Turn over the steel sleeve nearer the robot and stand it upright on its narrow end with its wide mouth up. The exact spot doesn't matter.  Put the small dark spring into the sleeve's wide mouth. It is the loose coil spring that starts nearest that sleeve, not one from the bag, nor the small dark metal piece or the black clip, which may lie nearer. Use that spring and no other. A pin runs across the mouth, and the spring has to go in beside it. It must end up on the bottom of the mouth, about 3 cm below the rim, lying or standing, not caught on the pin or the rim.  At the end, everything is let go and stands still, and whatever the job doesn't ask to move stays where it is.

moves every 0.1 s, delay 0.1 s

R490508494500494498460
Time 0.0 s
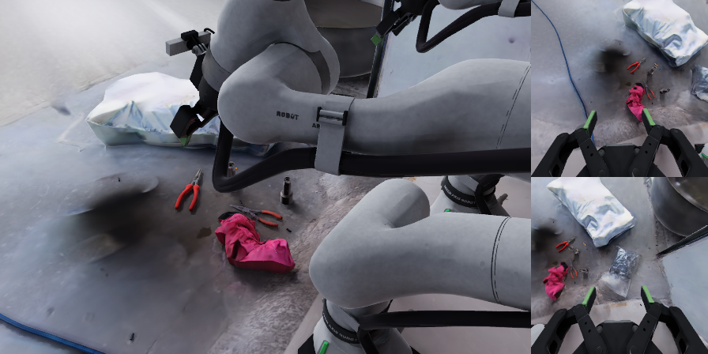C541 R572615521464587535571501571090e668574403 L464614411463586535571502570090e583574317

R479516488500489496460
R469523482500483494460
R463527481500480492469
R465525485500482493478
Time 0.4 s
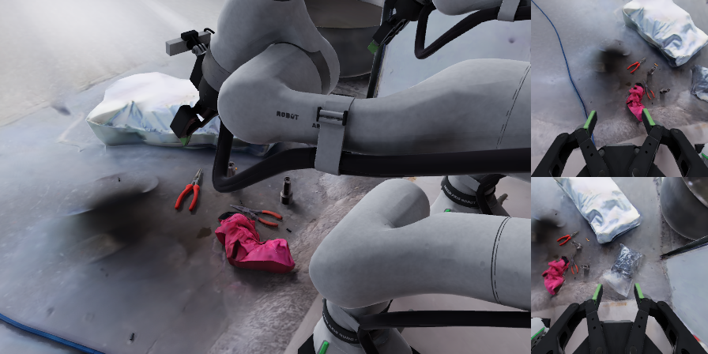C541 R566620515464588530561498579058e669573407 L464614411463586535571502570090e583574317

R465526486500481493488
R464527487501481493500
R467525488501482493500
R465526487500481493500
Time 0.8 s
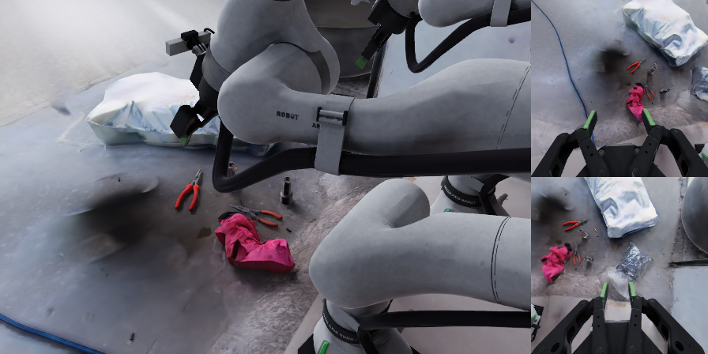C541 R557627510466591524546494589045e669568415 L464614411463586535571502570090e583574317

R464528486500480492500
R466526488500482493500
R464527487500481493500
R463528487500481493500
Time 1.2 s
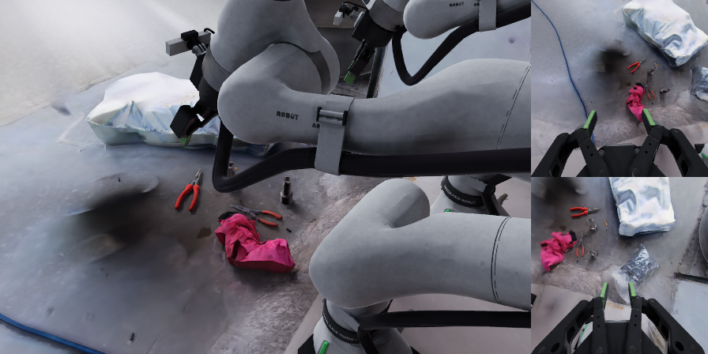C541 R549636504468593518529491595045e666562423 L464614411463586535571502570090e583574317

R465525489500482493500
R464526488500481493500
R462527488500480492500
R464525490499482493500
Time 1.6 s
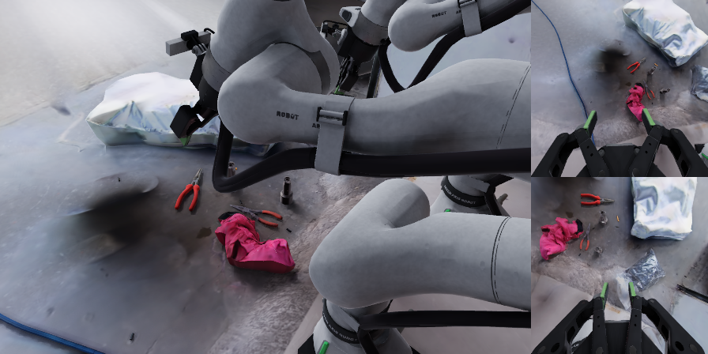C541 R541644499472595513510489599045e659556431 L464614411463586535571502570090e583574317

R463528490499482493500
R462530490499481493500
R464529490499482493500
R463531490499481493500
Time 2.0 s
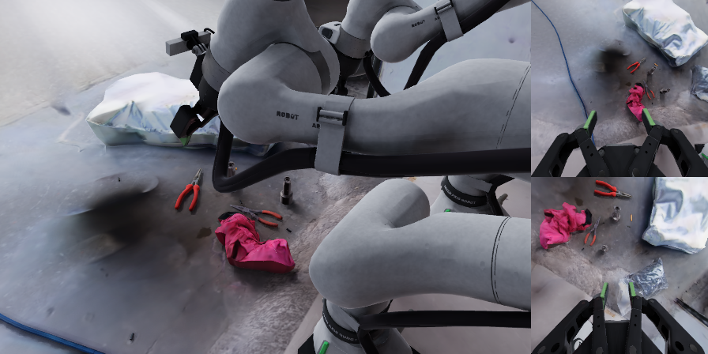C541 R533653494477597509491489599045e649550439 L464614411463586535571502570090e583574317

R463533490499481493500
R465531491499482494500
R465534491499482493500
R465537491499481493500
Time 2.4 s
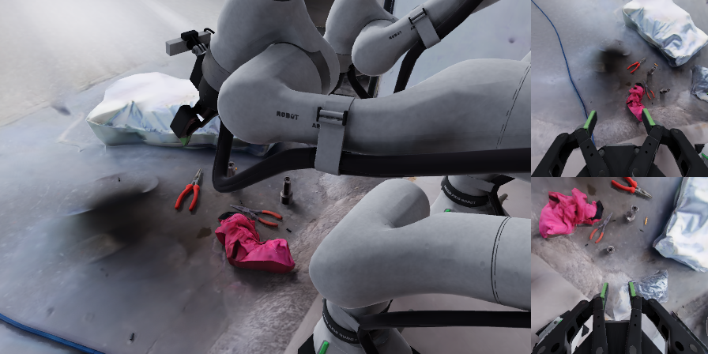C541 R526662490483598505472490596045e636547445 L464614411463586535571502570090e583574317

R467535493499482494500
R468538493499482493500
R468541493499481493500
R470538494499483494500
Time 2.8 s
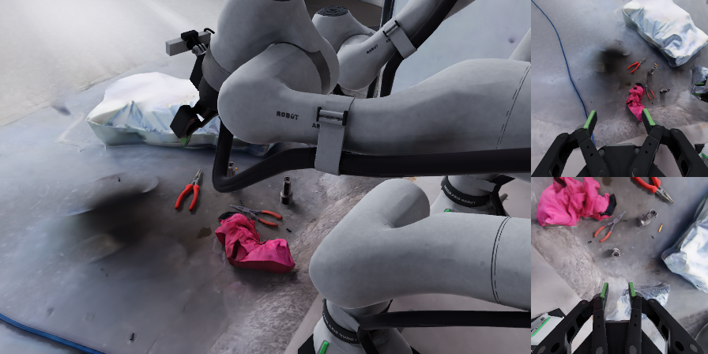C541 R520673486490600503455493589045e621547450 L464614411463586535571502570090e583574317

R472540495498483494500
R476538497499484495500
R478535498499485495500
R480529498499488496500
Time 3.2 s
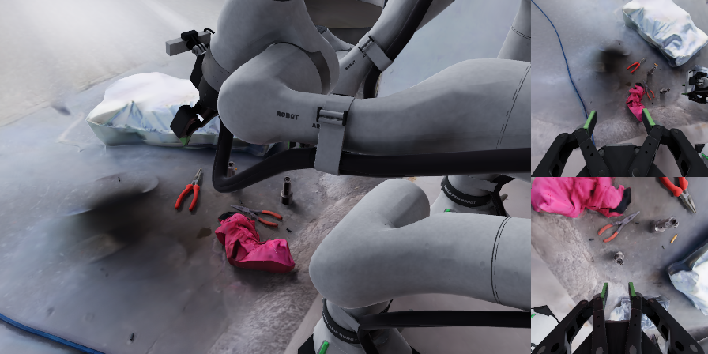C541 R516684484497600501441497580045e608548453 L464614411463586535571502570090e583574317

R483524499499491498500
R484519500499493499500
R487516500499495500500
R488513500499496500500
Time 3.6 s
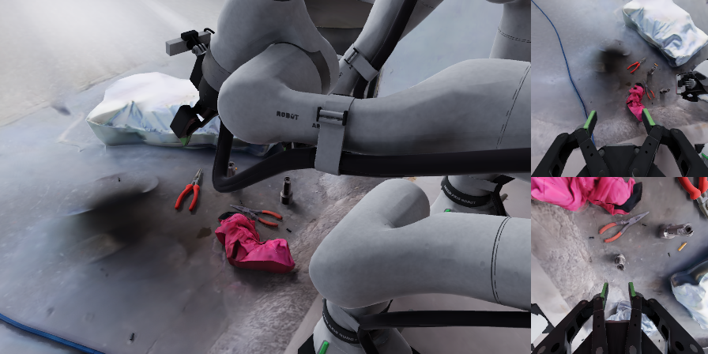C541 R514690484500600501435500576045e601550455 L464614411463586535571502570090e583574317

R489512500499497500500
R489511500499497500500
R489511500499497501500
R489511500499497501500
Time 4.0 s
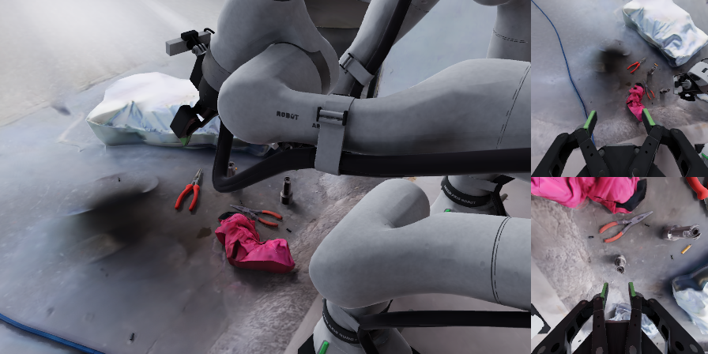C541 R514693484501600501433501574045e598551455 L464614411463586535571502570090e583574317

R490508500
R490505500
R490503500
R490502500
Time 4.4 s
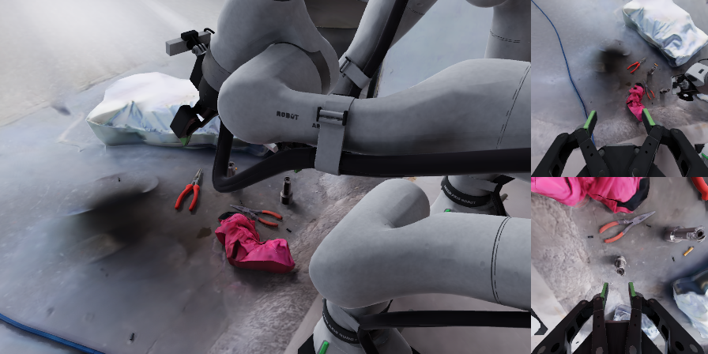C541 R514695484502600500432501573045e596552456 L464614411463586535571502570090e583574317

R490501500
R492502500
R495502501
R498501501
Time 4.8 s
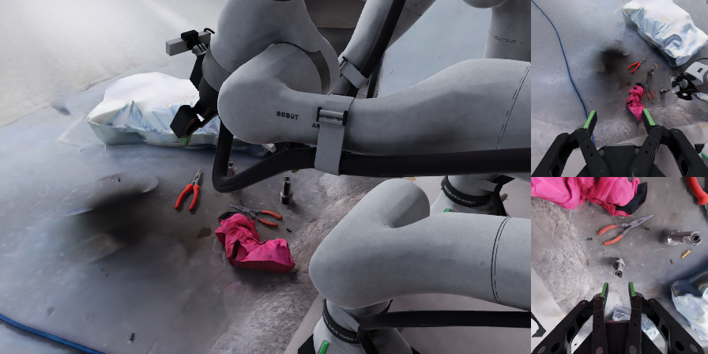C541 R511695484500600500431500573045e595552456 L464614411463586535571502570090e583574317

R499501500
R500499500
hold
hold
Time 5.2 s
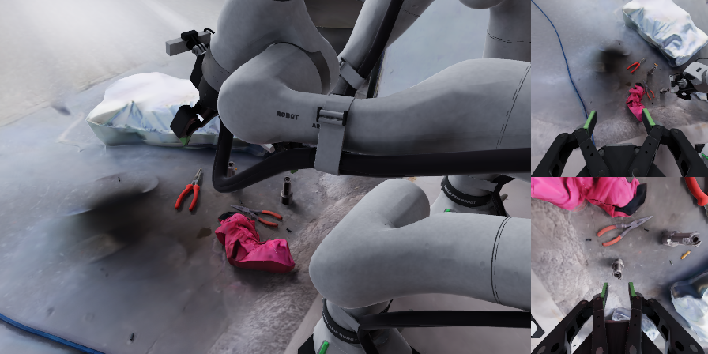C541 R511696484500600500431501573045e594553456 L464614411463586535571502570090e583574317

hold
R501499500500488500500
R501499500500475500500
R502499501500466500500
R502499501500462500500
R501504500501468500500
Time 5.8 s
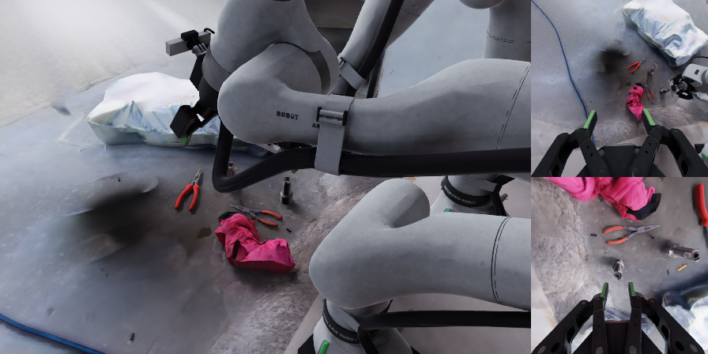C541 R511696483500600499413501550045e594553456 L464614411463586535571502570090e583574317

R500509497501474500500
R500518497501477500500
R501525498501477499500
R502531501501476499500
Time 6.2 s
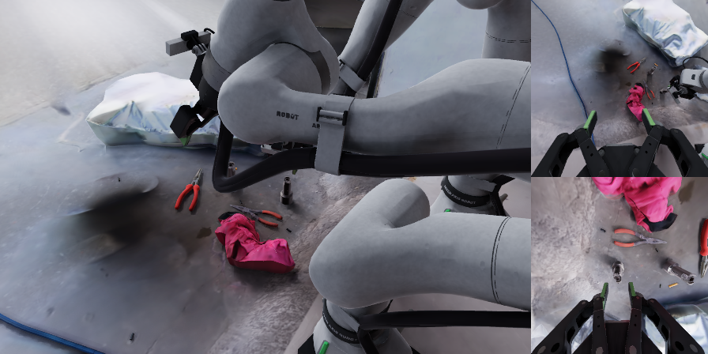C541 R510698482500600499403500526045e592554457 L464614411463586535571502570090e583574317

R502532503501477499500
R502524504501483500500
R501521504502484500500
R500518504502485500500
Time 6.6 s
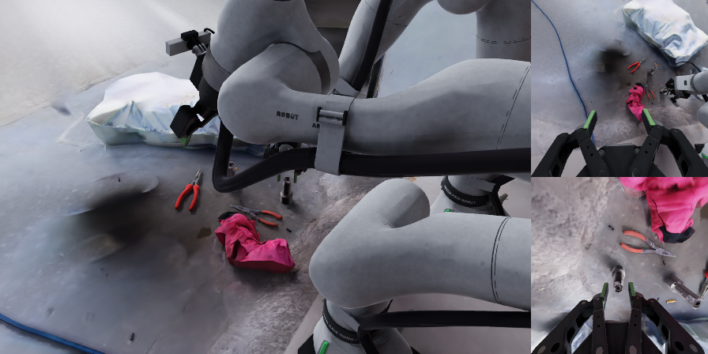C541 R511707481500600499400500507045e587557459 L464614411463586535571502570090e583574317

R500514504502487500500
R500513504501491499500
R500512504501494499500
R499511504502496500500
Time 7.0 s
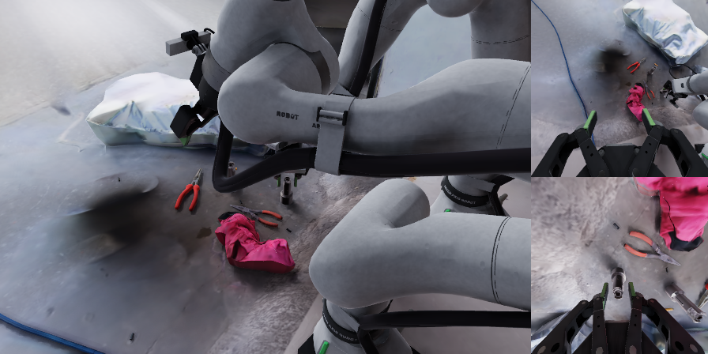C541 R511710481500600499400500498045e584559461 L464614411463586535571502570090e583574317

R499512504502497500500
R500512503502497500500
R500511503501497499500
R500508503
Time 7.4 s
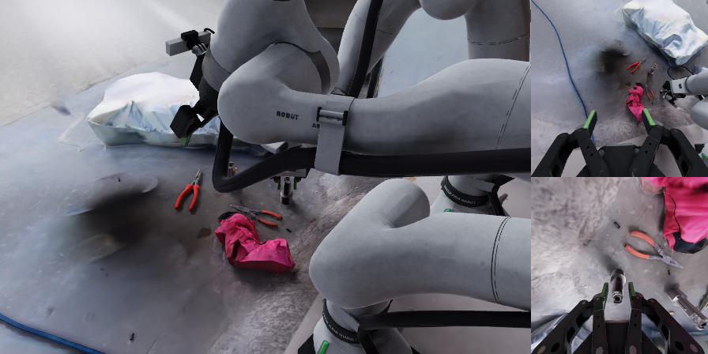C541 R511714481500600499400500496045e582560461 L464614411463586535571502570090e583574317

R499505504
R499502504
R500501504
R500501503
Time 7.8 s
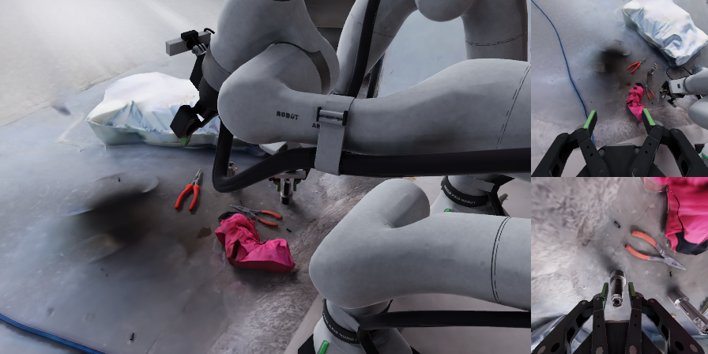C541 R510714482500600499400500496045e581561462 L464614411463586535571502570090e583574317

R501501503
R501501503
R501501502
hold
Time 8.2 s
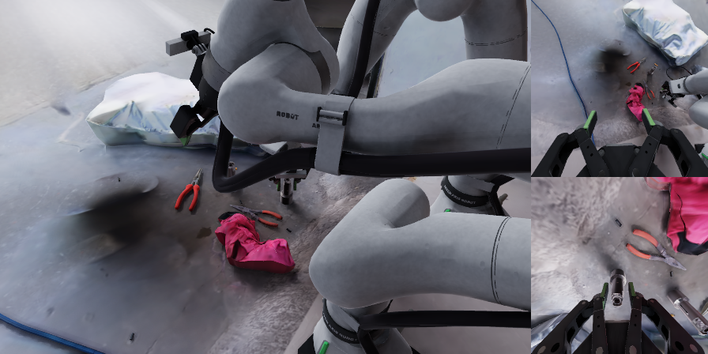C541 R511715482501600500400501493045e581561462 L464614411463586535571502570090e583574317

hold
hold
hold
hold
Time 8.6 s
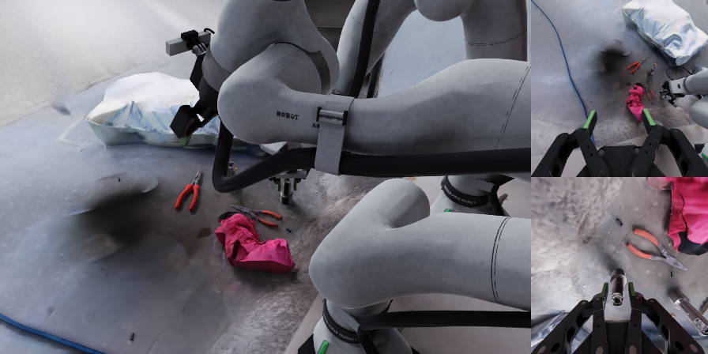C541 R511715482501600500400501493045e581561462 L464614411463586535571502570090e583574317

R499500500501501500460
R500500500501501500460
R500500500500500500460
R500500499500500500468
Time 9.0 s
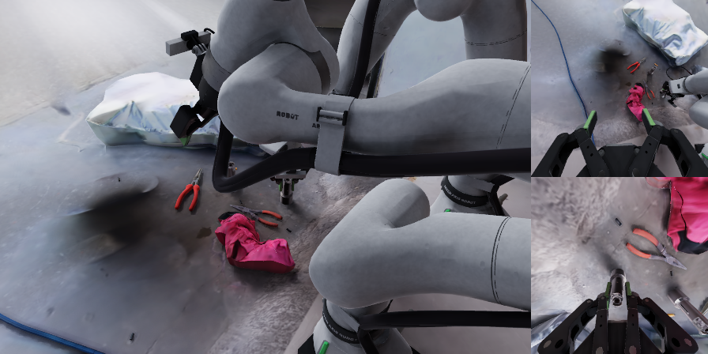C541 R511715482501600500400501494027e581561462 L464614411463586535571502570090e583574317

R500500499500500500473
R500500499500500500472
R500500499500500500473
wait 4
R500489500 L498507508503501496471
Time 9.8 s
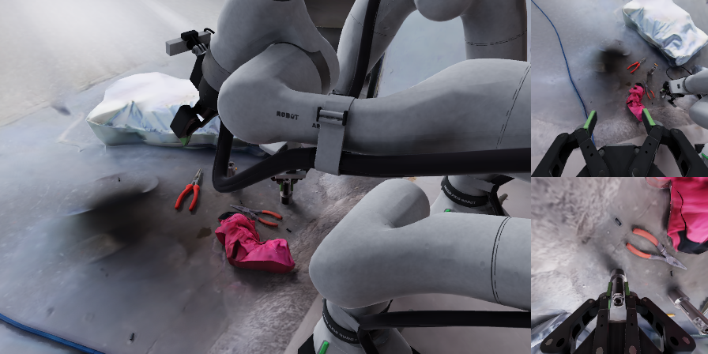C541 R511715482501600500400501494027e581561462 L464614411463586535571502570090e582574317

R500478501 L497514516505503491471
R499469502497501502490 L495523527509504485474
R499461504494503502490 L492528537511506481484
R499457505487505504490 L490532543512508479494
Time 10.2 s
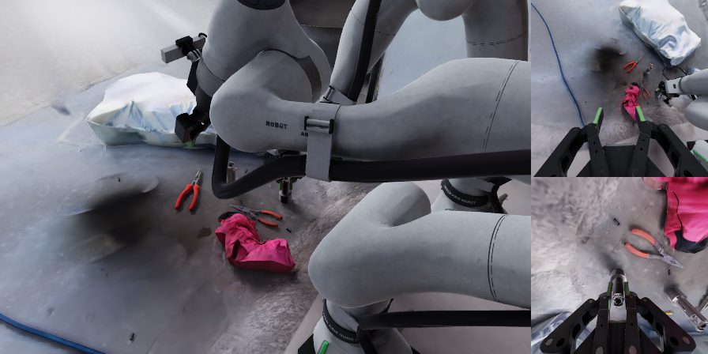C541 R509712483499600499400499496027e583560462 L464619415472587541572490569061e576570317

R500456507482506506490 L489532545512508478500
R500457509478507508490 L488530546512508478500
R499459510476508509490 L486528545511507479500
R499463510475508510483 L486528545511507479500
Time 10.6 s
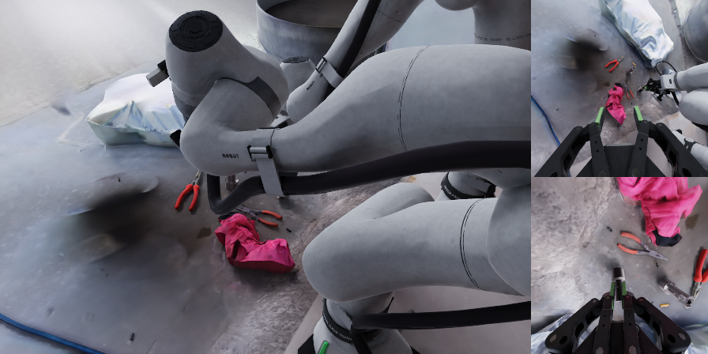C541 R508702485492598481400493507007e589557465 L463629427496584554571465560062e559561318

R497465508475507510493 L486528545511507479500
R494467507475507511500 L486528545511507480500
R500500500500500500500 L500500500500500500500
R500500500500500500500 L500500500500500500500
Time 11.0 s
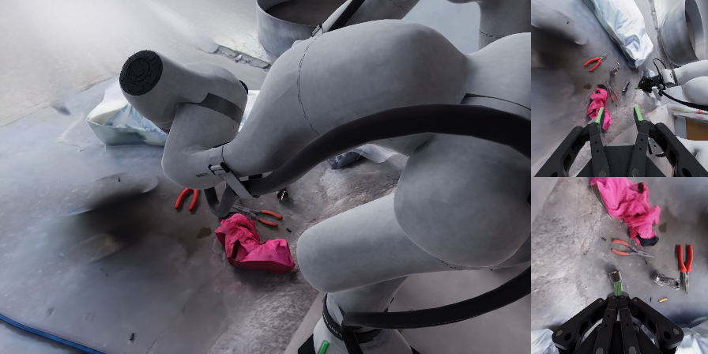C541 R508695490482592464402488518000e593555468 L462638437515578561566446552062e543555322

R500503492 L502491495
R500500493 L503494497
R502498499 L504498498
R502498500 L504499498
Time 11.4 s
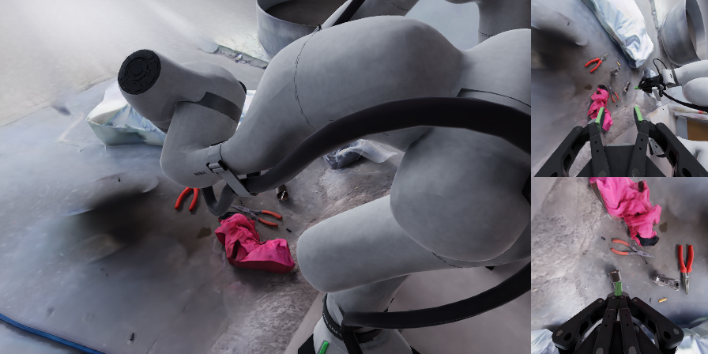C541 R507696488484592465402489516000e593556468 L462636436513578562567448552062e543555323

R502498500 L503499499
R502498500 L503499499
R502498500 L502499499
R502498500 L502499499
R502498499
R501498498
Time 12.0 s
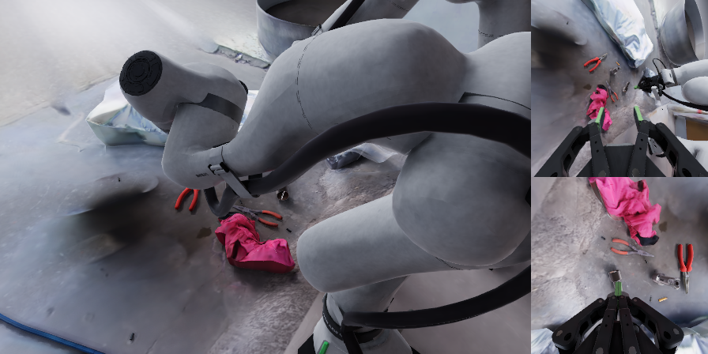C541 R508696489484592465402489517000e593556468 L463636436513577562567447552062e543555322

R501498498
R501498498
R501499498
R502498499
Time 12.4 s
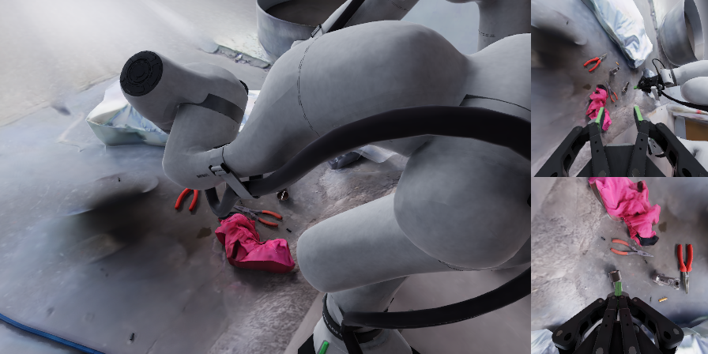C541 R508696488484592465402489517000e593556468 L463636436513577562566447553062e543555322

R502498499
R501498500
hold
hold
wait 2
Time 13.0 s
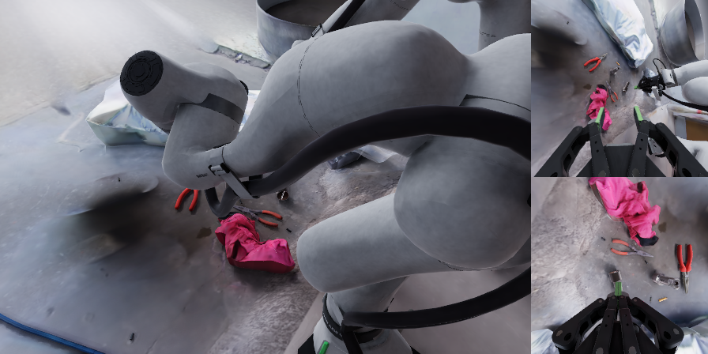C541 R508696488483592465402489517000e594555468 L463636436513578562567447553062e543555322

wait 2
R500505508503496498540
R500510516506493496540
R500518520509491494540
R497524520510491493532
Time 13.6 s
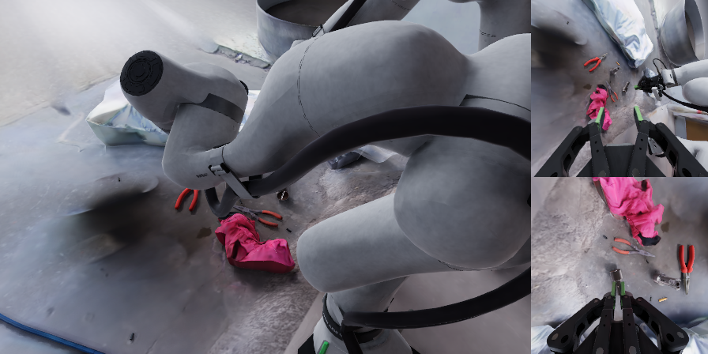C541 R509696490487594468401490511021e593556468 L463636436513578562567447553062e543555322

R493528517510492493522
R490528514509494493513
R489526512509495495500
R489523510508496496500
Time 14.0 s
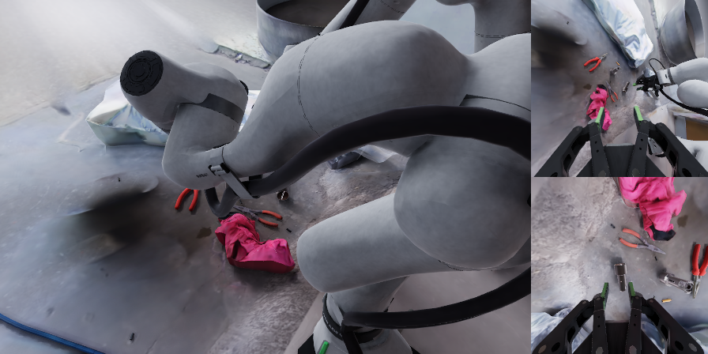C541 R511702493495596473400495502044e590558470 L463636436513578562567447553062e543555322

R489521510508497496500
R489520509507498497500
R489519509507498497500
R490519509507498497500
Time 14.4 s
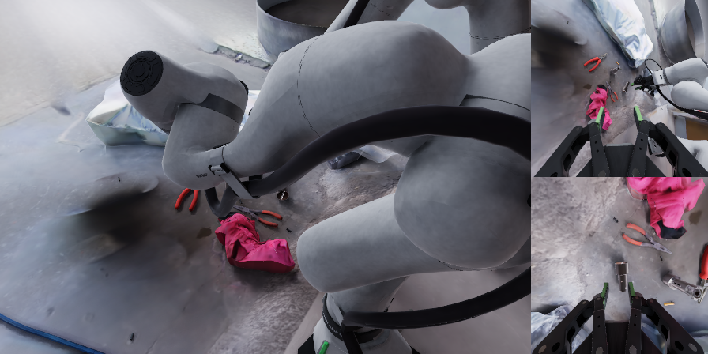C541 R510705493498597477400498498044e587559470 L463636436513578562567447553062e543555322

R490516509506499498500
R489513508505500498500
R489511508504500499500
R490509508504500499500
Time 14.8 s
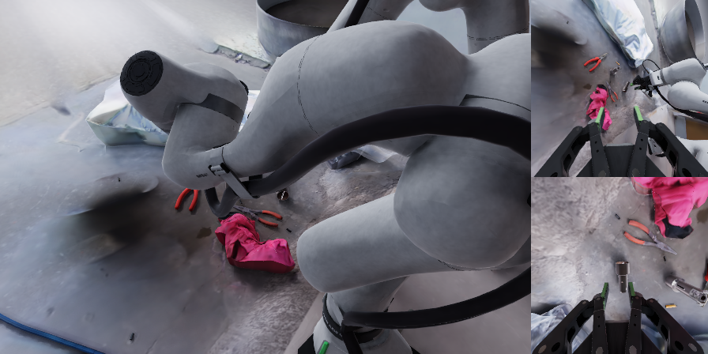C541 R510707494500598479400499496044e586560471 L463636436513578562567447553062e543555322

R490509508504500499500
R491509507504501499500
R491508505503501499500
R494507503
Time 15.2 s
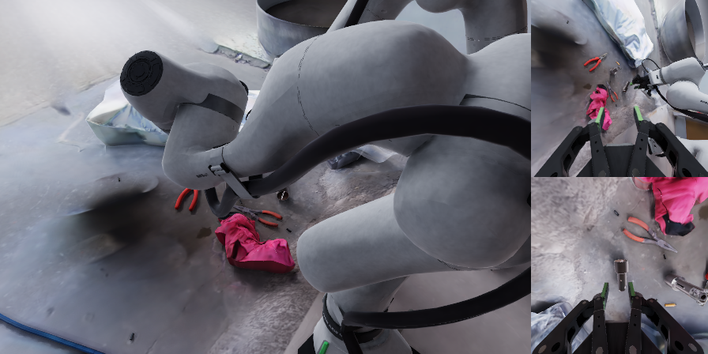C541 R509708495501598481400500496044e584561471 L463636436513578562567447553062e543555322

R496504502
R499501502
hold
R501497500
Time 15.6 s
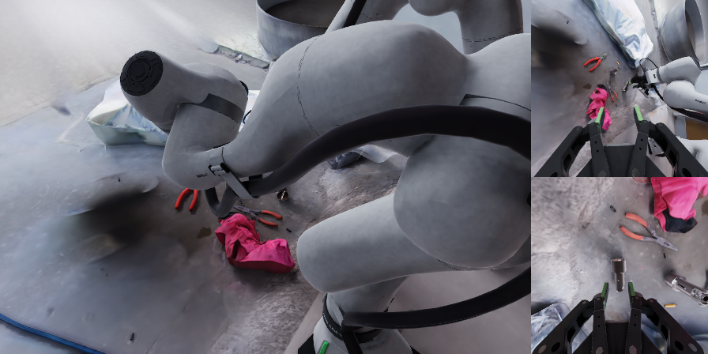C541 R508710496501598482400500497044e582563472 L463636436513578562567447553062e543555322

R501497499
R501498499
R502498499
R502498499
R502498499
R502498499
R502498499
R501509498500498500500
R501519498500497500500
R501520498
R500526498500497501500
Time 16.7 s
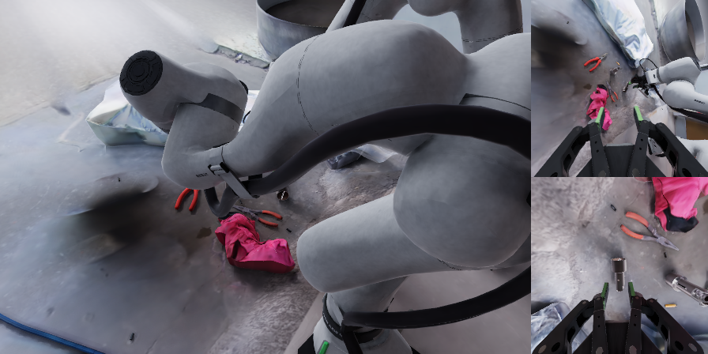C541 R508711496501598482400501496044e582563472 L463636436513578562567447553062e543555322

R499527498500497501500
R499526498500496501500
R499520499499496501500
R498518499499497501500
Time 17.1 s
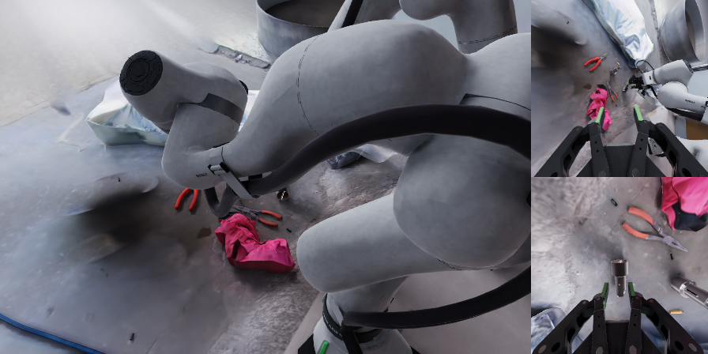C541 R509717495502598483400501495044e579566474 L463636436513578562567447553062e543555322

R497516500
R496516500
R496516500
R495517501
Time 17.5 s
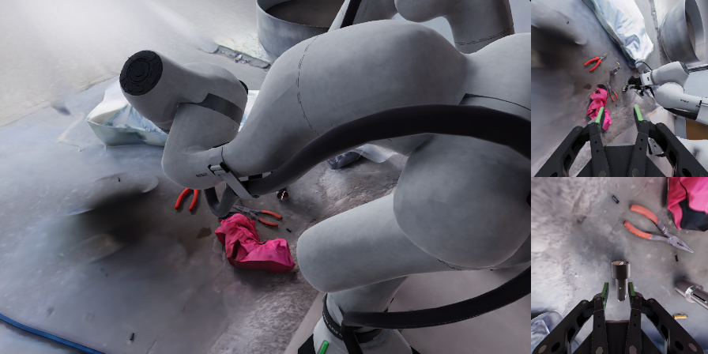C541 R509720495502598483400501495044e578567475 L463636436513578562567447553062e543555322

R495517501
R495515501
R495512501
R495509501
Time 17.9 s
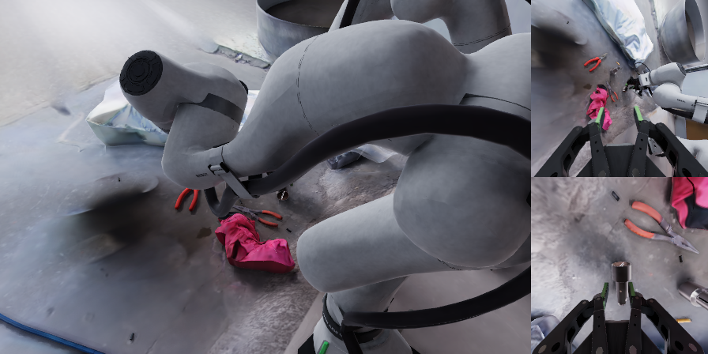C541 R509722495502598483400501495044e576569475 L463636436513578562567447553062e543555322

R494508501499497501460
R494507501499497501460
R496507501499498501460
R499506501499499500469
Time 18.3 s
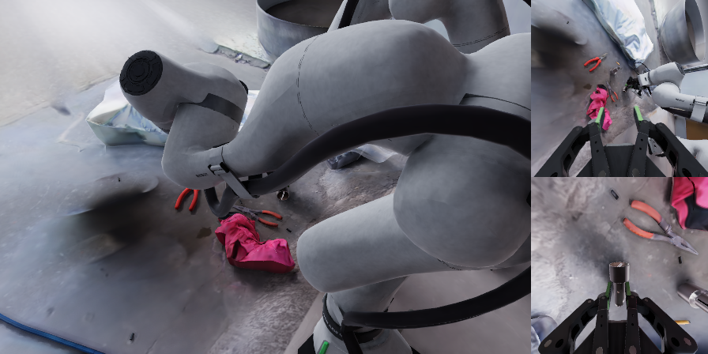C541 R508723495501598483400500493025e576569476 L463636436513578562567447553062e543555322

R501505501499500500474
R501505501499500500474
R501505501500500500474
R501505501
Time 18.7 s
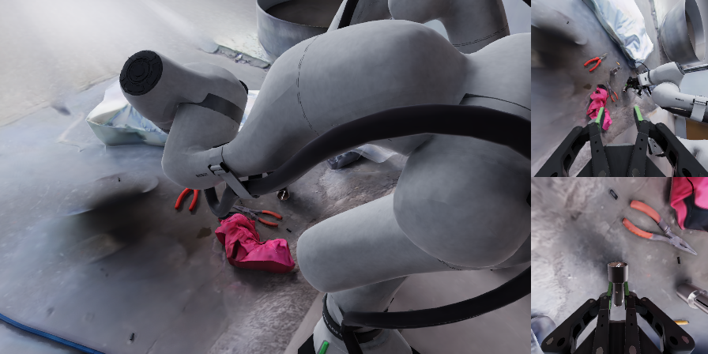C541 R507723495501598482400500492025e576569476 L463636436513578562567447553062e542555322

R501505501
R501505501
R501505501
R501505501
R501505501
R501505501
R501505501
R501505501
R501505501
R501505501
R501505501
R501505501
R501505501
R501505501
R501505501
R501505501
R501491501 L497507509503502495500
R501476501 L494514518506503490500
R500462502 L492521527509504486500
R500447503 L490525532509505484500
R501438502 L488526533509506485500
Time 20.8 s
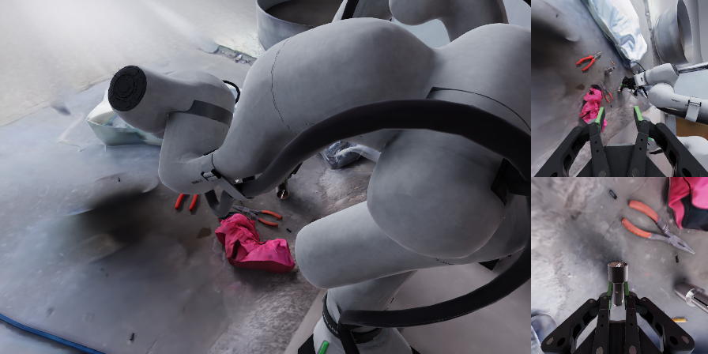C541 R507720496501598483400499492025e578568475 L463640440524571567560435547062e534553327

R501432502500502499490 L487527536509506485500
R502431501500505499490 L486529539510506484500
R504444499500506499490 L487524532508505488500
R504448499501512498490 L487527531507505489500
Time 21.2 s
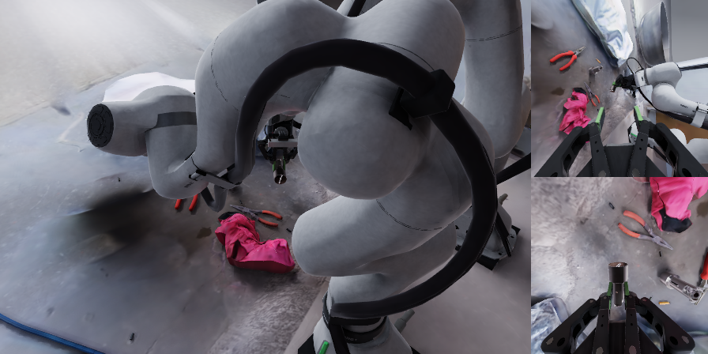C541 R505705498500598483400499494025e584562472 L462647450541556572548420535062e521550344

R505462497500511498490 L487520525505504494500
R505460497500515498490 L487522526505503494500
R506468497500512498490 L487522522503503496500
R506470497500511498490 L488523517502502498500
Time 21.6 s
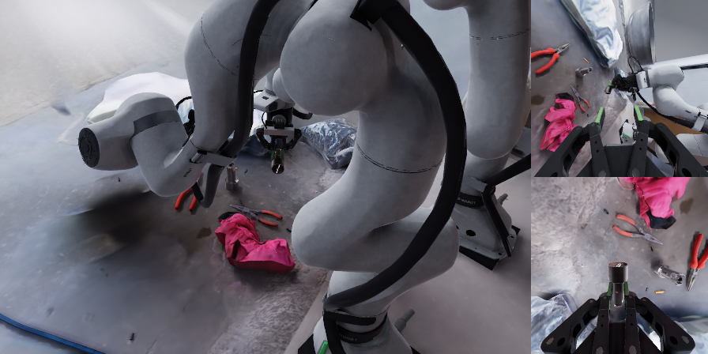C541 R504698499499599483400499504025e588559469 L462649457550545574539412527062e518550370

R504463499501515498490 L490529522504503494500
R501454501501521498490 L494530529508503489500
R501455501501519498490 L494528525507503489500
R498451503501521499490 L496533528507503488500
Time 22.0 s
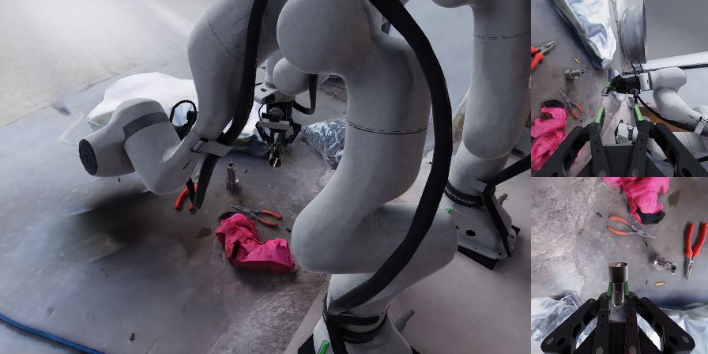C541 R503692500497599485402500518025e590557467 L463654465557535574530407521062e515557392

R496449504501523499490 L499532532509504486500
R496456502501519498490 L498524528509503488500
R492455503501521498490 L502524530510503487500
R488455504501522498490 L504522531511503486500
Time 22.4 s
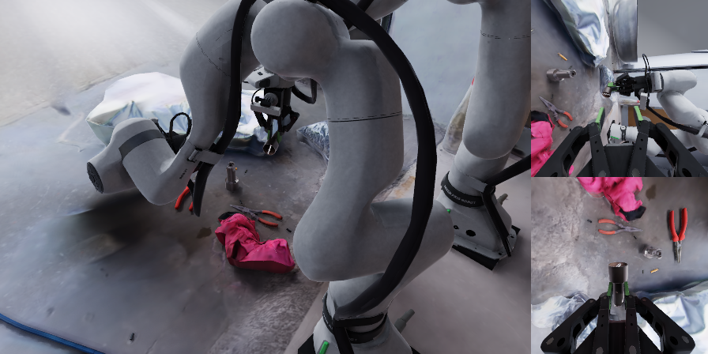C541 R500682503494599486407500536025e594555465 L465661473565521573516402513062e508569406

R490460503501519498490 L503516527510502488500
R486464502501519498490 L503514524509501490500
R484468500501518498490 L502511520507501492500
R483471498501518498490 L501507518507500494500
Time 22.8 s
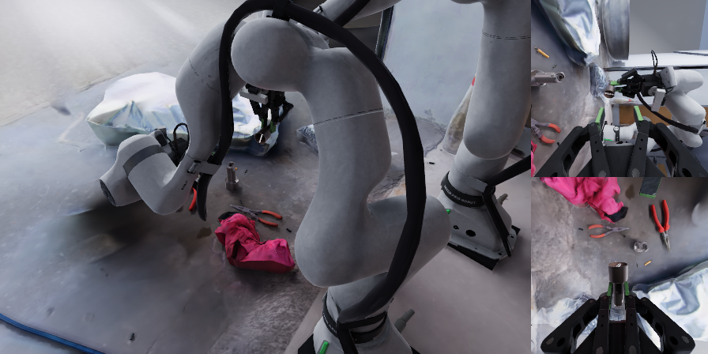C541 R495675505492599488415499552025e594554465 L470666480570507571504400505062e502578412

R485475498501515498490 L499504516506499495500
R487480495501513498490 L498503514504498497500
R489485494501511498490 L498502512503497498500
R491487493501510498490 L498501511502497499500
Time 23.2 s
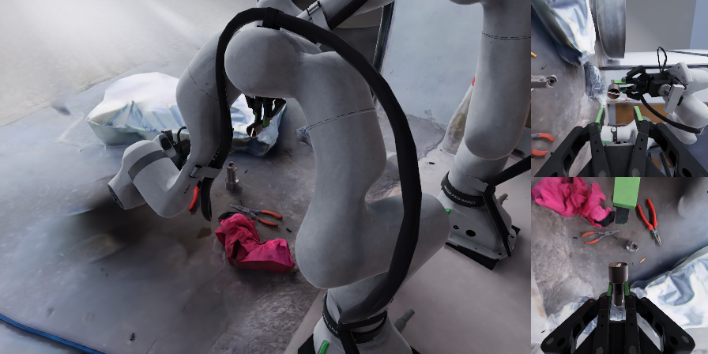C541 R491672505491599490421499562025e593554464 L472668484572501569500400502062e500581415

R492488492500509498490 L498501510502497500500
R492487493500508498490 L498502511502496500500
R492487493501508498490 L498503511501496500500
R492487494501507498490 L498504511501496501500
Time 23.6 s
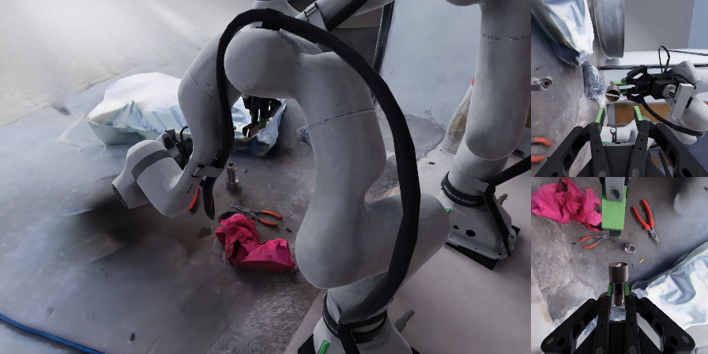C541 R488672503491599491425499567025e592555464 L474668486572500569499400501062e500582415

R495487495501506498490 L496504509501496501500
R497487496500505499490 L494504508500496501500
R499487497500504499490 L493504507500496502500
R500487497500503499490 L493504506500496502500
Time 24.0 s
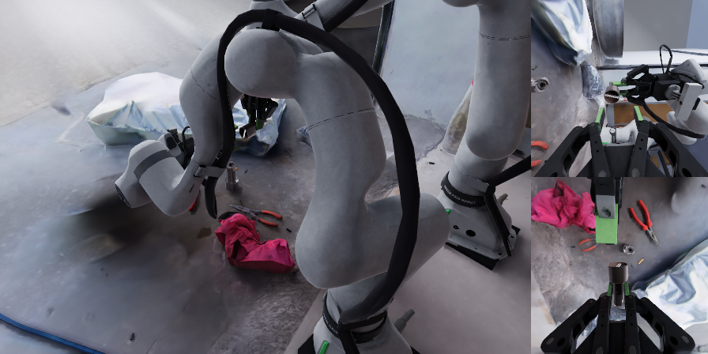C541 R487672503491599492427499569025e591555464 L475668487573499569498400501062e500582415

R500487497500503499490 L493504506500496502500
R500487496500503499490 L493504506500496502500
R500487496 L494503505500496501500
R502490497 L496502503
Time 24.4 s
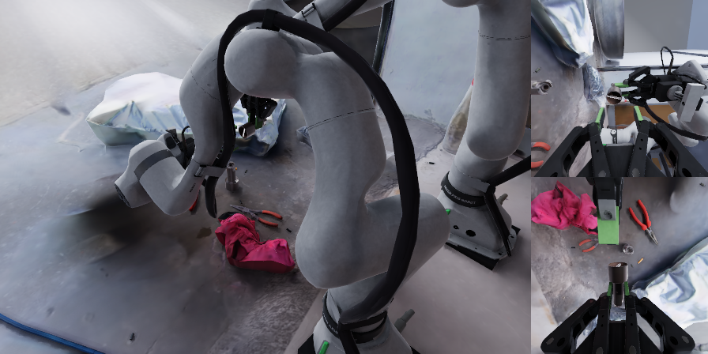C541 R486670502492599492429500570025e591555464 L473669488571500570499400501062e500582415

R503492498 L498500501
R504495499
R504498500
R503501500
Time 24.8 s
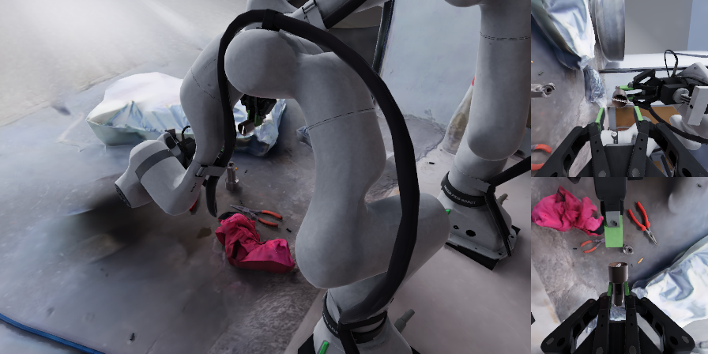C541 R486668502492599492429500571025e592555463 L473669489570500571500400501062e500582415

R503502500
R502503499
R502502499
R501501499 L501498500
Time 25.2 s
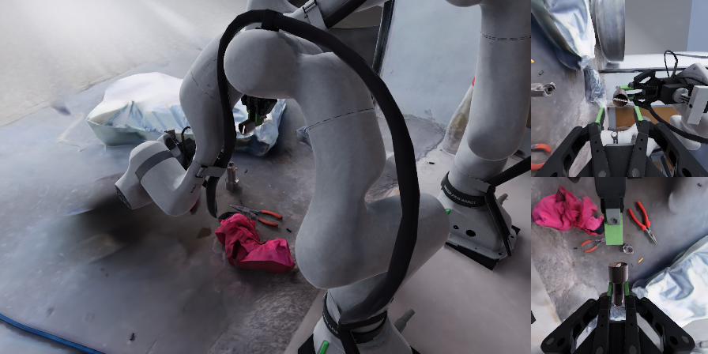C541 R487668502492599492429501571025e592555463 L473669488570500571499400501062e500582415

L501498500
L501498500
L501498500
L500498500
L500498500
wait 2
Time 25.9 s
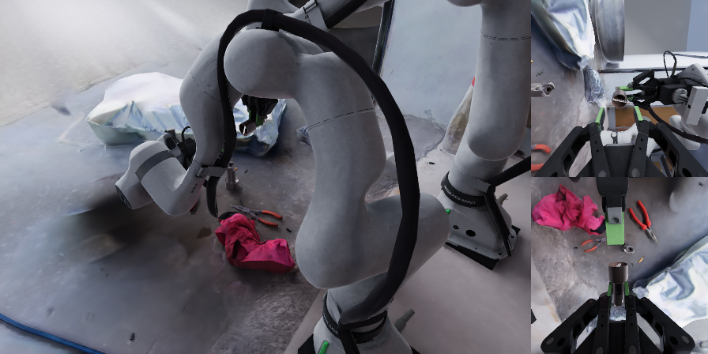C541 R487668502492599492429501571025e592555463 L473669488570500572499400501062e500582415

hold
hold
hold
L509500508
L517500517
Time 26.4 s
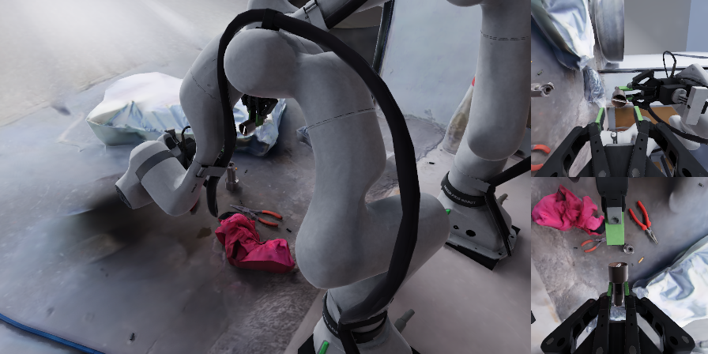C541 R487668502492599492429500571025e592555463 L473669489570500572499400500062e501581415

L524500524
L528499527
L525499523
L520499519
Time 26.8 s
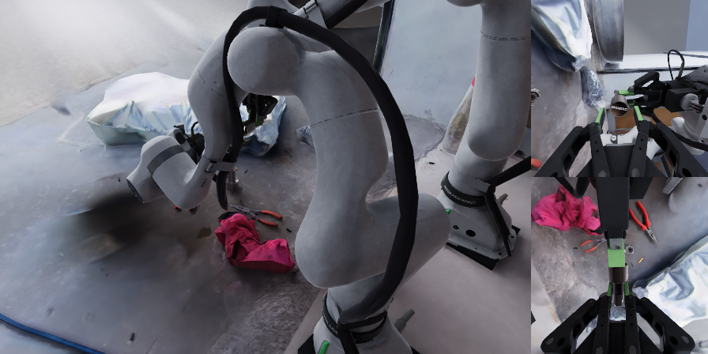C541 R487668502492599492429500571025e592555463 L480668496570499571499400499062e503580415

L511500511
L505500506
L501500502
L500501501
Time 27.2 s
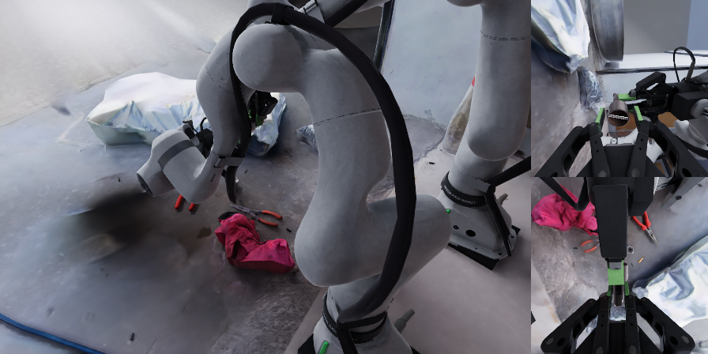C541 R487668502492599492429500571025e592555463 L483668498570499571500400499062e505579416

L500501501499500500460
L500501502499500500460
L500501502499500500460
L501501501499500500460
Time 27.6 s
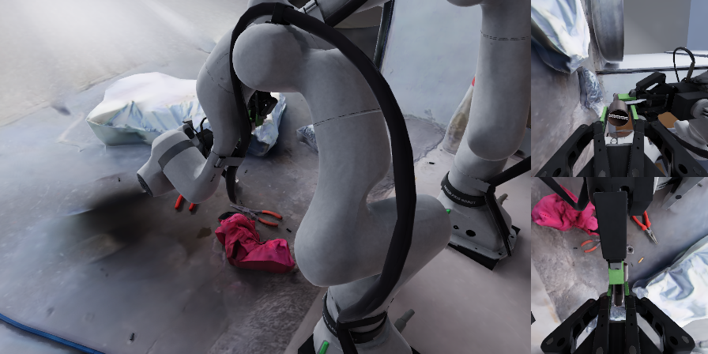C541 R487668502492599492429500571025e592555463 L483669499570500572500400500040e505579416

L501499501499500499460
L501499501499500499461
L501499501499500499461
hold
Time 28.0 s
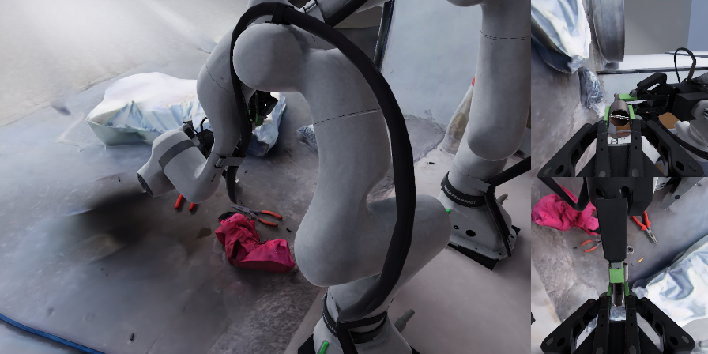C541 R487668502492599492429500571025e593555463 L483669499570500572500400500039e505579416

hold
hold
hold
hold
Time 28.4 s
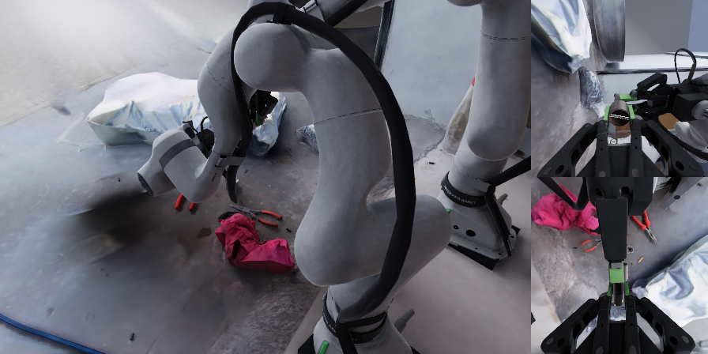C541 R487668502492599492429500571025e593555463 L483669499570500572499400501039e506579416

R500501499500499500524
R500501499500499500524
R500501499500499500524
R500501501500500500517
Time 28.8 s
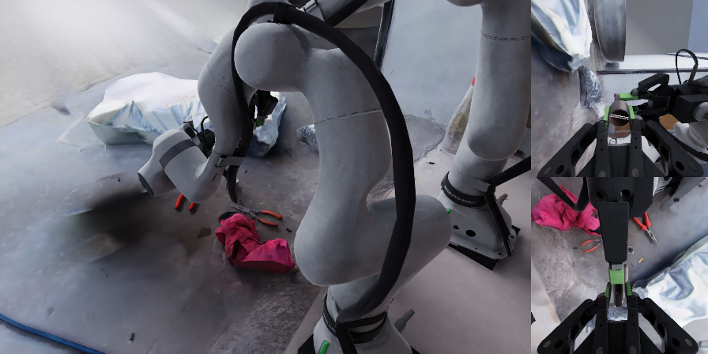C541 R487668501492599492429500570042e593555463 L484669499570500572499400502039e506579416

R501501503500500500508 L498498499
R501501503 L497498499
R501501503 L498498499
R501501503 L498498499
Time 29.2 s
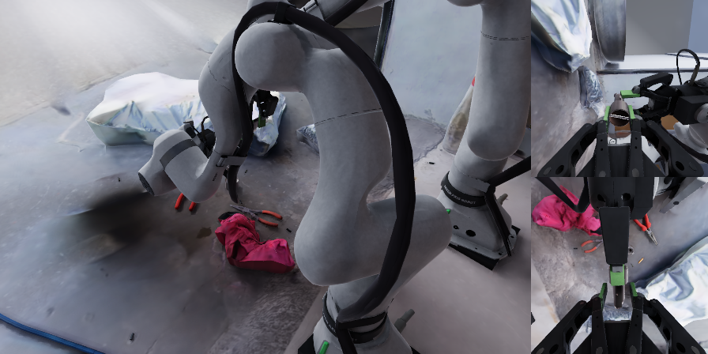C541 R487668501492599492429500570050e593555463 L483669499570500572499400502039e506579416

R501501502 L499499499
hold
hold
hold
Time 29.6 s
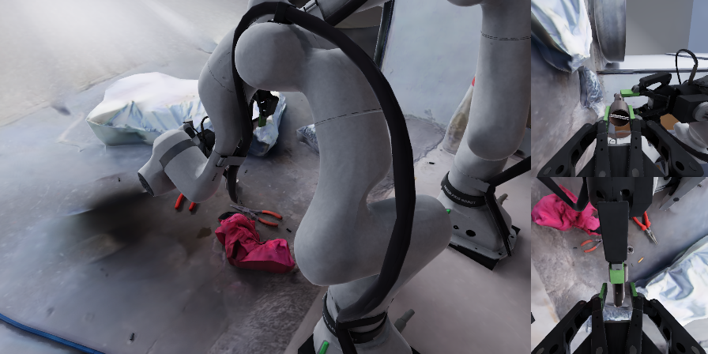C541 R487668502492599492429500570050e593555463 L483669499570500572499400502039e506579416

R511500510 L493498494
R522499520 L487498488501501501490
R524499521 L487498487
R530495523 L488499486496501503490
R533491522 L492501486492501505490
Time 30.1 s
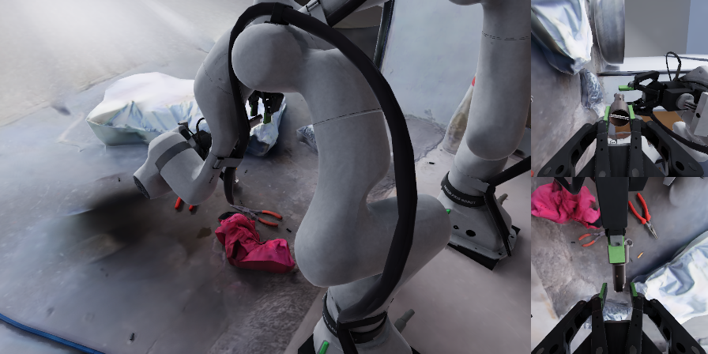C541 R492669509492599493429500570050e595554464 L479668497568500574499400501039e505578415

R537489523 L495501487489501507490
R529490515 L499501491490501506490
R531488513 L499501490487500506490
R533485511 L498502489485499506490
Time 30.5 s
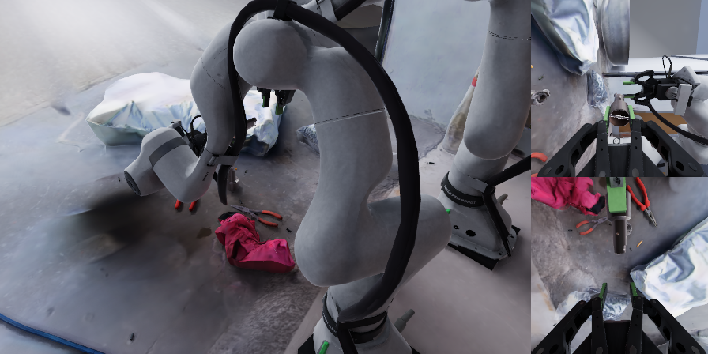C541 R501666518492599494429498570050e599552464 L475668494567509574506400507039e506575413

R537483514 L496503487483498507490
R532485509 L498501488486498506490
R533482509 L497501487485498506490
R534480508 L496502486484498507490
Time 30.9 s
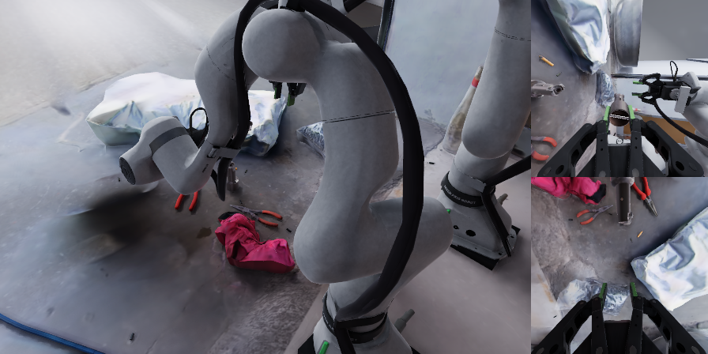C541 R510662525492600495429498570050e604550462 L472669492563523574512403520039e510570409

R537477510497501500500 L494503485482498508490
R530480506 L496501488486498506490
R531478505 L496500488486498506490
R532476505 L495502487485497507490
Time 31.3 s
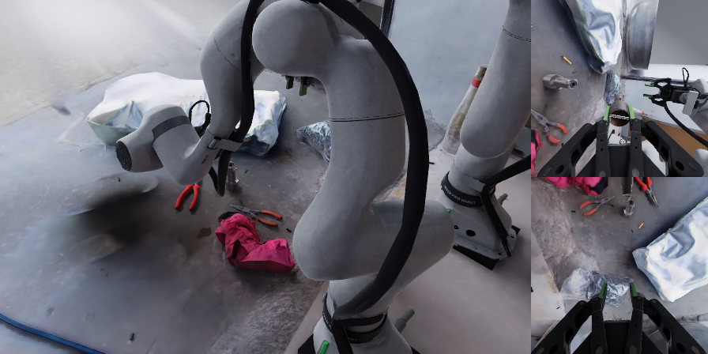C541 R519657530492600494429498571050e610549460 L470669489559537572518407532039e513566406

R536473507 L492503486482497508490
R529478504 L495501489486498506490
R530477503 L493500488485497507490
R531475503 L490503485482496509490
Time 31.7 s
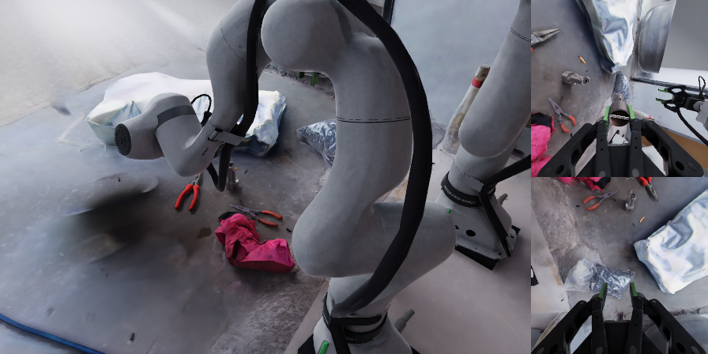C541 R527650534491599494429498571050e615548458 L467670487553550568523414545039e517562403

R528478502 L490503486483497509490
R528478502 L488503486481496510490
R527478502 L486505485479495512490
R520484499 L484510483477494514490
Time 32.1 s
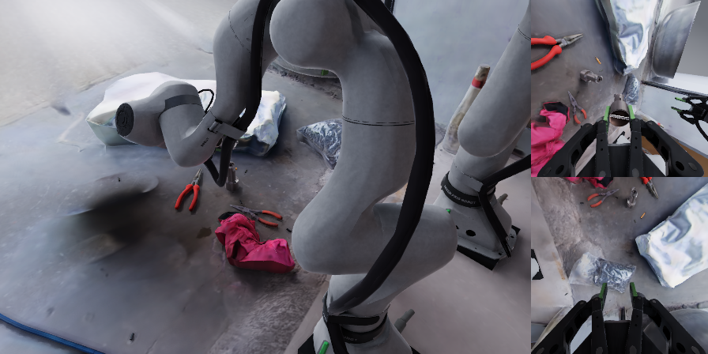C541 R535644537491599493430498571050e619547455 L463673483545566560529426560039e520559400

R513490497 L484511484476494514490
R508495496 L485514486476494515490
R505499495 L484516487476494515490
R504500496 L485519490476494516490
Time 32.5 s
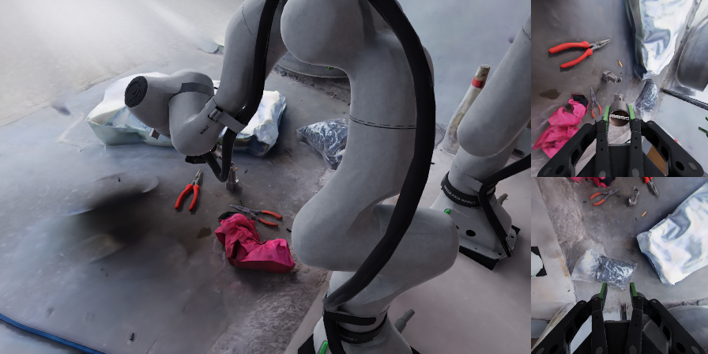C541 R537641537491599493429499571050e621547454 L459677478532584545533446577039e525558399

R502499498 L486521491475494517490
R501499499 L486524493474494517490
L485526495474494518490
L483526497475494519490
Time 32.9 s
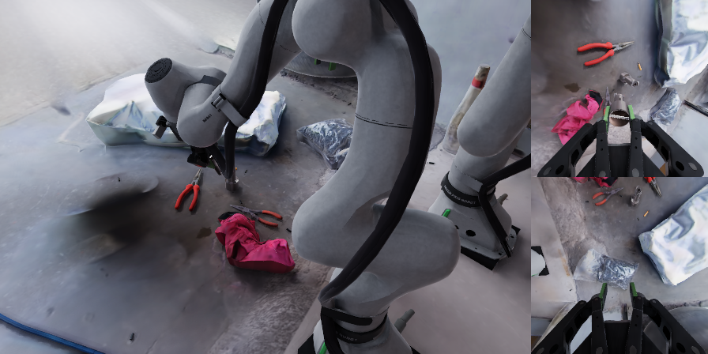C541 R538641536492599492429500571050e621547454 L459684475520595525533470589039e530560403

L481525499475494520490
L480528502479496518490
L479532504483497515490
L479535504489499512490
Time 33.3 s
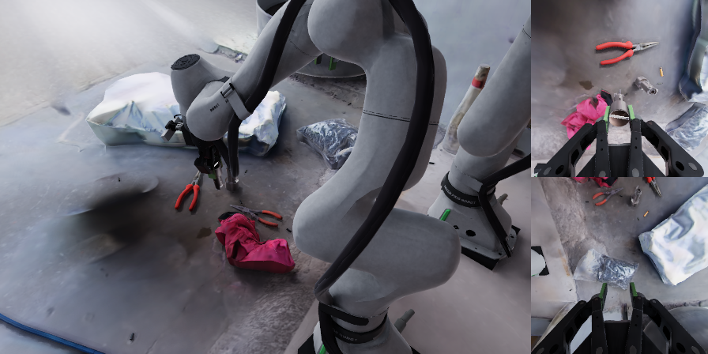C541 R538641536492599492429500571050e621547454 L459693473508599506530491595039e536565411

L480535505493500510490
L482531506496501507490
L484525509498500506490
L486517511500501505490
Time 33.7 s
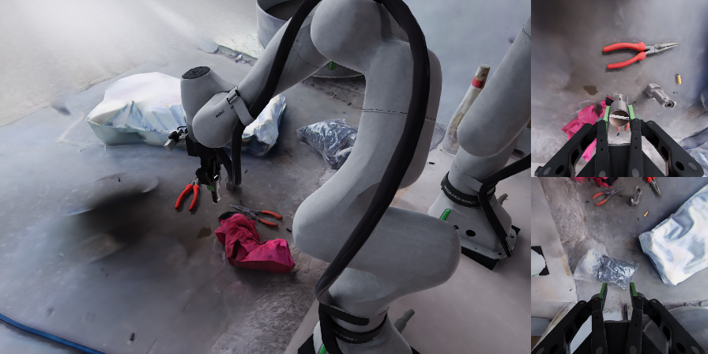C541 R538641536492599492429500571050e621547454 L457703471504600499529499596039e537571417

L487513512501501504490
L488511513501501504490
L489511513501502504490
L489511512501502504490
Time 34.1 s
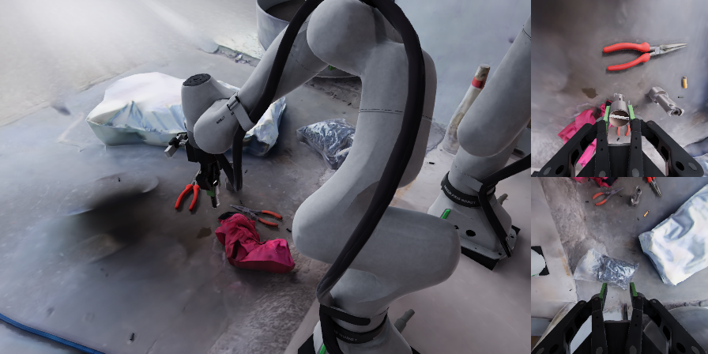C541 R538641536492599492429500571050e621547454 L456707471503600499528500596039e536574420

L489511512501502504490
L489511511501503504490
L488510511501503504490
L488507511501503504490
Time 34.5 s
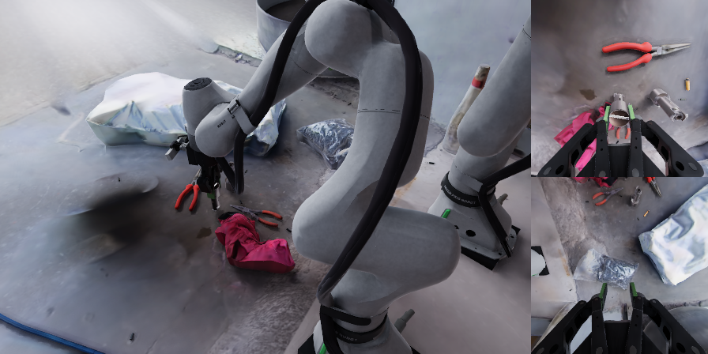C541 R538641536492599492429500571050e621547454 L456710472503600499528500596039e536575421

L488505511501503504490
L489503511501503503490
L489502511501503503490
L490502511501503503490
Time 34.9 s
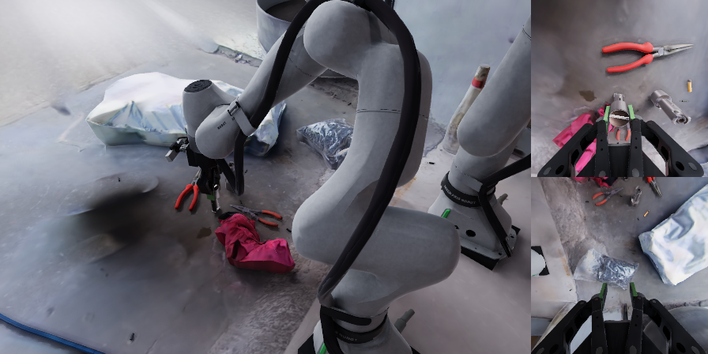C541 R538641536492599492429500571050e621547454 L456710472503600499527500596039e535576422

L490502510501503503490
L491502509501503503490
L494502506500502502490
L497501503
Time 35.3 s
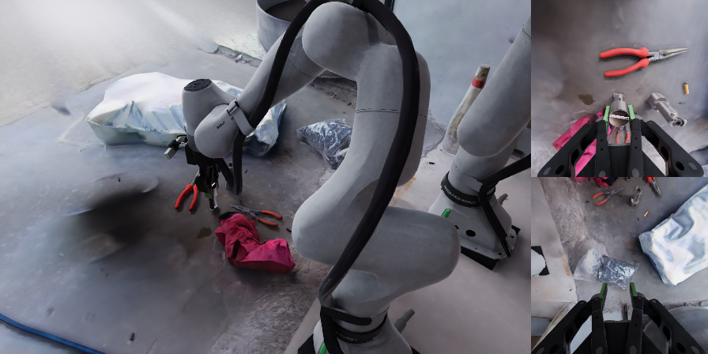C541 R538641536492599492429500571050e621547454 L454711474500600500530500595039e535577422

hold
hold
hold
L501499499
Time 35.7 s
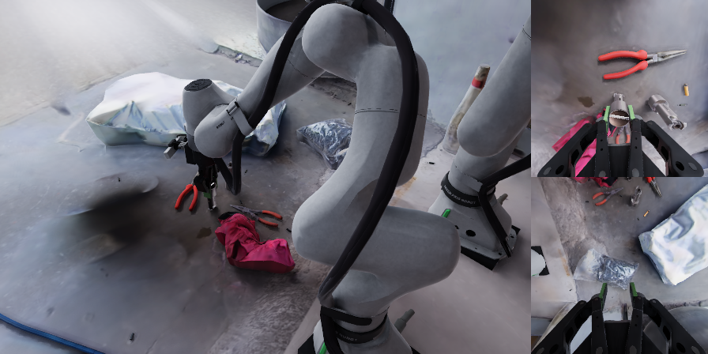C541 R538641536492599492429500571050e621547454 L453711475500600500530500595039e535578423

L501499499
L501499499
L501499499
L501499499
L501499499
L501499499
L501500499
L501502499
L501503499
L501504499
L501504499
L501504499
L500503499501500500521
L500503500501500501521
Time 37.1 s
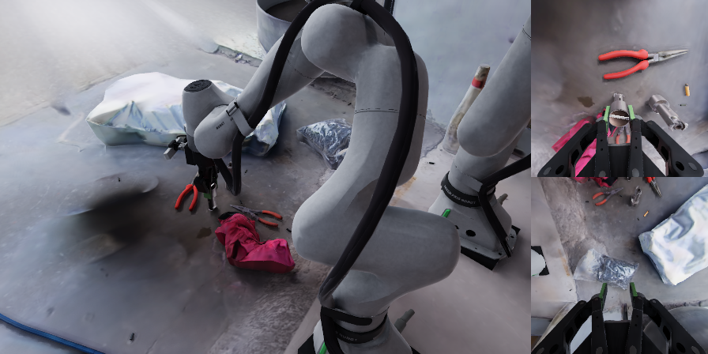C541 R538641536492599492429500571050e621547454 L453712474500600500530500595039e535578423

L500502500501500501521
L502503499500500500514
L503503498500500500506
L503503498
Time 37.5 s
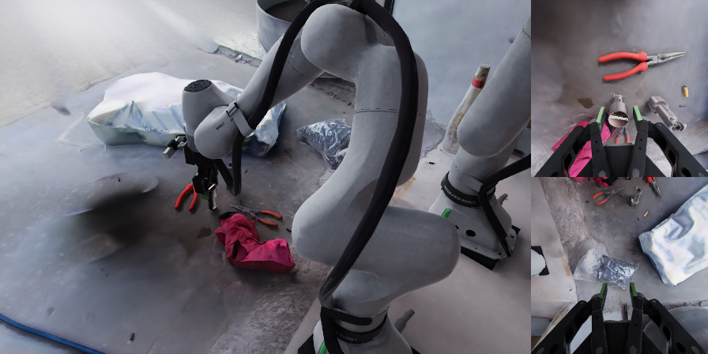C541 R538641536492599492429500571050e621547454 L453712475499600500530500595059e535578423

L502502498
L502501498
L501500499
hold
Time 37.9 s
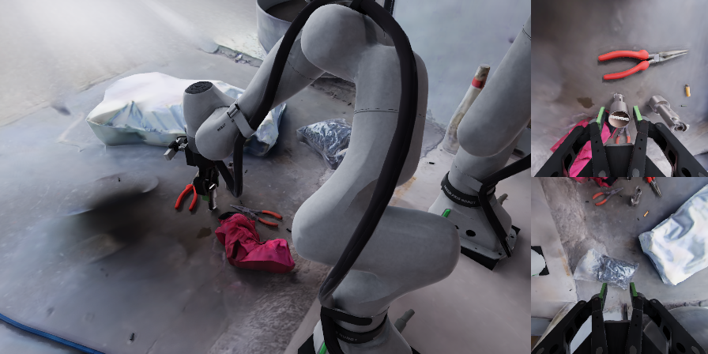C541 R538641536492599492429500571050e621547454 L453712474499600500530500595060e535578423

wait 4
L501485501
L501471501
L501463500499505500500
L502460498498510499500
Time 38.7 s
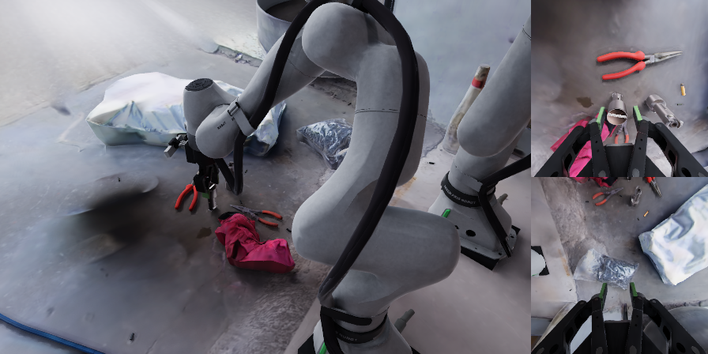C541 R538641536492599492429500571050e621547454 L453708476498600502531498595060e535576421

L506461499497516498463
L507462501497521498463
L510466506497525499467
L513469512497527499477
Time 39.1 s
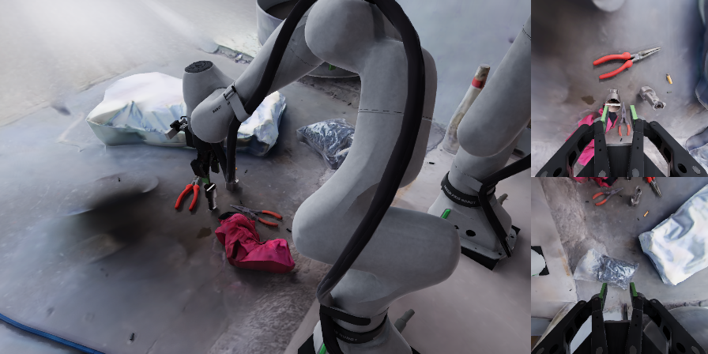C541 R538641536492599492429500571050e621547454 L455697479499600503548498587037e536570416

L515475518496527500486
L516480522496528500500
L516486526496528500500
L516490528496528500500
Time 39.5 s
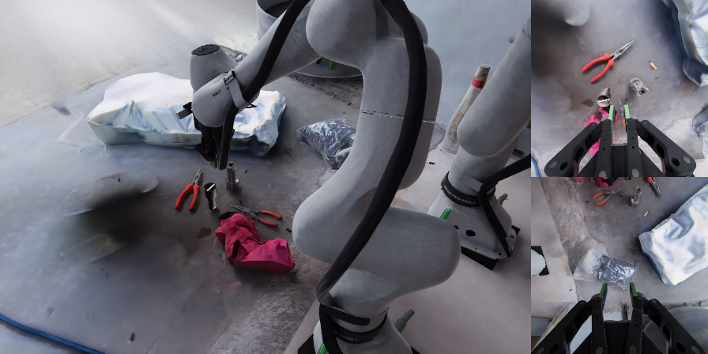C541 R538641536492599492429500571050e621547454 L461691486500600504571498570023e536567413

L514494528496528500500
L512496528495527500500
L510498528495527501500
L509501528495527501500
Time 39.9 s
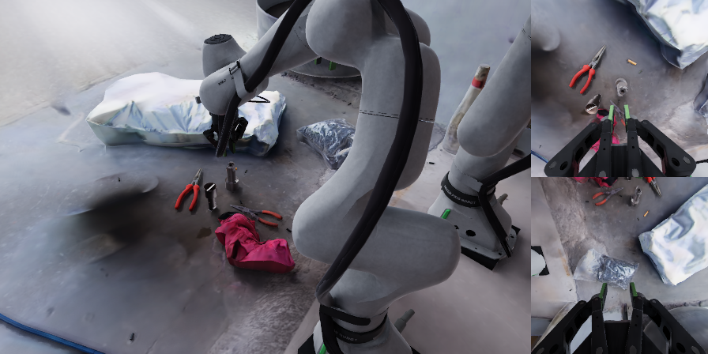C541 R538641536492599492429500571050e621547454 L468688496501600505588497548023e536567413

L508505529495528502500
L507509529494528502500
L506514528494528502500
L506517528494527502500
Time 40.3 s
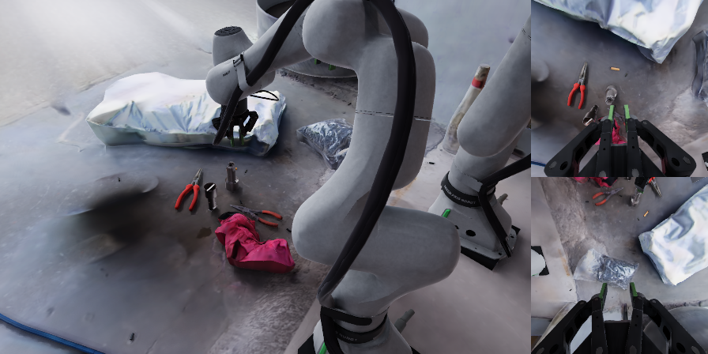C541 R538641536492599492429500571050e621547454 L474688506501600506598497521023e535570416

L505523527494527502500
L504527525494527503500
L501532521494527503500
L498536517494527503500
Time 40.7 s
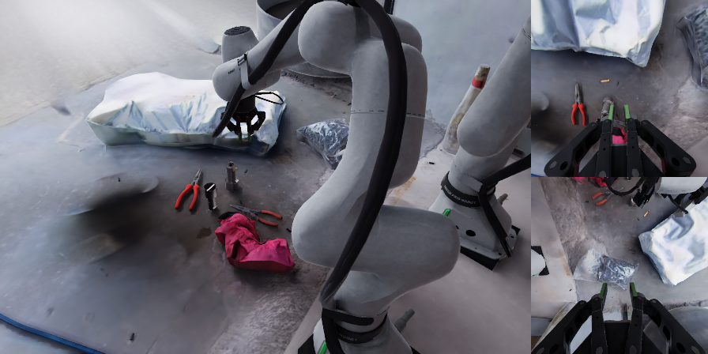C541 R538641536492599492429500571050e621547454 L479693514502600505600499493023e534575420

L495541512495522503500
L491543509495517503500
L489537505496511503500
L489533503496506503500
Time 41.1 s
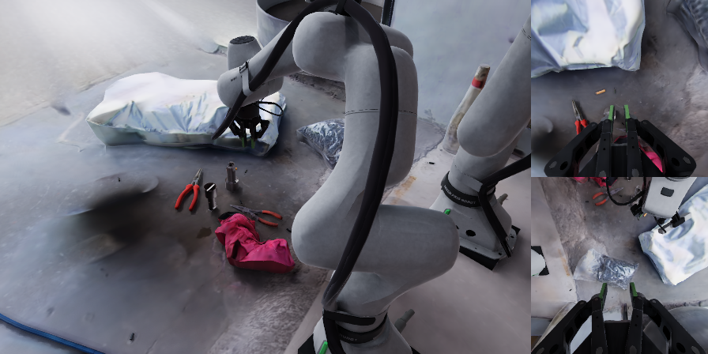C541 R538641536492599492429500571050e621547454 L481702517502600503597499475023e533580424

L489529502496503502500
L490527501496502502500
L490525501497501502500
L491523501497501502500
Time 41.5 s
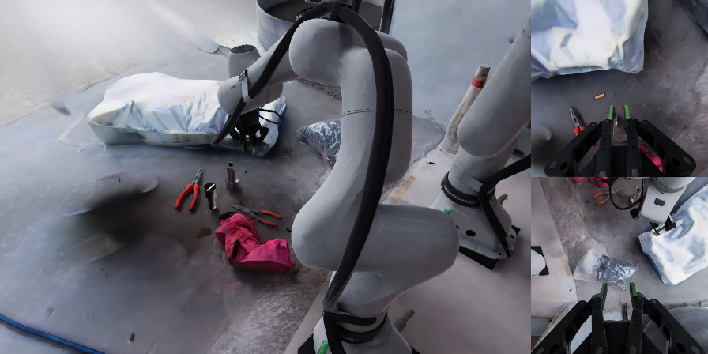C541 R538641536492599492429500571050e621547454 L480707518502600503596499473023e532583427

L491522501497501502500
L492521501497501501500
L492521501497501501500
L492520500497500501500
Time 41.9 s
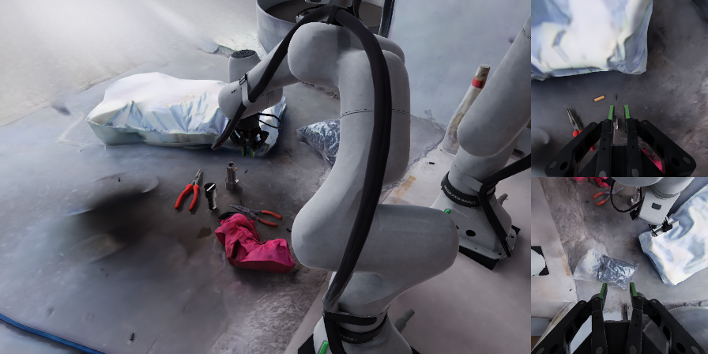C541 R538641536492599492429500571050e621547454 L480710518501600503596499472023e531585428

L492517500497500501500
L492515500497500501500
L493513501
L493512500
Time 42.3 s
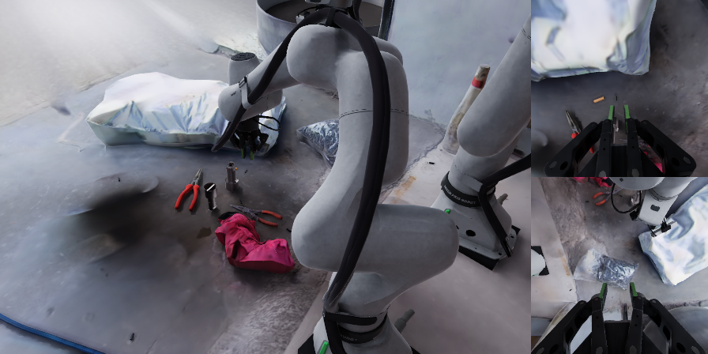C541 R538641536492599492429500571050e621547454 L480712518501600502596500472023e531586428

L493511500
L493511500
L493510499
L495508499
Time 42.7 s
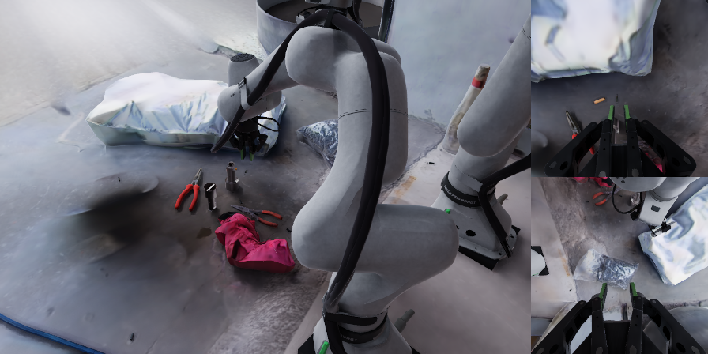C541 R538641536492599492429500571050e621547454 L479714518501600502596500472023e530588429

L498504499
hold
L501497499
L501496498
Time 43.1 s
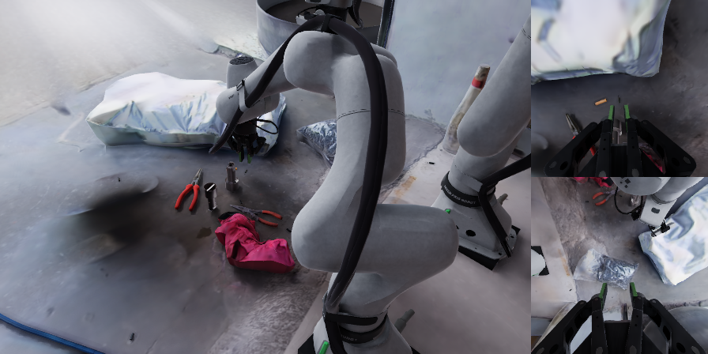C541 R538641536492599492429500571050e621547454 L478716519500600500596500471023e530590430

L501497498
L501498498
L501498498
L501498498
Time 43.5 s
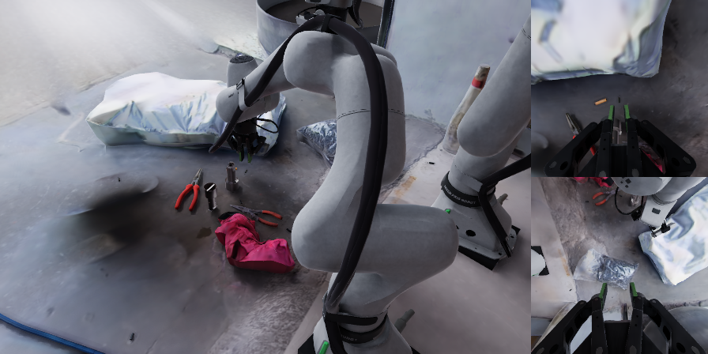C541 R538641536492599492429500571050e621547454 L478715518500600500596500472023e529590430

L501498498
L501498498
L501498498
L502508501506499499500
L503516503510498497500
L503517504511498497500
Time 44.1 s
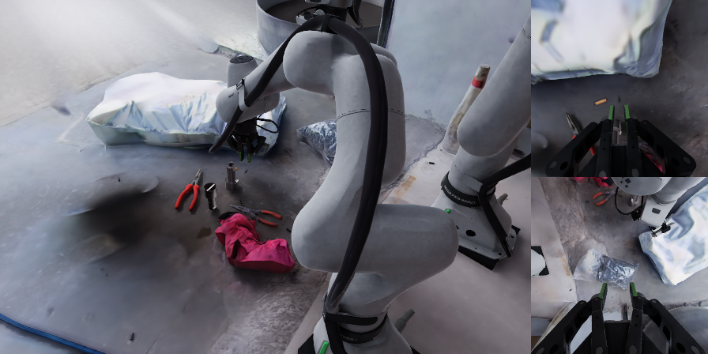C541 R538641536492599492429500571050e621547454 L478716519500600502596500473023e529590430

L502519502511499496500
L501517502511499497500
L501516502511500497500
L501514501510500498500
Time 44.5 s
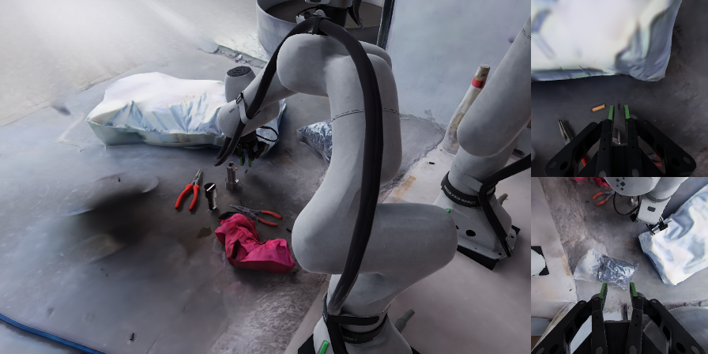C541 R538641536492599492429500571050e621547454 L479722520503599511597499476023e526590430

L500510500507500499500
L500509500505501500500
L499509501504501500500
L499511501504501500500
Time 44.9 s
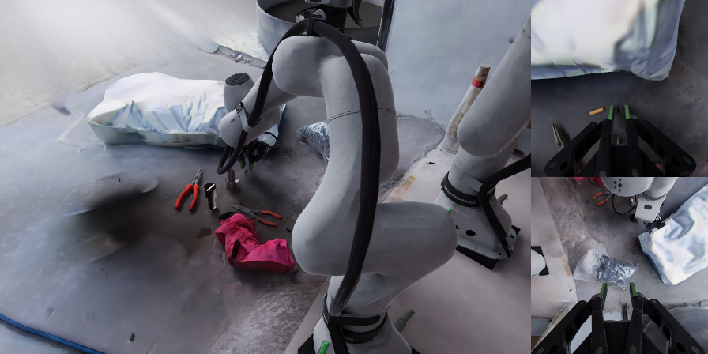C541 R538641536492599492429500571050e621547454 L479724520504599514597499476023e525590430

L498513501504501500500
L497513501503501500500
L497511501503501501500
L497510502503501501500
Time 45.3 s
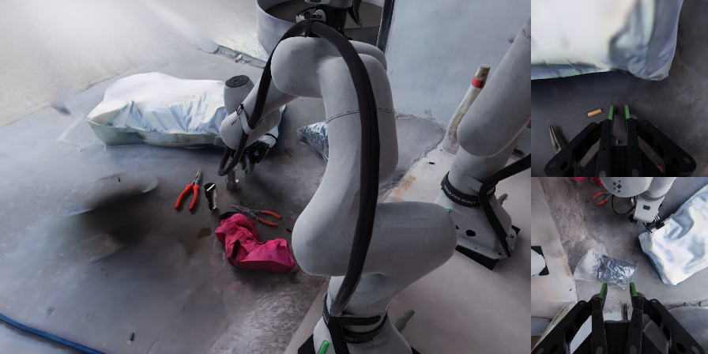C541 R538641536492599492429500571050e621547454 L480725519505599514597498476023e524590430

L497509503503501501500
L497508502503501501500
L496508502503501501500
L497508501
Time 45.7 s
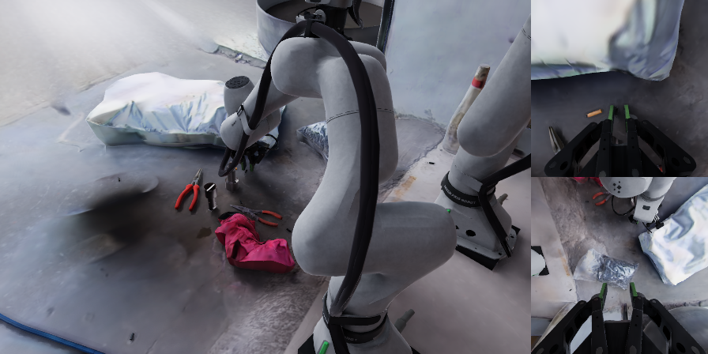C541 R538641536492599492429500571050e621547454 L479726520505599515597499475023e524591430

L498506501
L499503501
hold
hold
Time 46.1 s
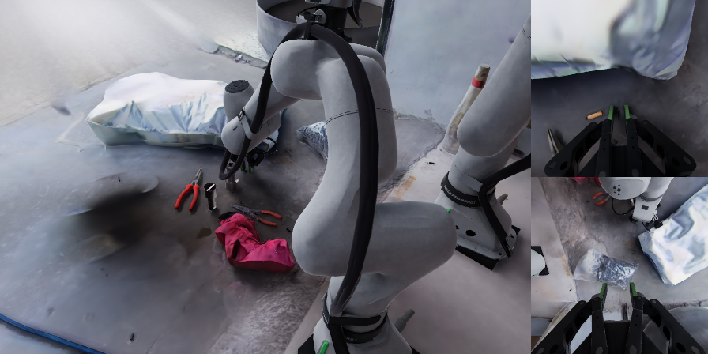C541 R538641536492599492429500571050e621547454 L479727520504599517597500475024e524592431

hold
L500499501500500500476
L500499501500500500476
L500500500500500500479
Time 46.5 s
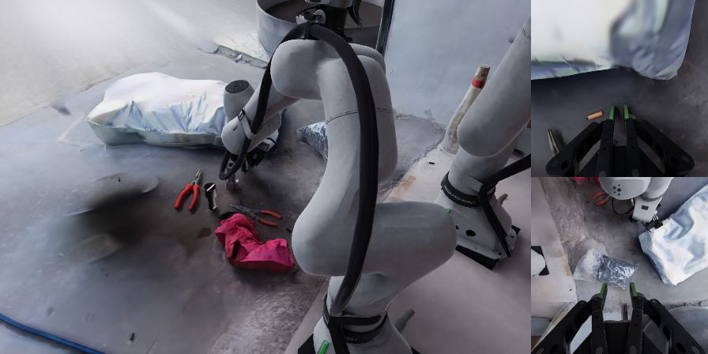C541 R538641536492599492429500571050e621547454 L479727520504598517597500475011e524592431

L500500500500500500489
L500500500500500500495
L500500500500500500495
L500500500500500500495
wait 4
L500489500
L500477500
L500460500
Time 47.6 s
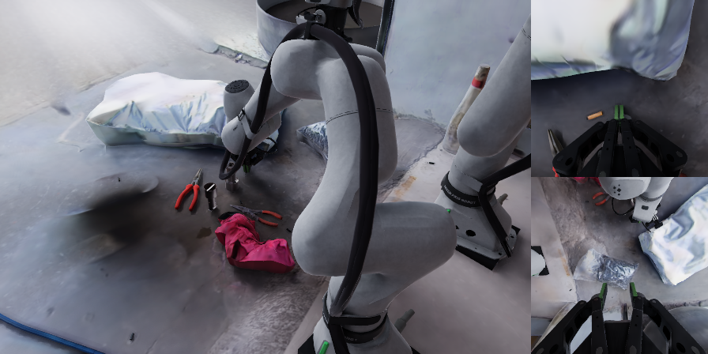C541 R538641536492599492429500571050e621547454 L479726520504598517597500475004e524591430

L500445498
L499434491500500499495
L499429484501501498495
L497428473506502495495
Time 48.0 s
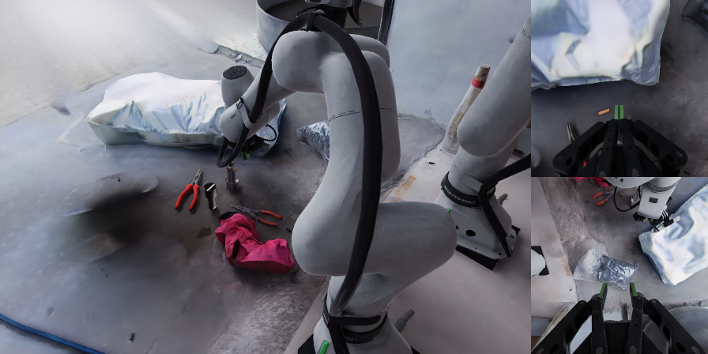C541 R538641536492599492429500571050e621547454 L477711524505597522597501474004e524583425

L494428464511505492495
L490441454513506491495
L488453450514506491495
L488463448514506492495
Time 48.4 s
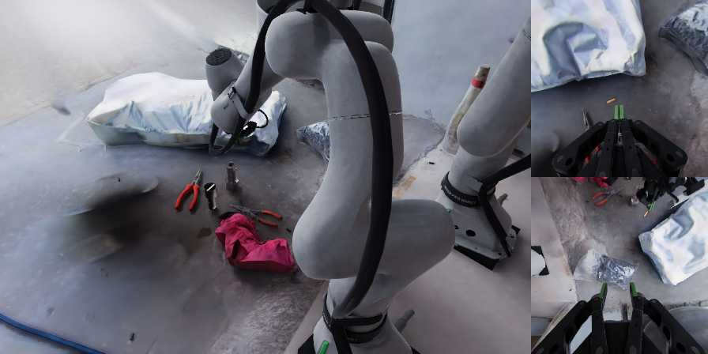C541 R538641536492599492429500571050e621547454 L472693517512593534595498470004e520571414

L495475460511505494495
L495482460511505494495
L494486460511505494495
L490487456513506493495
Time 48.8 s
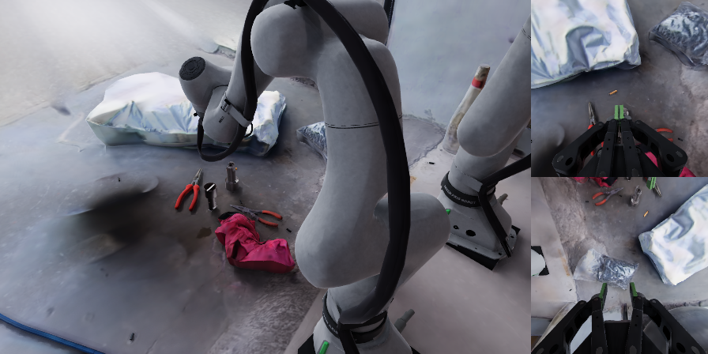C541 R538641536492599492429500571050e621547454 L466688506518587545594498466004e514564404

L493488463510505493495
L491489462511505493495
L491490462512506493495
L489492459514506492495
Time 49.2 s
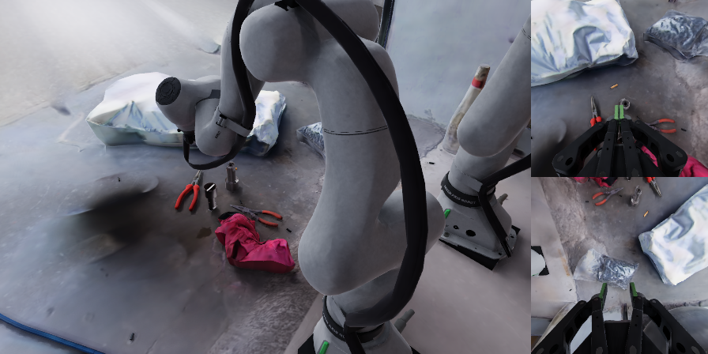C541 R538641536492599492429500571050e621547454 L460687495525580554592497461004e510562398

L493493466511505493495
L491495465512505493495
L491496465513505493495
L488498461515505492495
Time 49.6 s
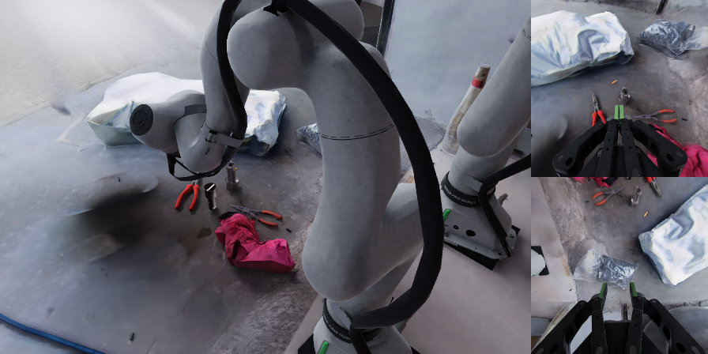C541 R538641536492599492429500571050e621547454 L455687485532571562590497457004e505561393

L490499467511504493495
L487504467511504493495
L488508470512505493495
L488510472512505493495
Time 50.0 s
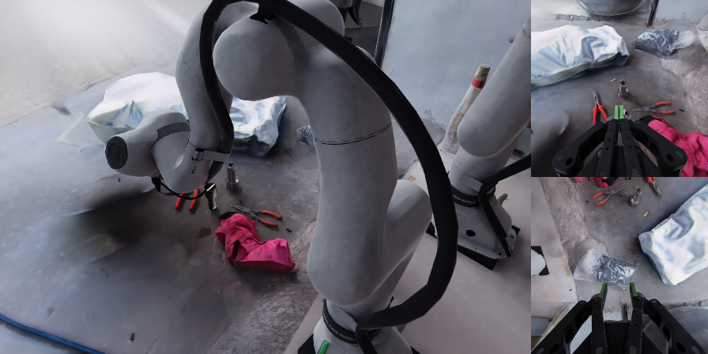C541 R538641536492599492429500571050e621547454 L450687474538561569588498453004e499563389

L487511475511504493495
L489508484508503495495
L493509491506503495495
L496510495506503495495
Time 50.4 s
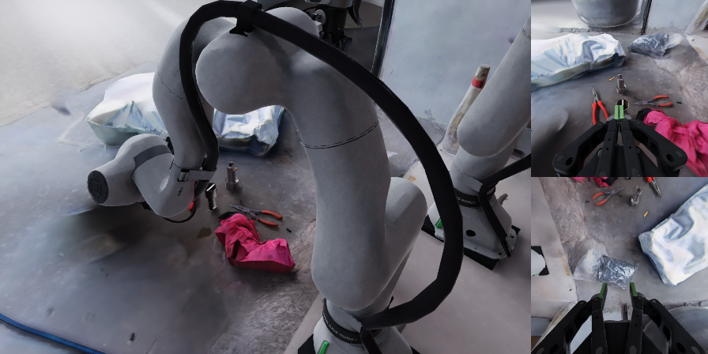C541 R538641536492599492429500571050e621547454 L446691467542553573587500450004e492566388

L497510497505503495495
L497510496505502495495
L497509495505502496495
L497508495504502496495
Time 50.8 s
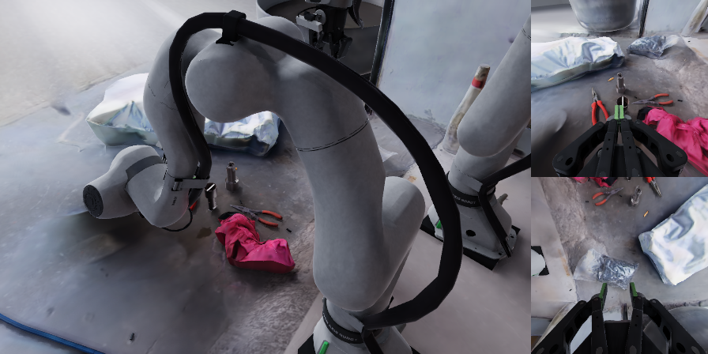C541 R538641536492599492429500571050e621547454 L445694466545549575586500448004e488570389

L497508495504502496495
L497507496504502496495
L498505497503502496495
L499503498502501496495
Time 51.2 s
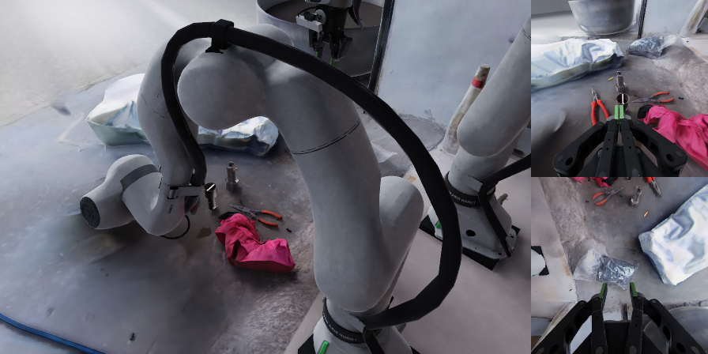C541 R538641536492599492429500571050e621547454 L445696464546546576585501447004e485572389

L500500499501501497495
L501499500501501497495
L502498500501501497495
L502498500501501497495
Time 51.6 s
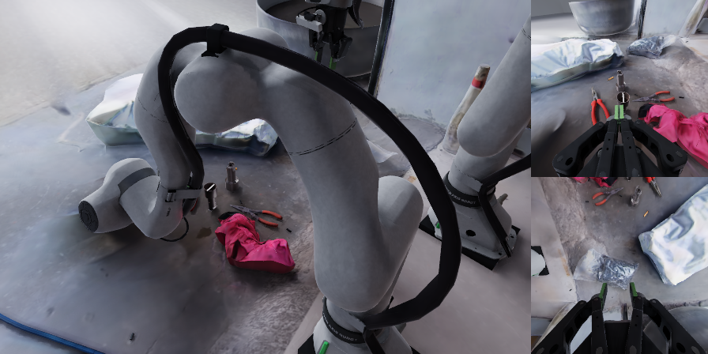C541 R538641536492599492429500571050e621547454 L444697464547545576585501447004e484574389

hold
hold
L500500498
hold
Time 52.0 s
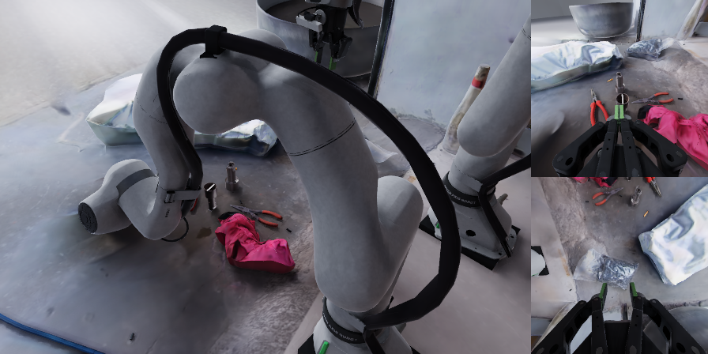C541 R538641536492599492429500571050e621547454 L445696464548543576585500447004e484574389

hold
hold
hold
L508500510
L515500520
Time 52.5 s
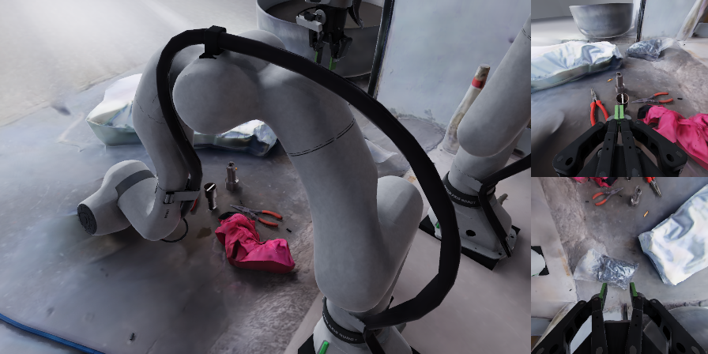C541 R538641536492599492429500571050e621547454 L445696464548543576585500447004e484574390

L514500519
L516500523
L514502522
L514502521
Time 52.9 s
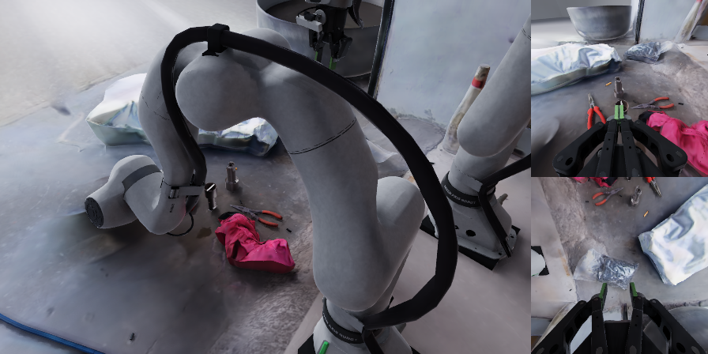C541 R538641536492599492429500571050e621547454 L449696470550542576584499445004e485574391

L510503515498498501495
L509506511498498501495
L507509508498498501495
L506511507498498502495
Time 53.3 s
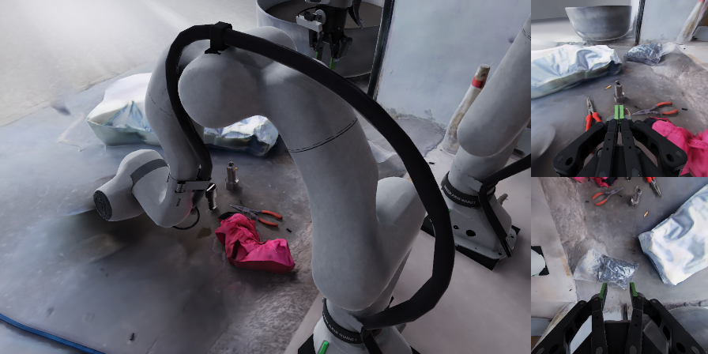C541 R538641536492599492429500571050e621547454 L452696475550542576583499445004e486575393

L506511506499498502495
L505512505
L503513504
L502514502
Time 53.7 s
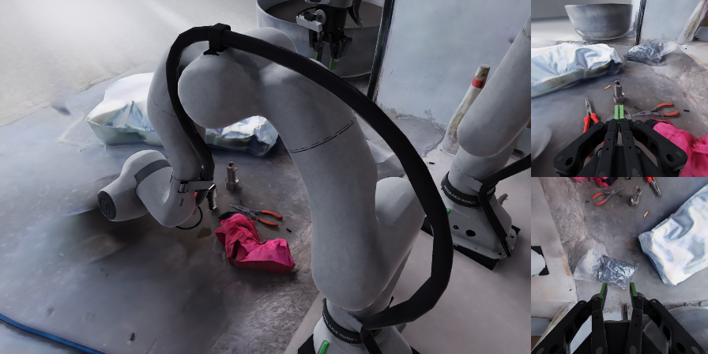C541 R538641536492599492429500571050e621547454 L453698476550542576584498446004e485576394

L501513502499499503495
L500510503500499503496e496502496
L500507504500499503495e496501496
L499505504501499503495
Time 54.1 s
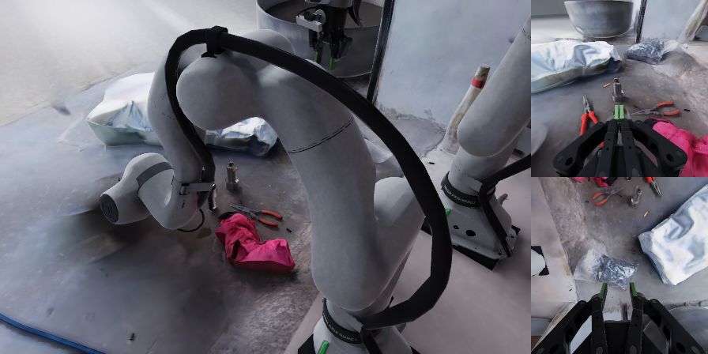C541 R538641536492599492429500571050e621547454 L453701476550542575584497446004e485576394

L498504502500499503496
L498504501500499503496
L499503501
hold
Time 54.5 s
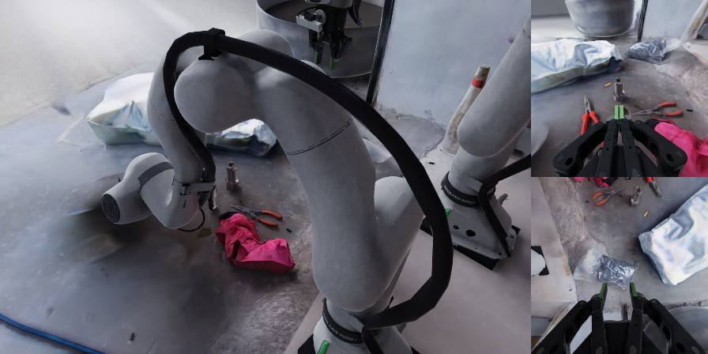C541 R538641536492599492429500571050e621547454 L453701476549543576585498447004e484577393

hold
hold
hold
L502500499
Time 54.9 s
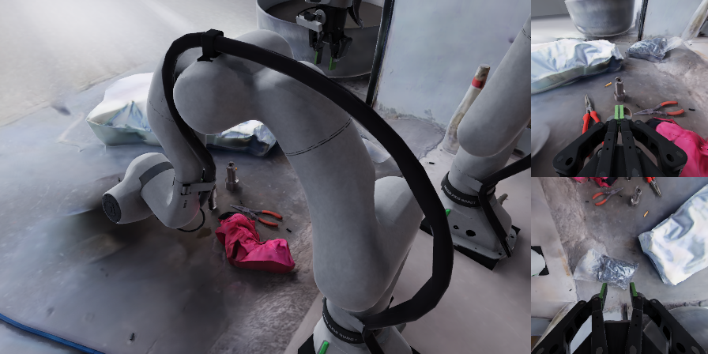C541 R538641536492599492429500571050e621547454 L453702476548544576585499447004e484577393

L502499499
hold
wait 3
L500498500500500500514
L500498500500500501511
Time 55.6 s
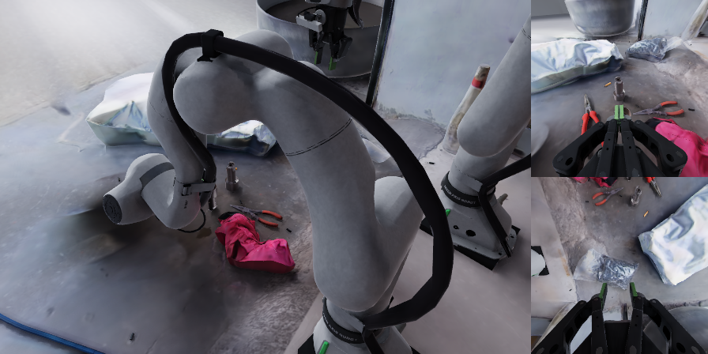C541 R538641536492599492429500571050e621547454 L453702476548544576585499447005e484577393

L500498500500500501510
hold
hold
hold
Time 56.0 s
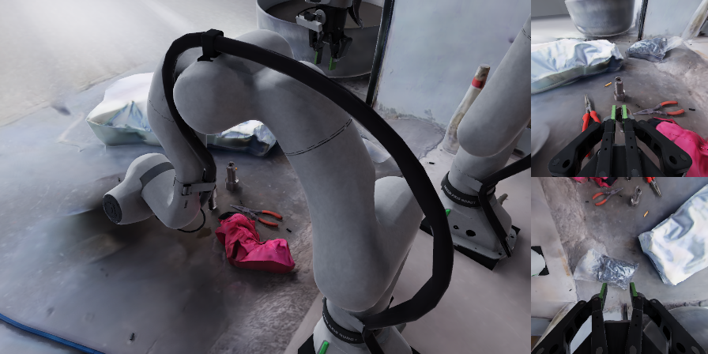C541 R538641536492599492429500571050e621547454 L453702476548544576585499447015e484576393

hold
hold
hold
hold
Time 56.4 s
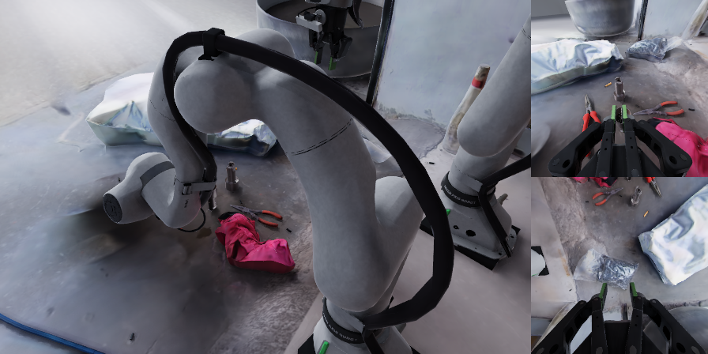C541 R538641536492599492429500571050e621547454 L453701476548544576585499447015e484576393

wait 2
L500493501500500500540
L501484501500500500540
L502472502500500499540
L503462503500500499534
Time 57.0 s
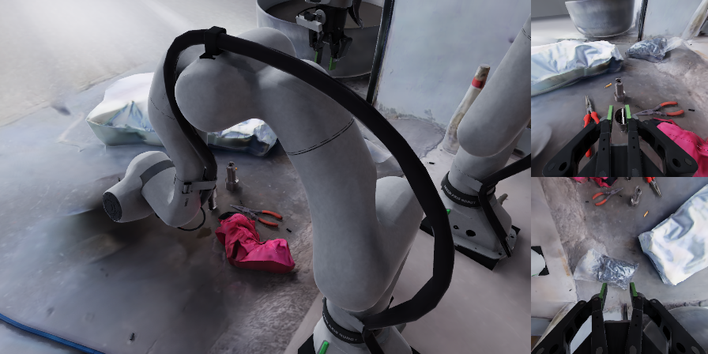C541 R538641536492599492429500571050e621547454 L453699477548544576585501447036e486574392

L505455504499500498525
L508451505499500498516
L508464502498501497508
L508478499498501497500
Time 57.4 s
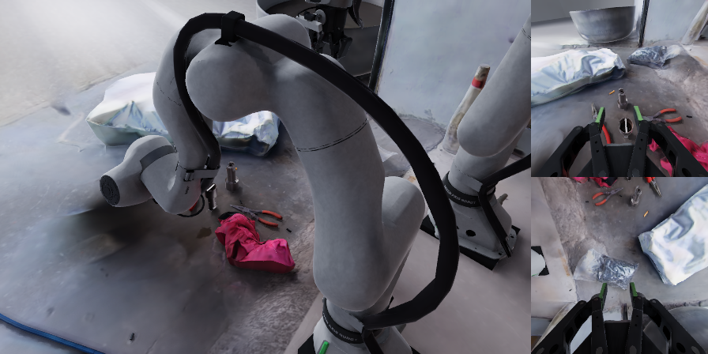C541 R538641536492599492429500571050e621547454 L453686479546543577585503448061e490569390

L506492496498501497500
L505500495497501496500
L503502495497501496500
L502501496498501497500
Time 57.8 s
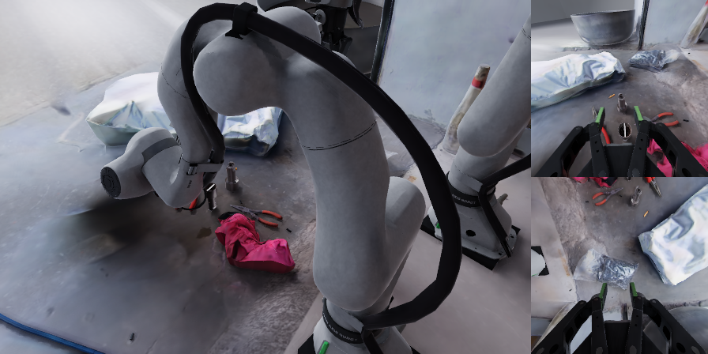C541 R538641536492599492429500571050e621547454 L454684479546543577585502448062e493566389

L501500497498502498500
L501500498
hold
L499498500
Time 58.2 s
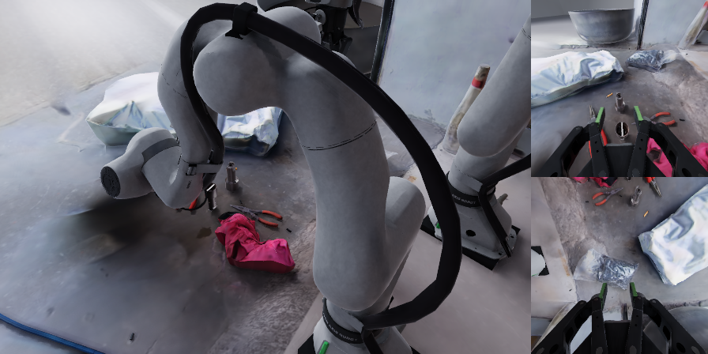C541 R538641536492599492429500571050e621547454 L455684478548544576585499447062e493566389

L498498500
L497499500
L497499500
hold
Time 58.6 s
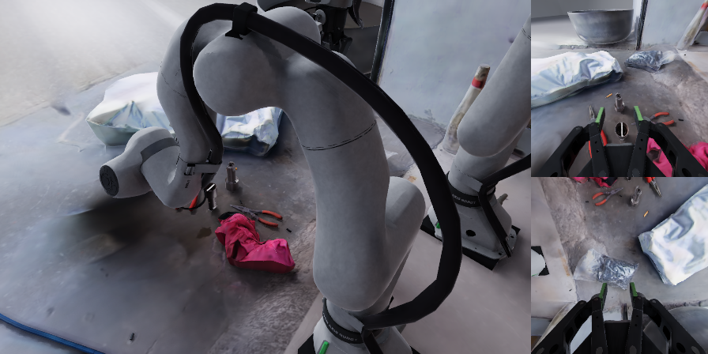C541 R538641536492599492429500571050e621547454 L455684478548544576585499447062e493566388

hold
hold
hold
hold
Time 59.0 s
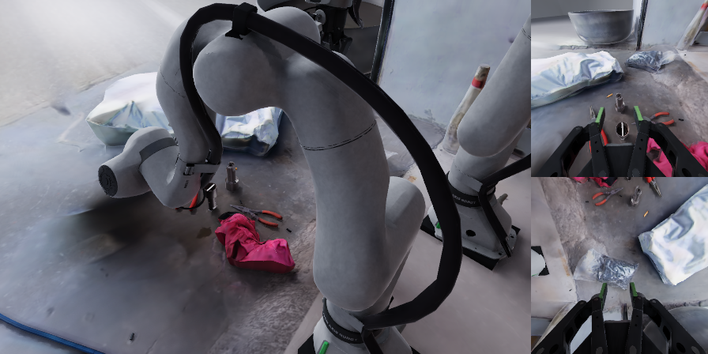C541 R538641536492599492429500571050e621547454 L454683478548544576585500447062e493566388

hold
hold
hold
hold
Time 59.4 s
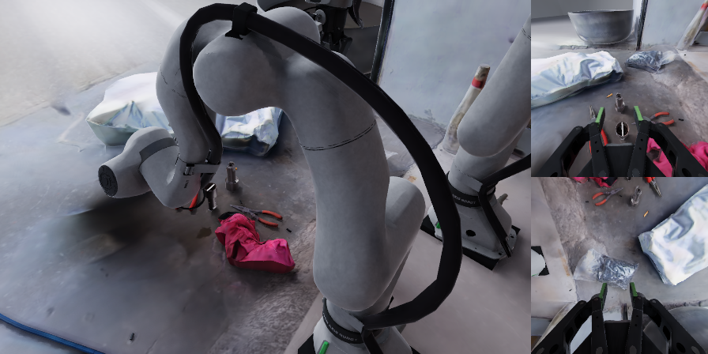C541 R538641536492599492429500571050e621547454 L454684478548544576585499447062e493566388

hold
hold
hold
hold
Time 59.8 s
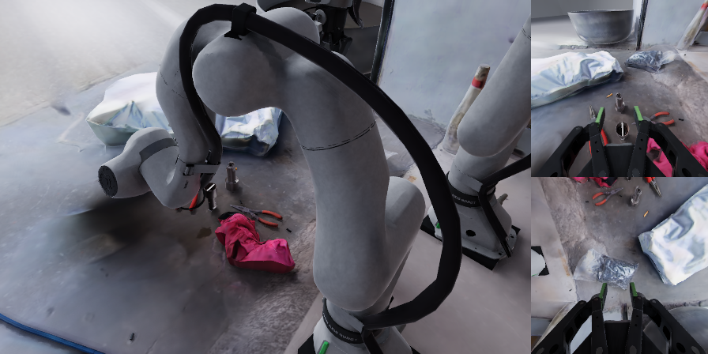C541 R538641536492599492429500571050e621547454 L454684478548544576585499447062e493566389

done
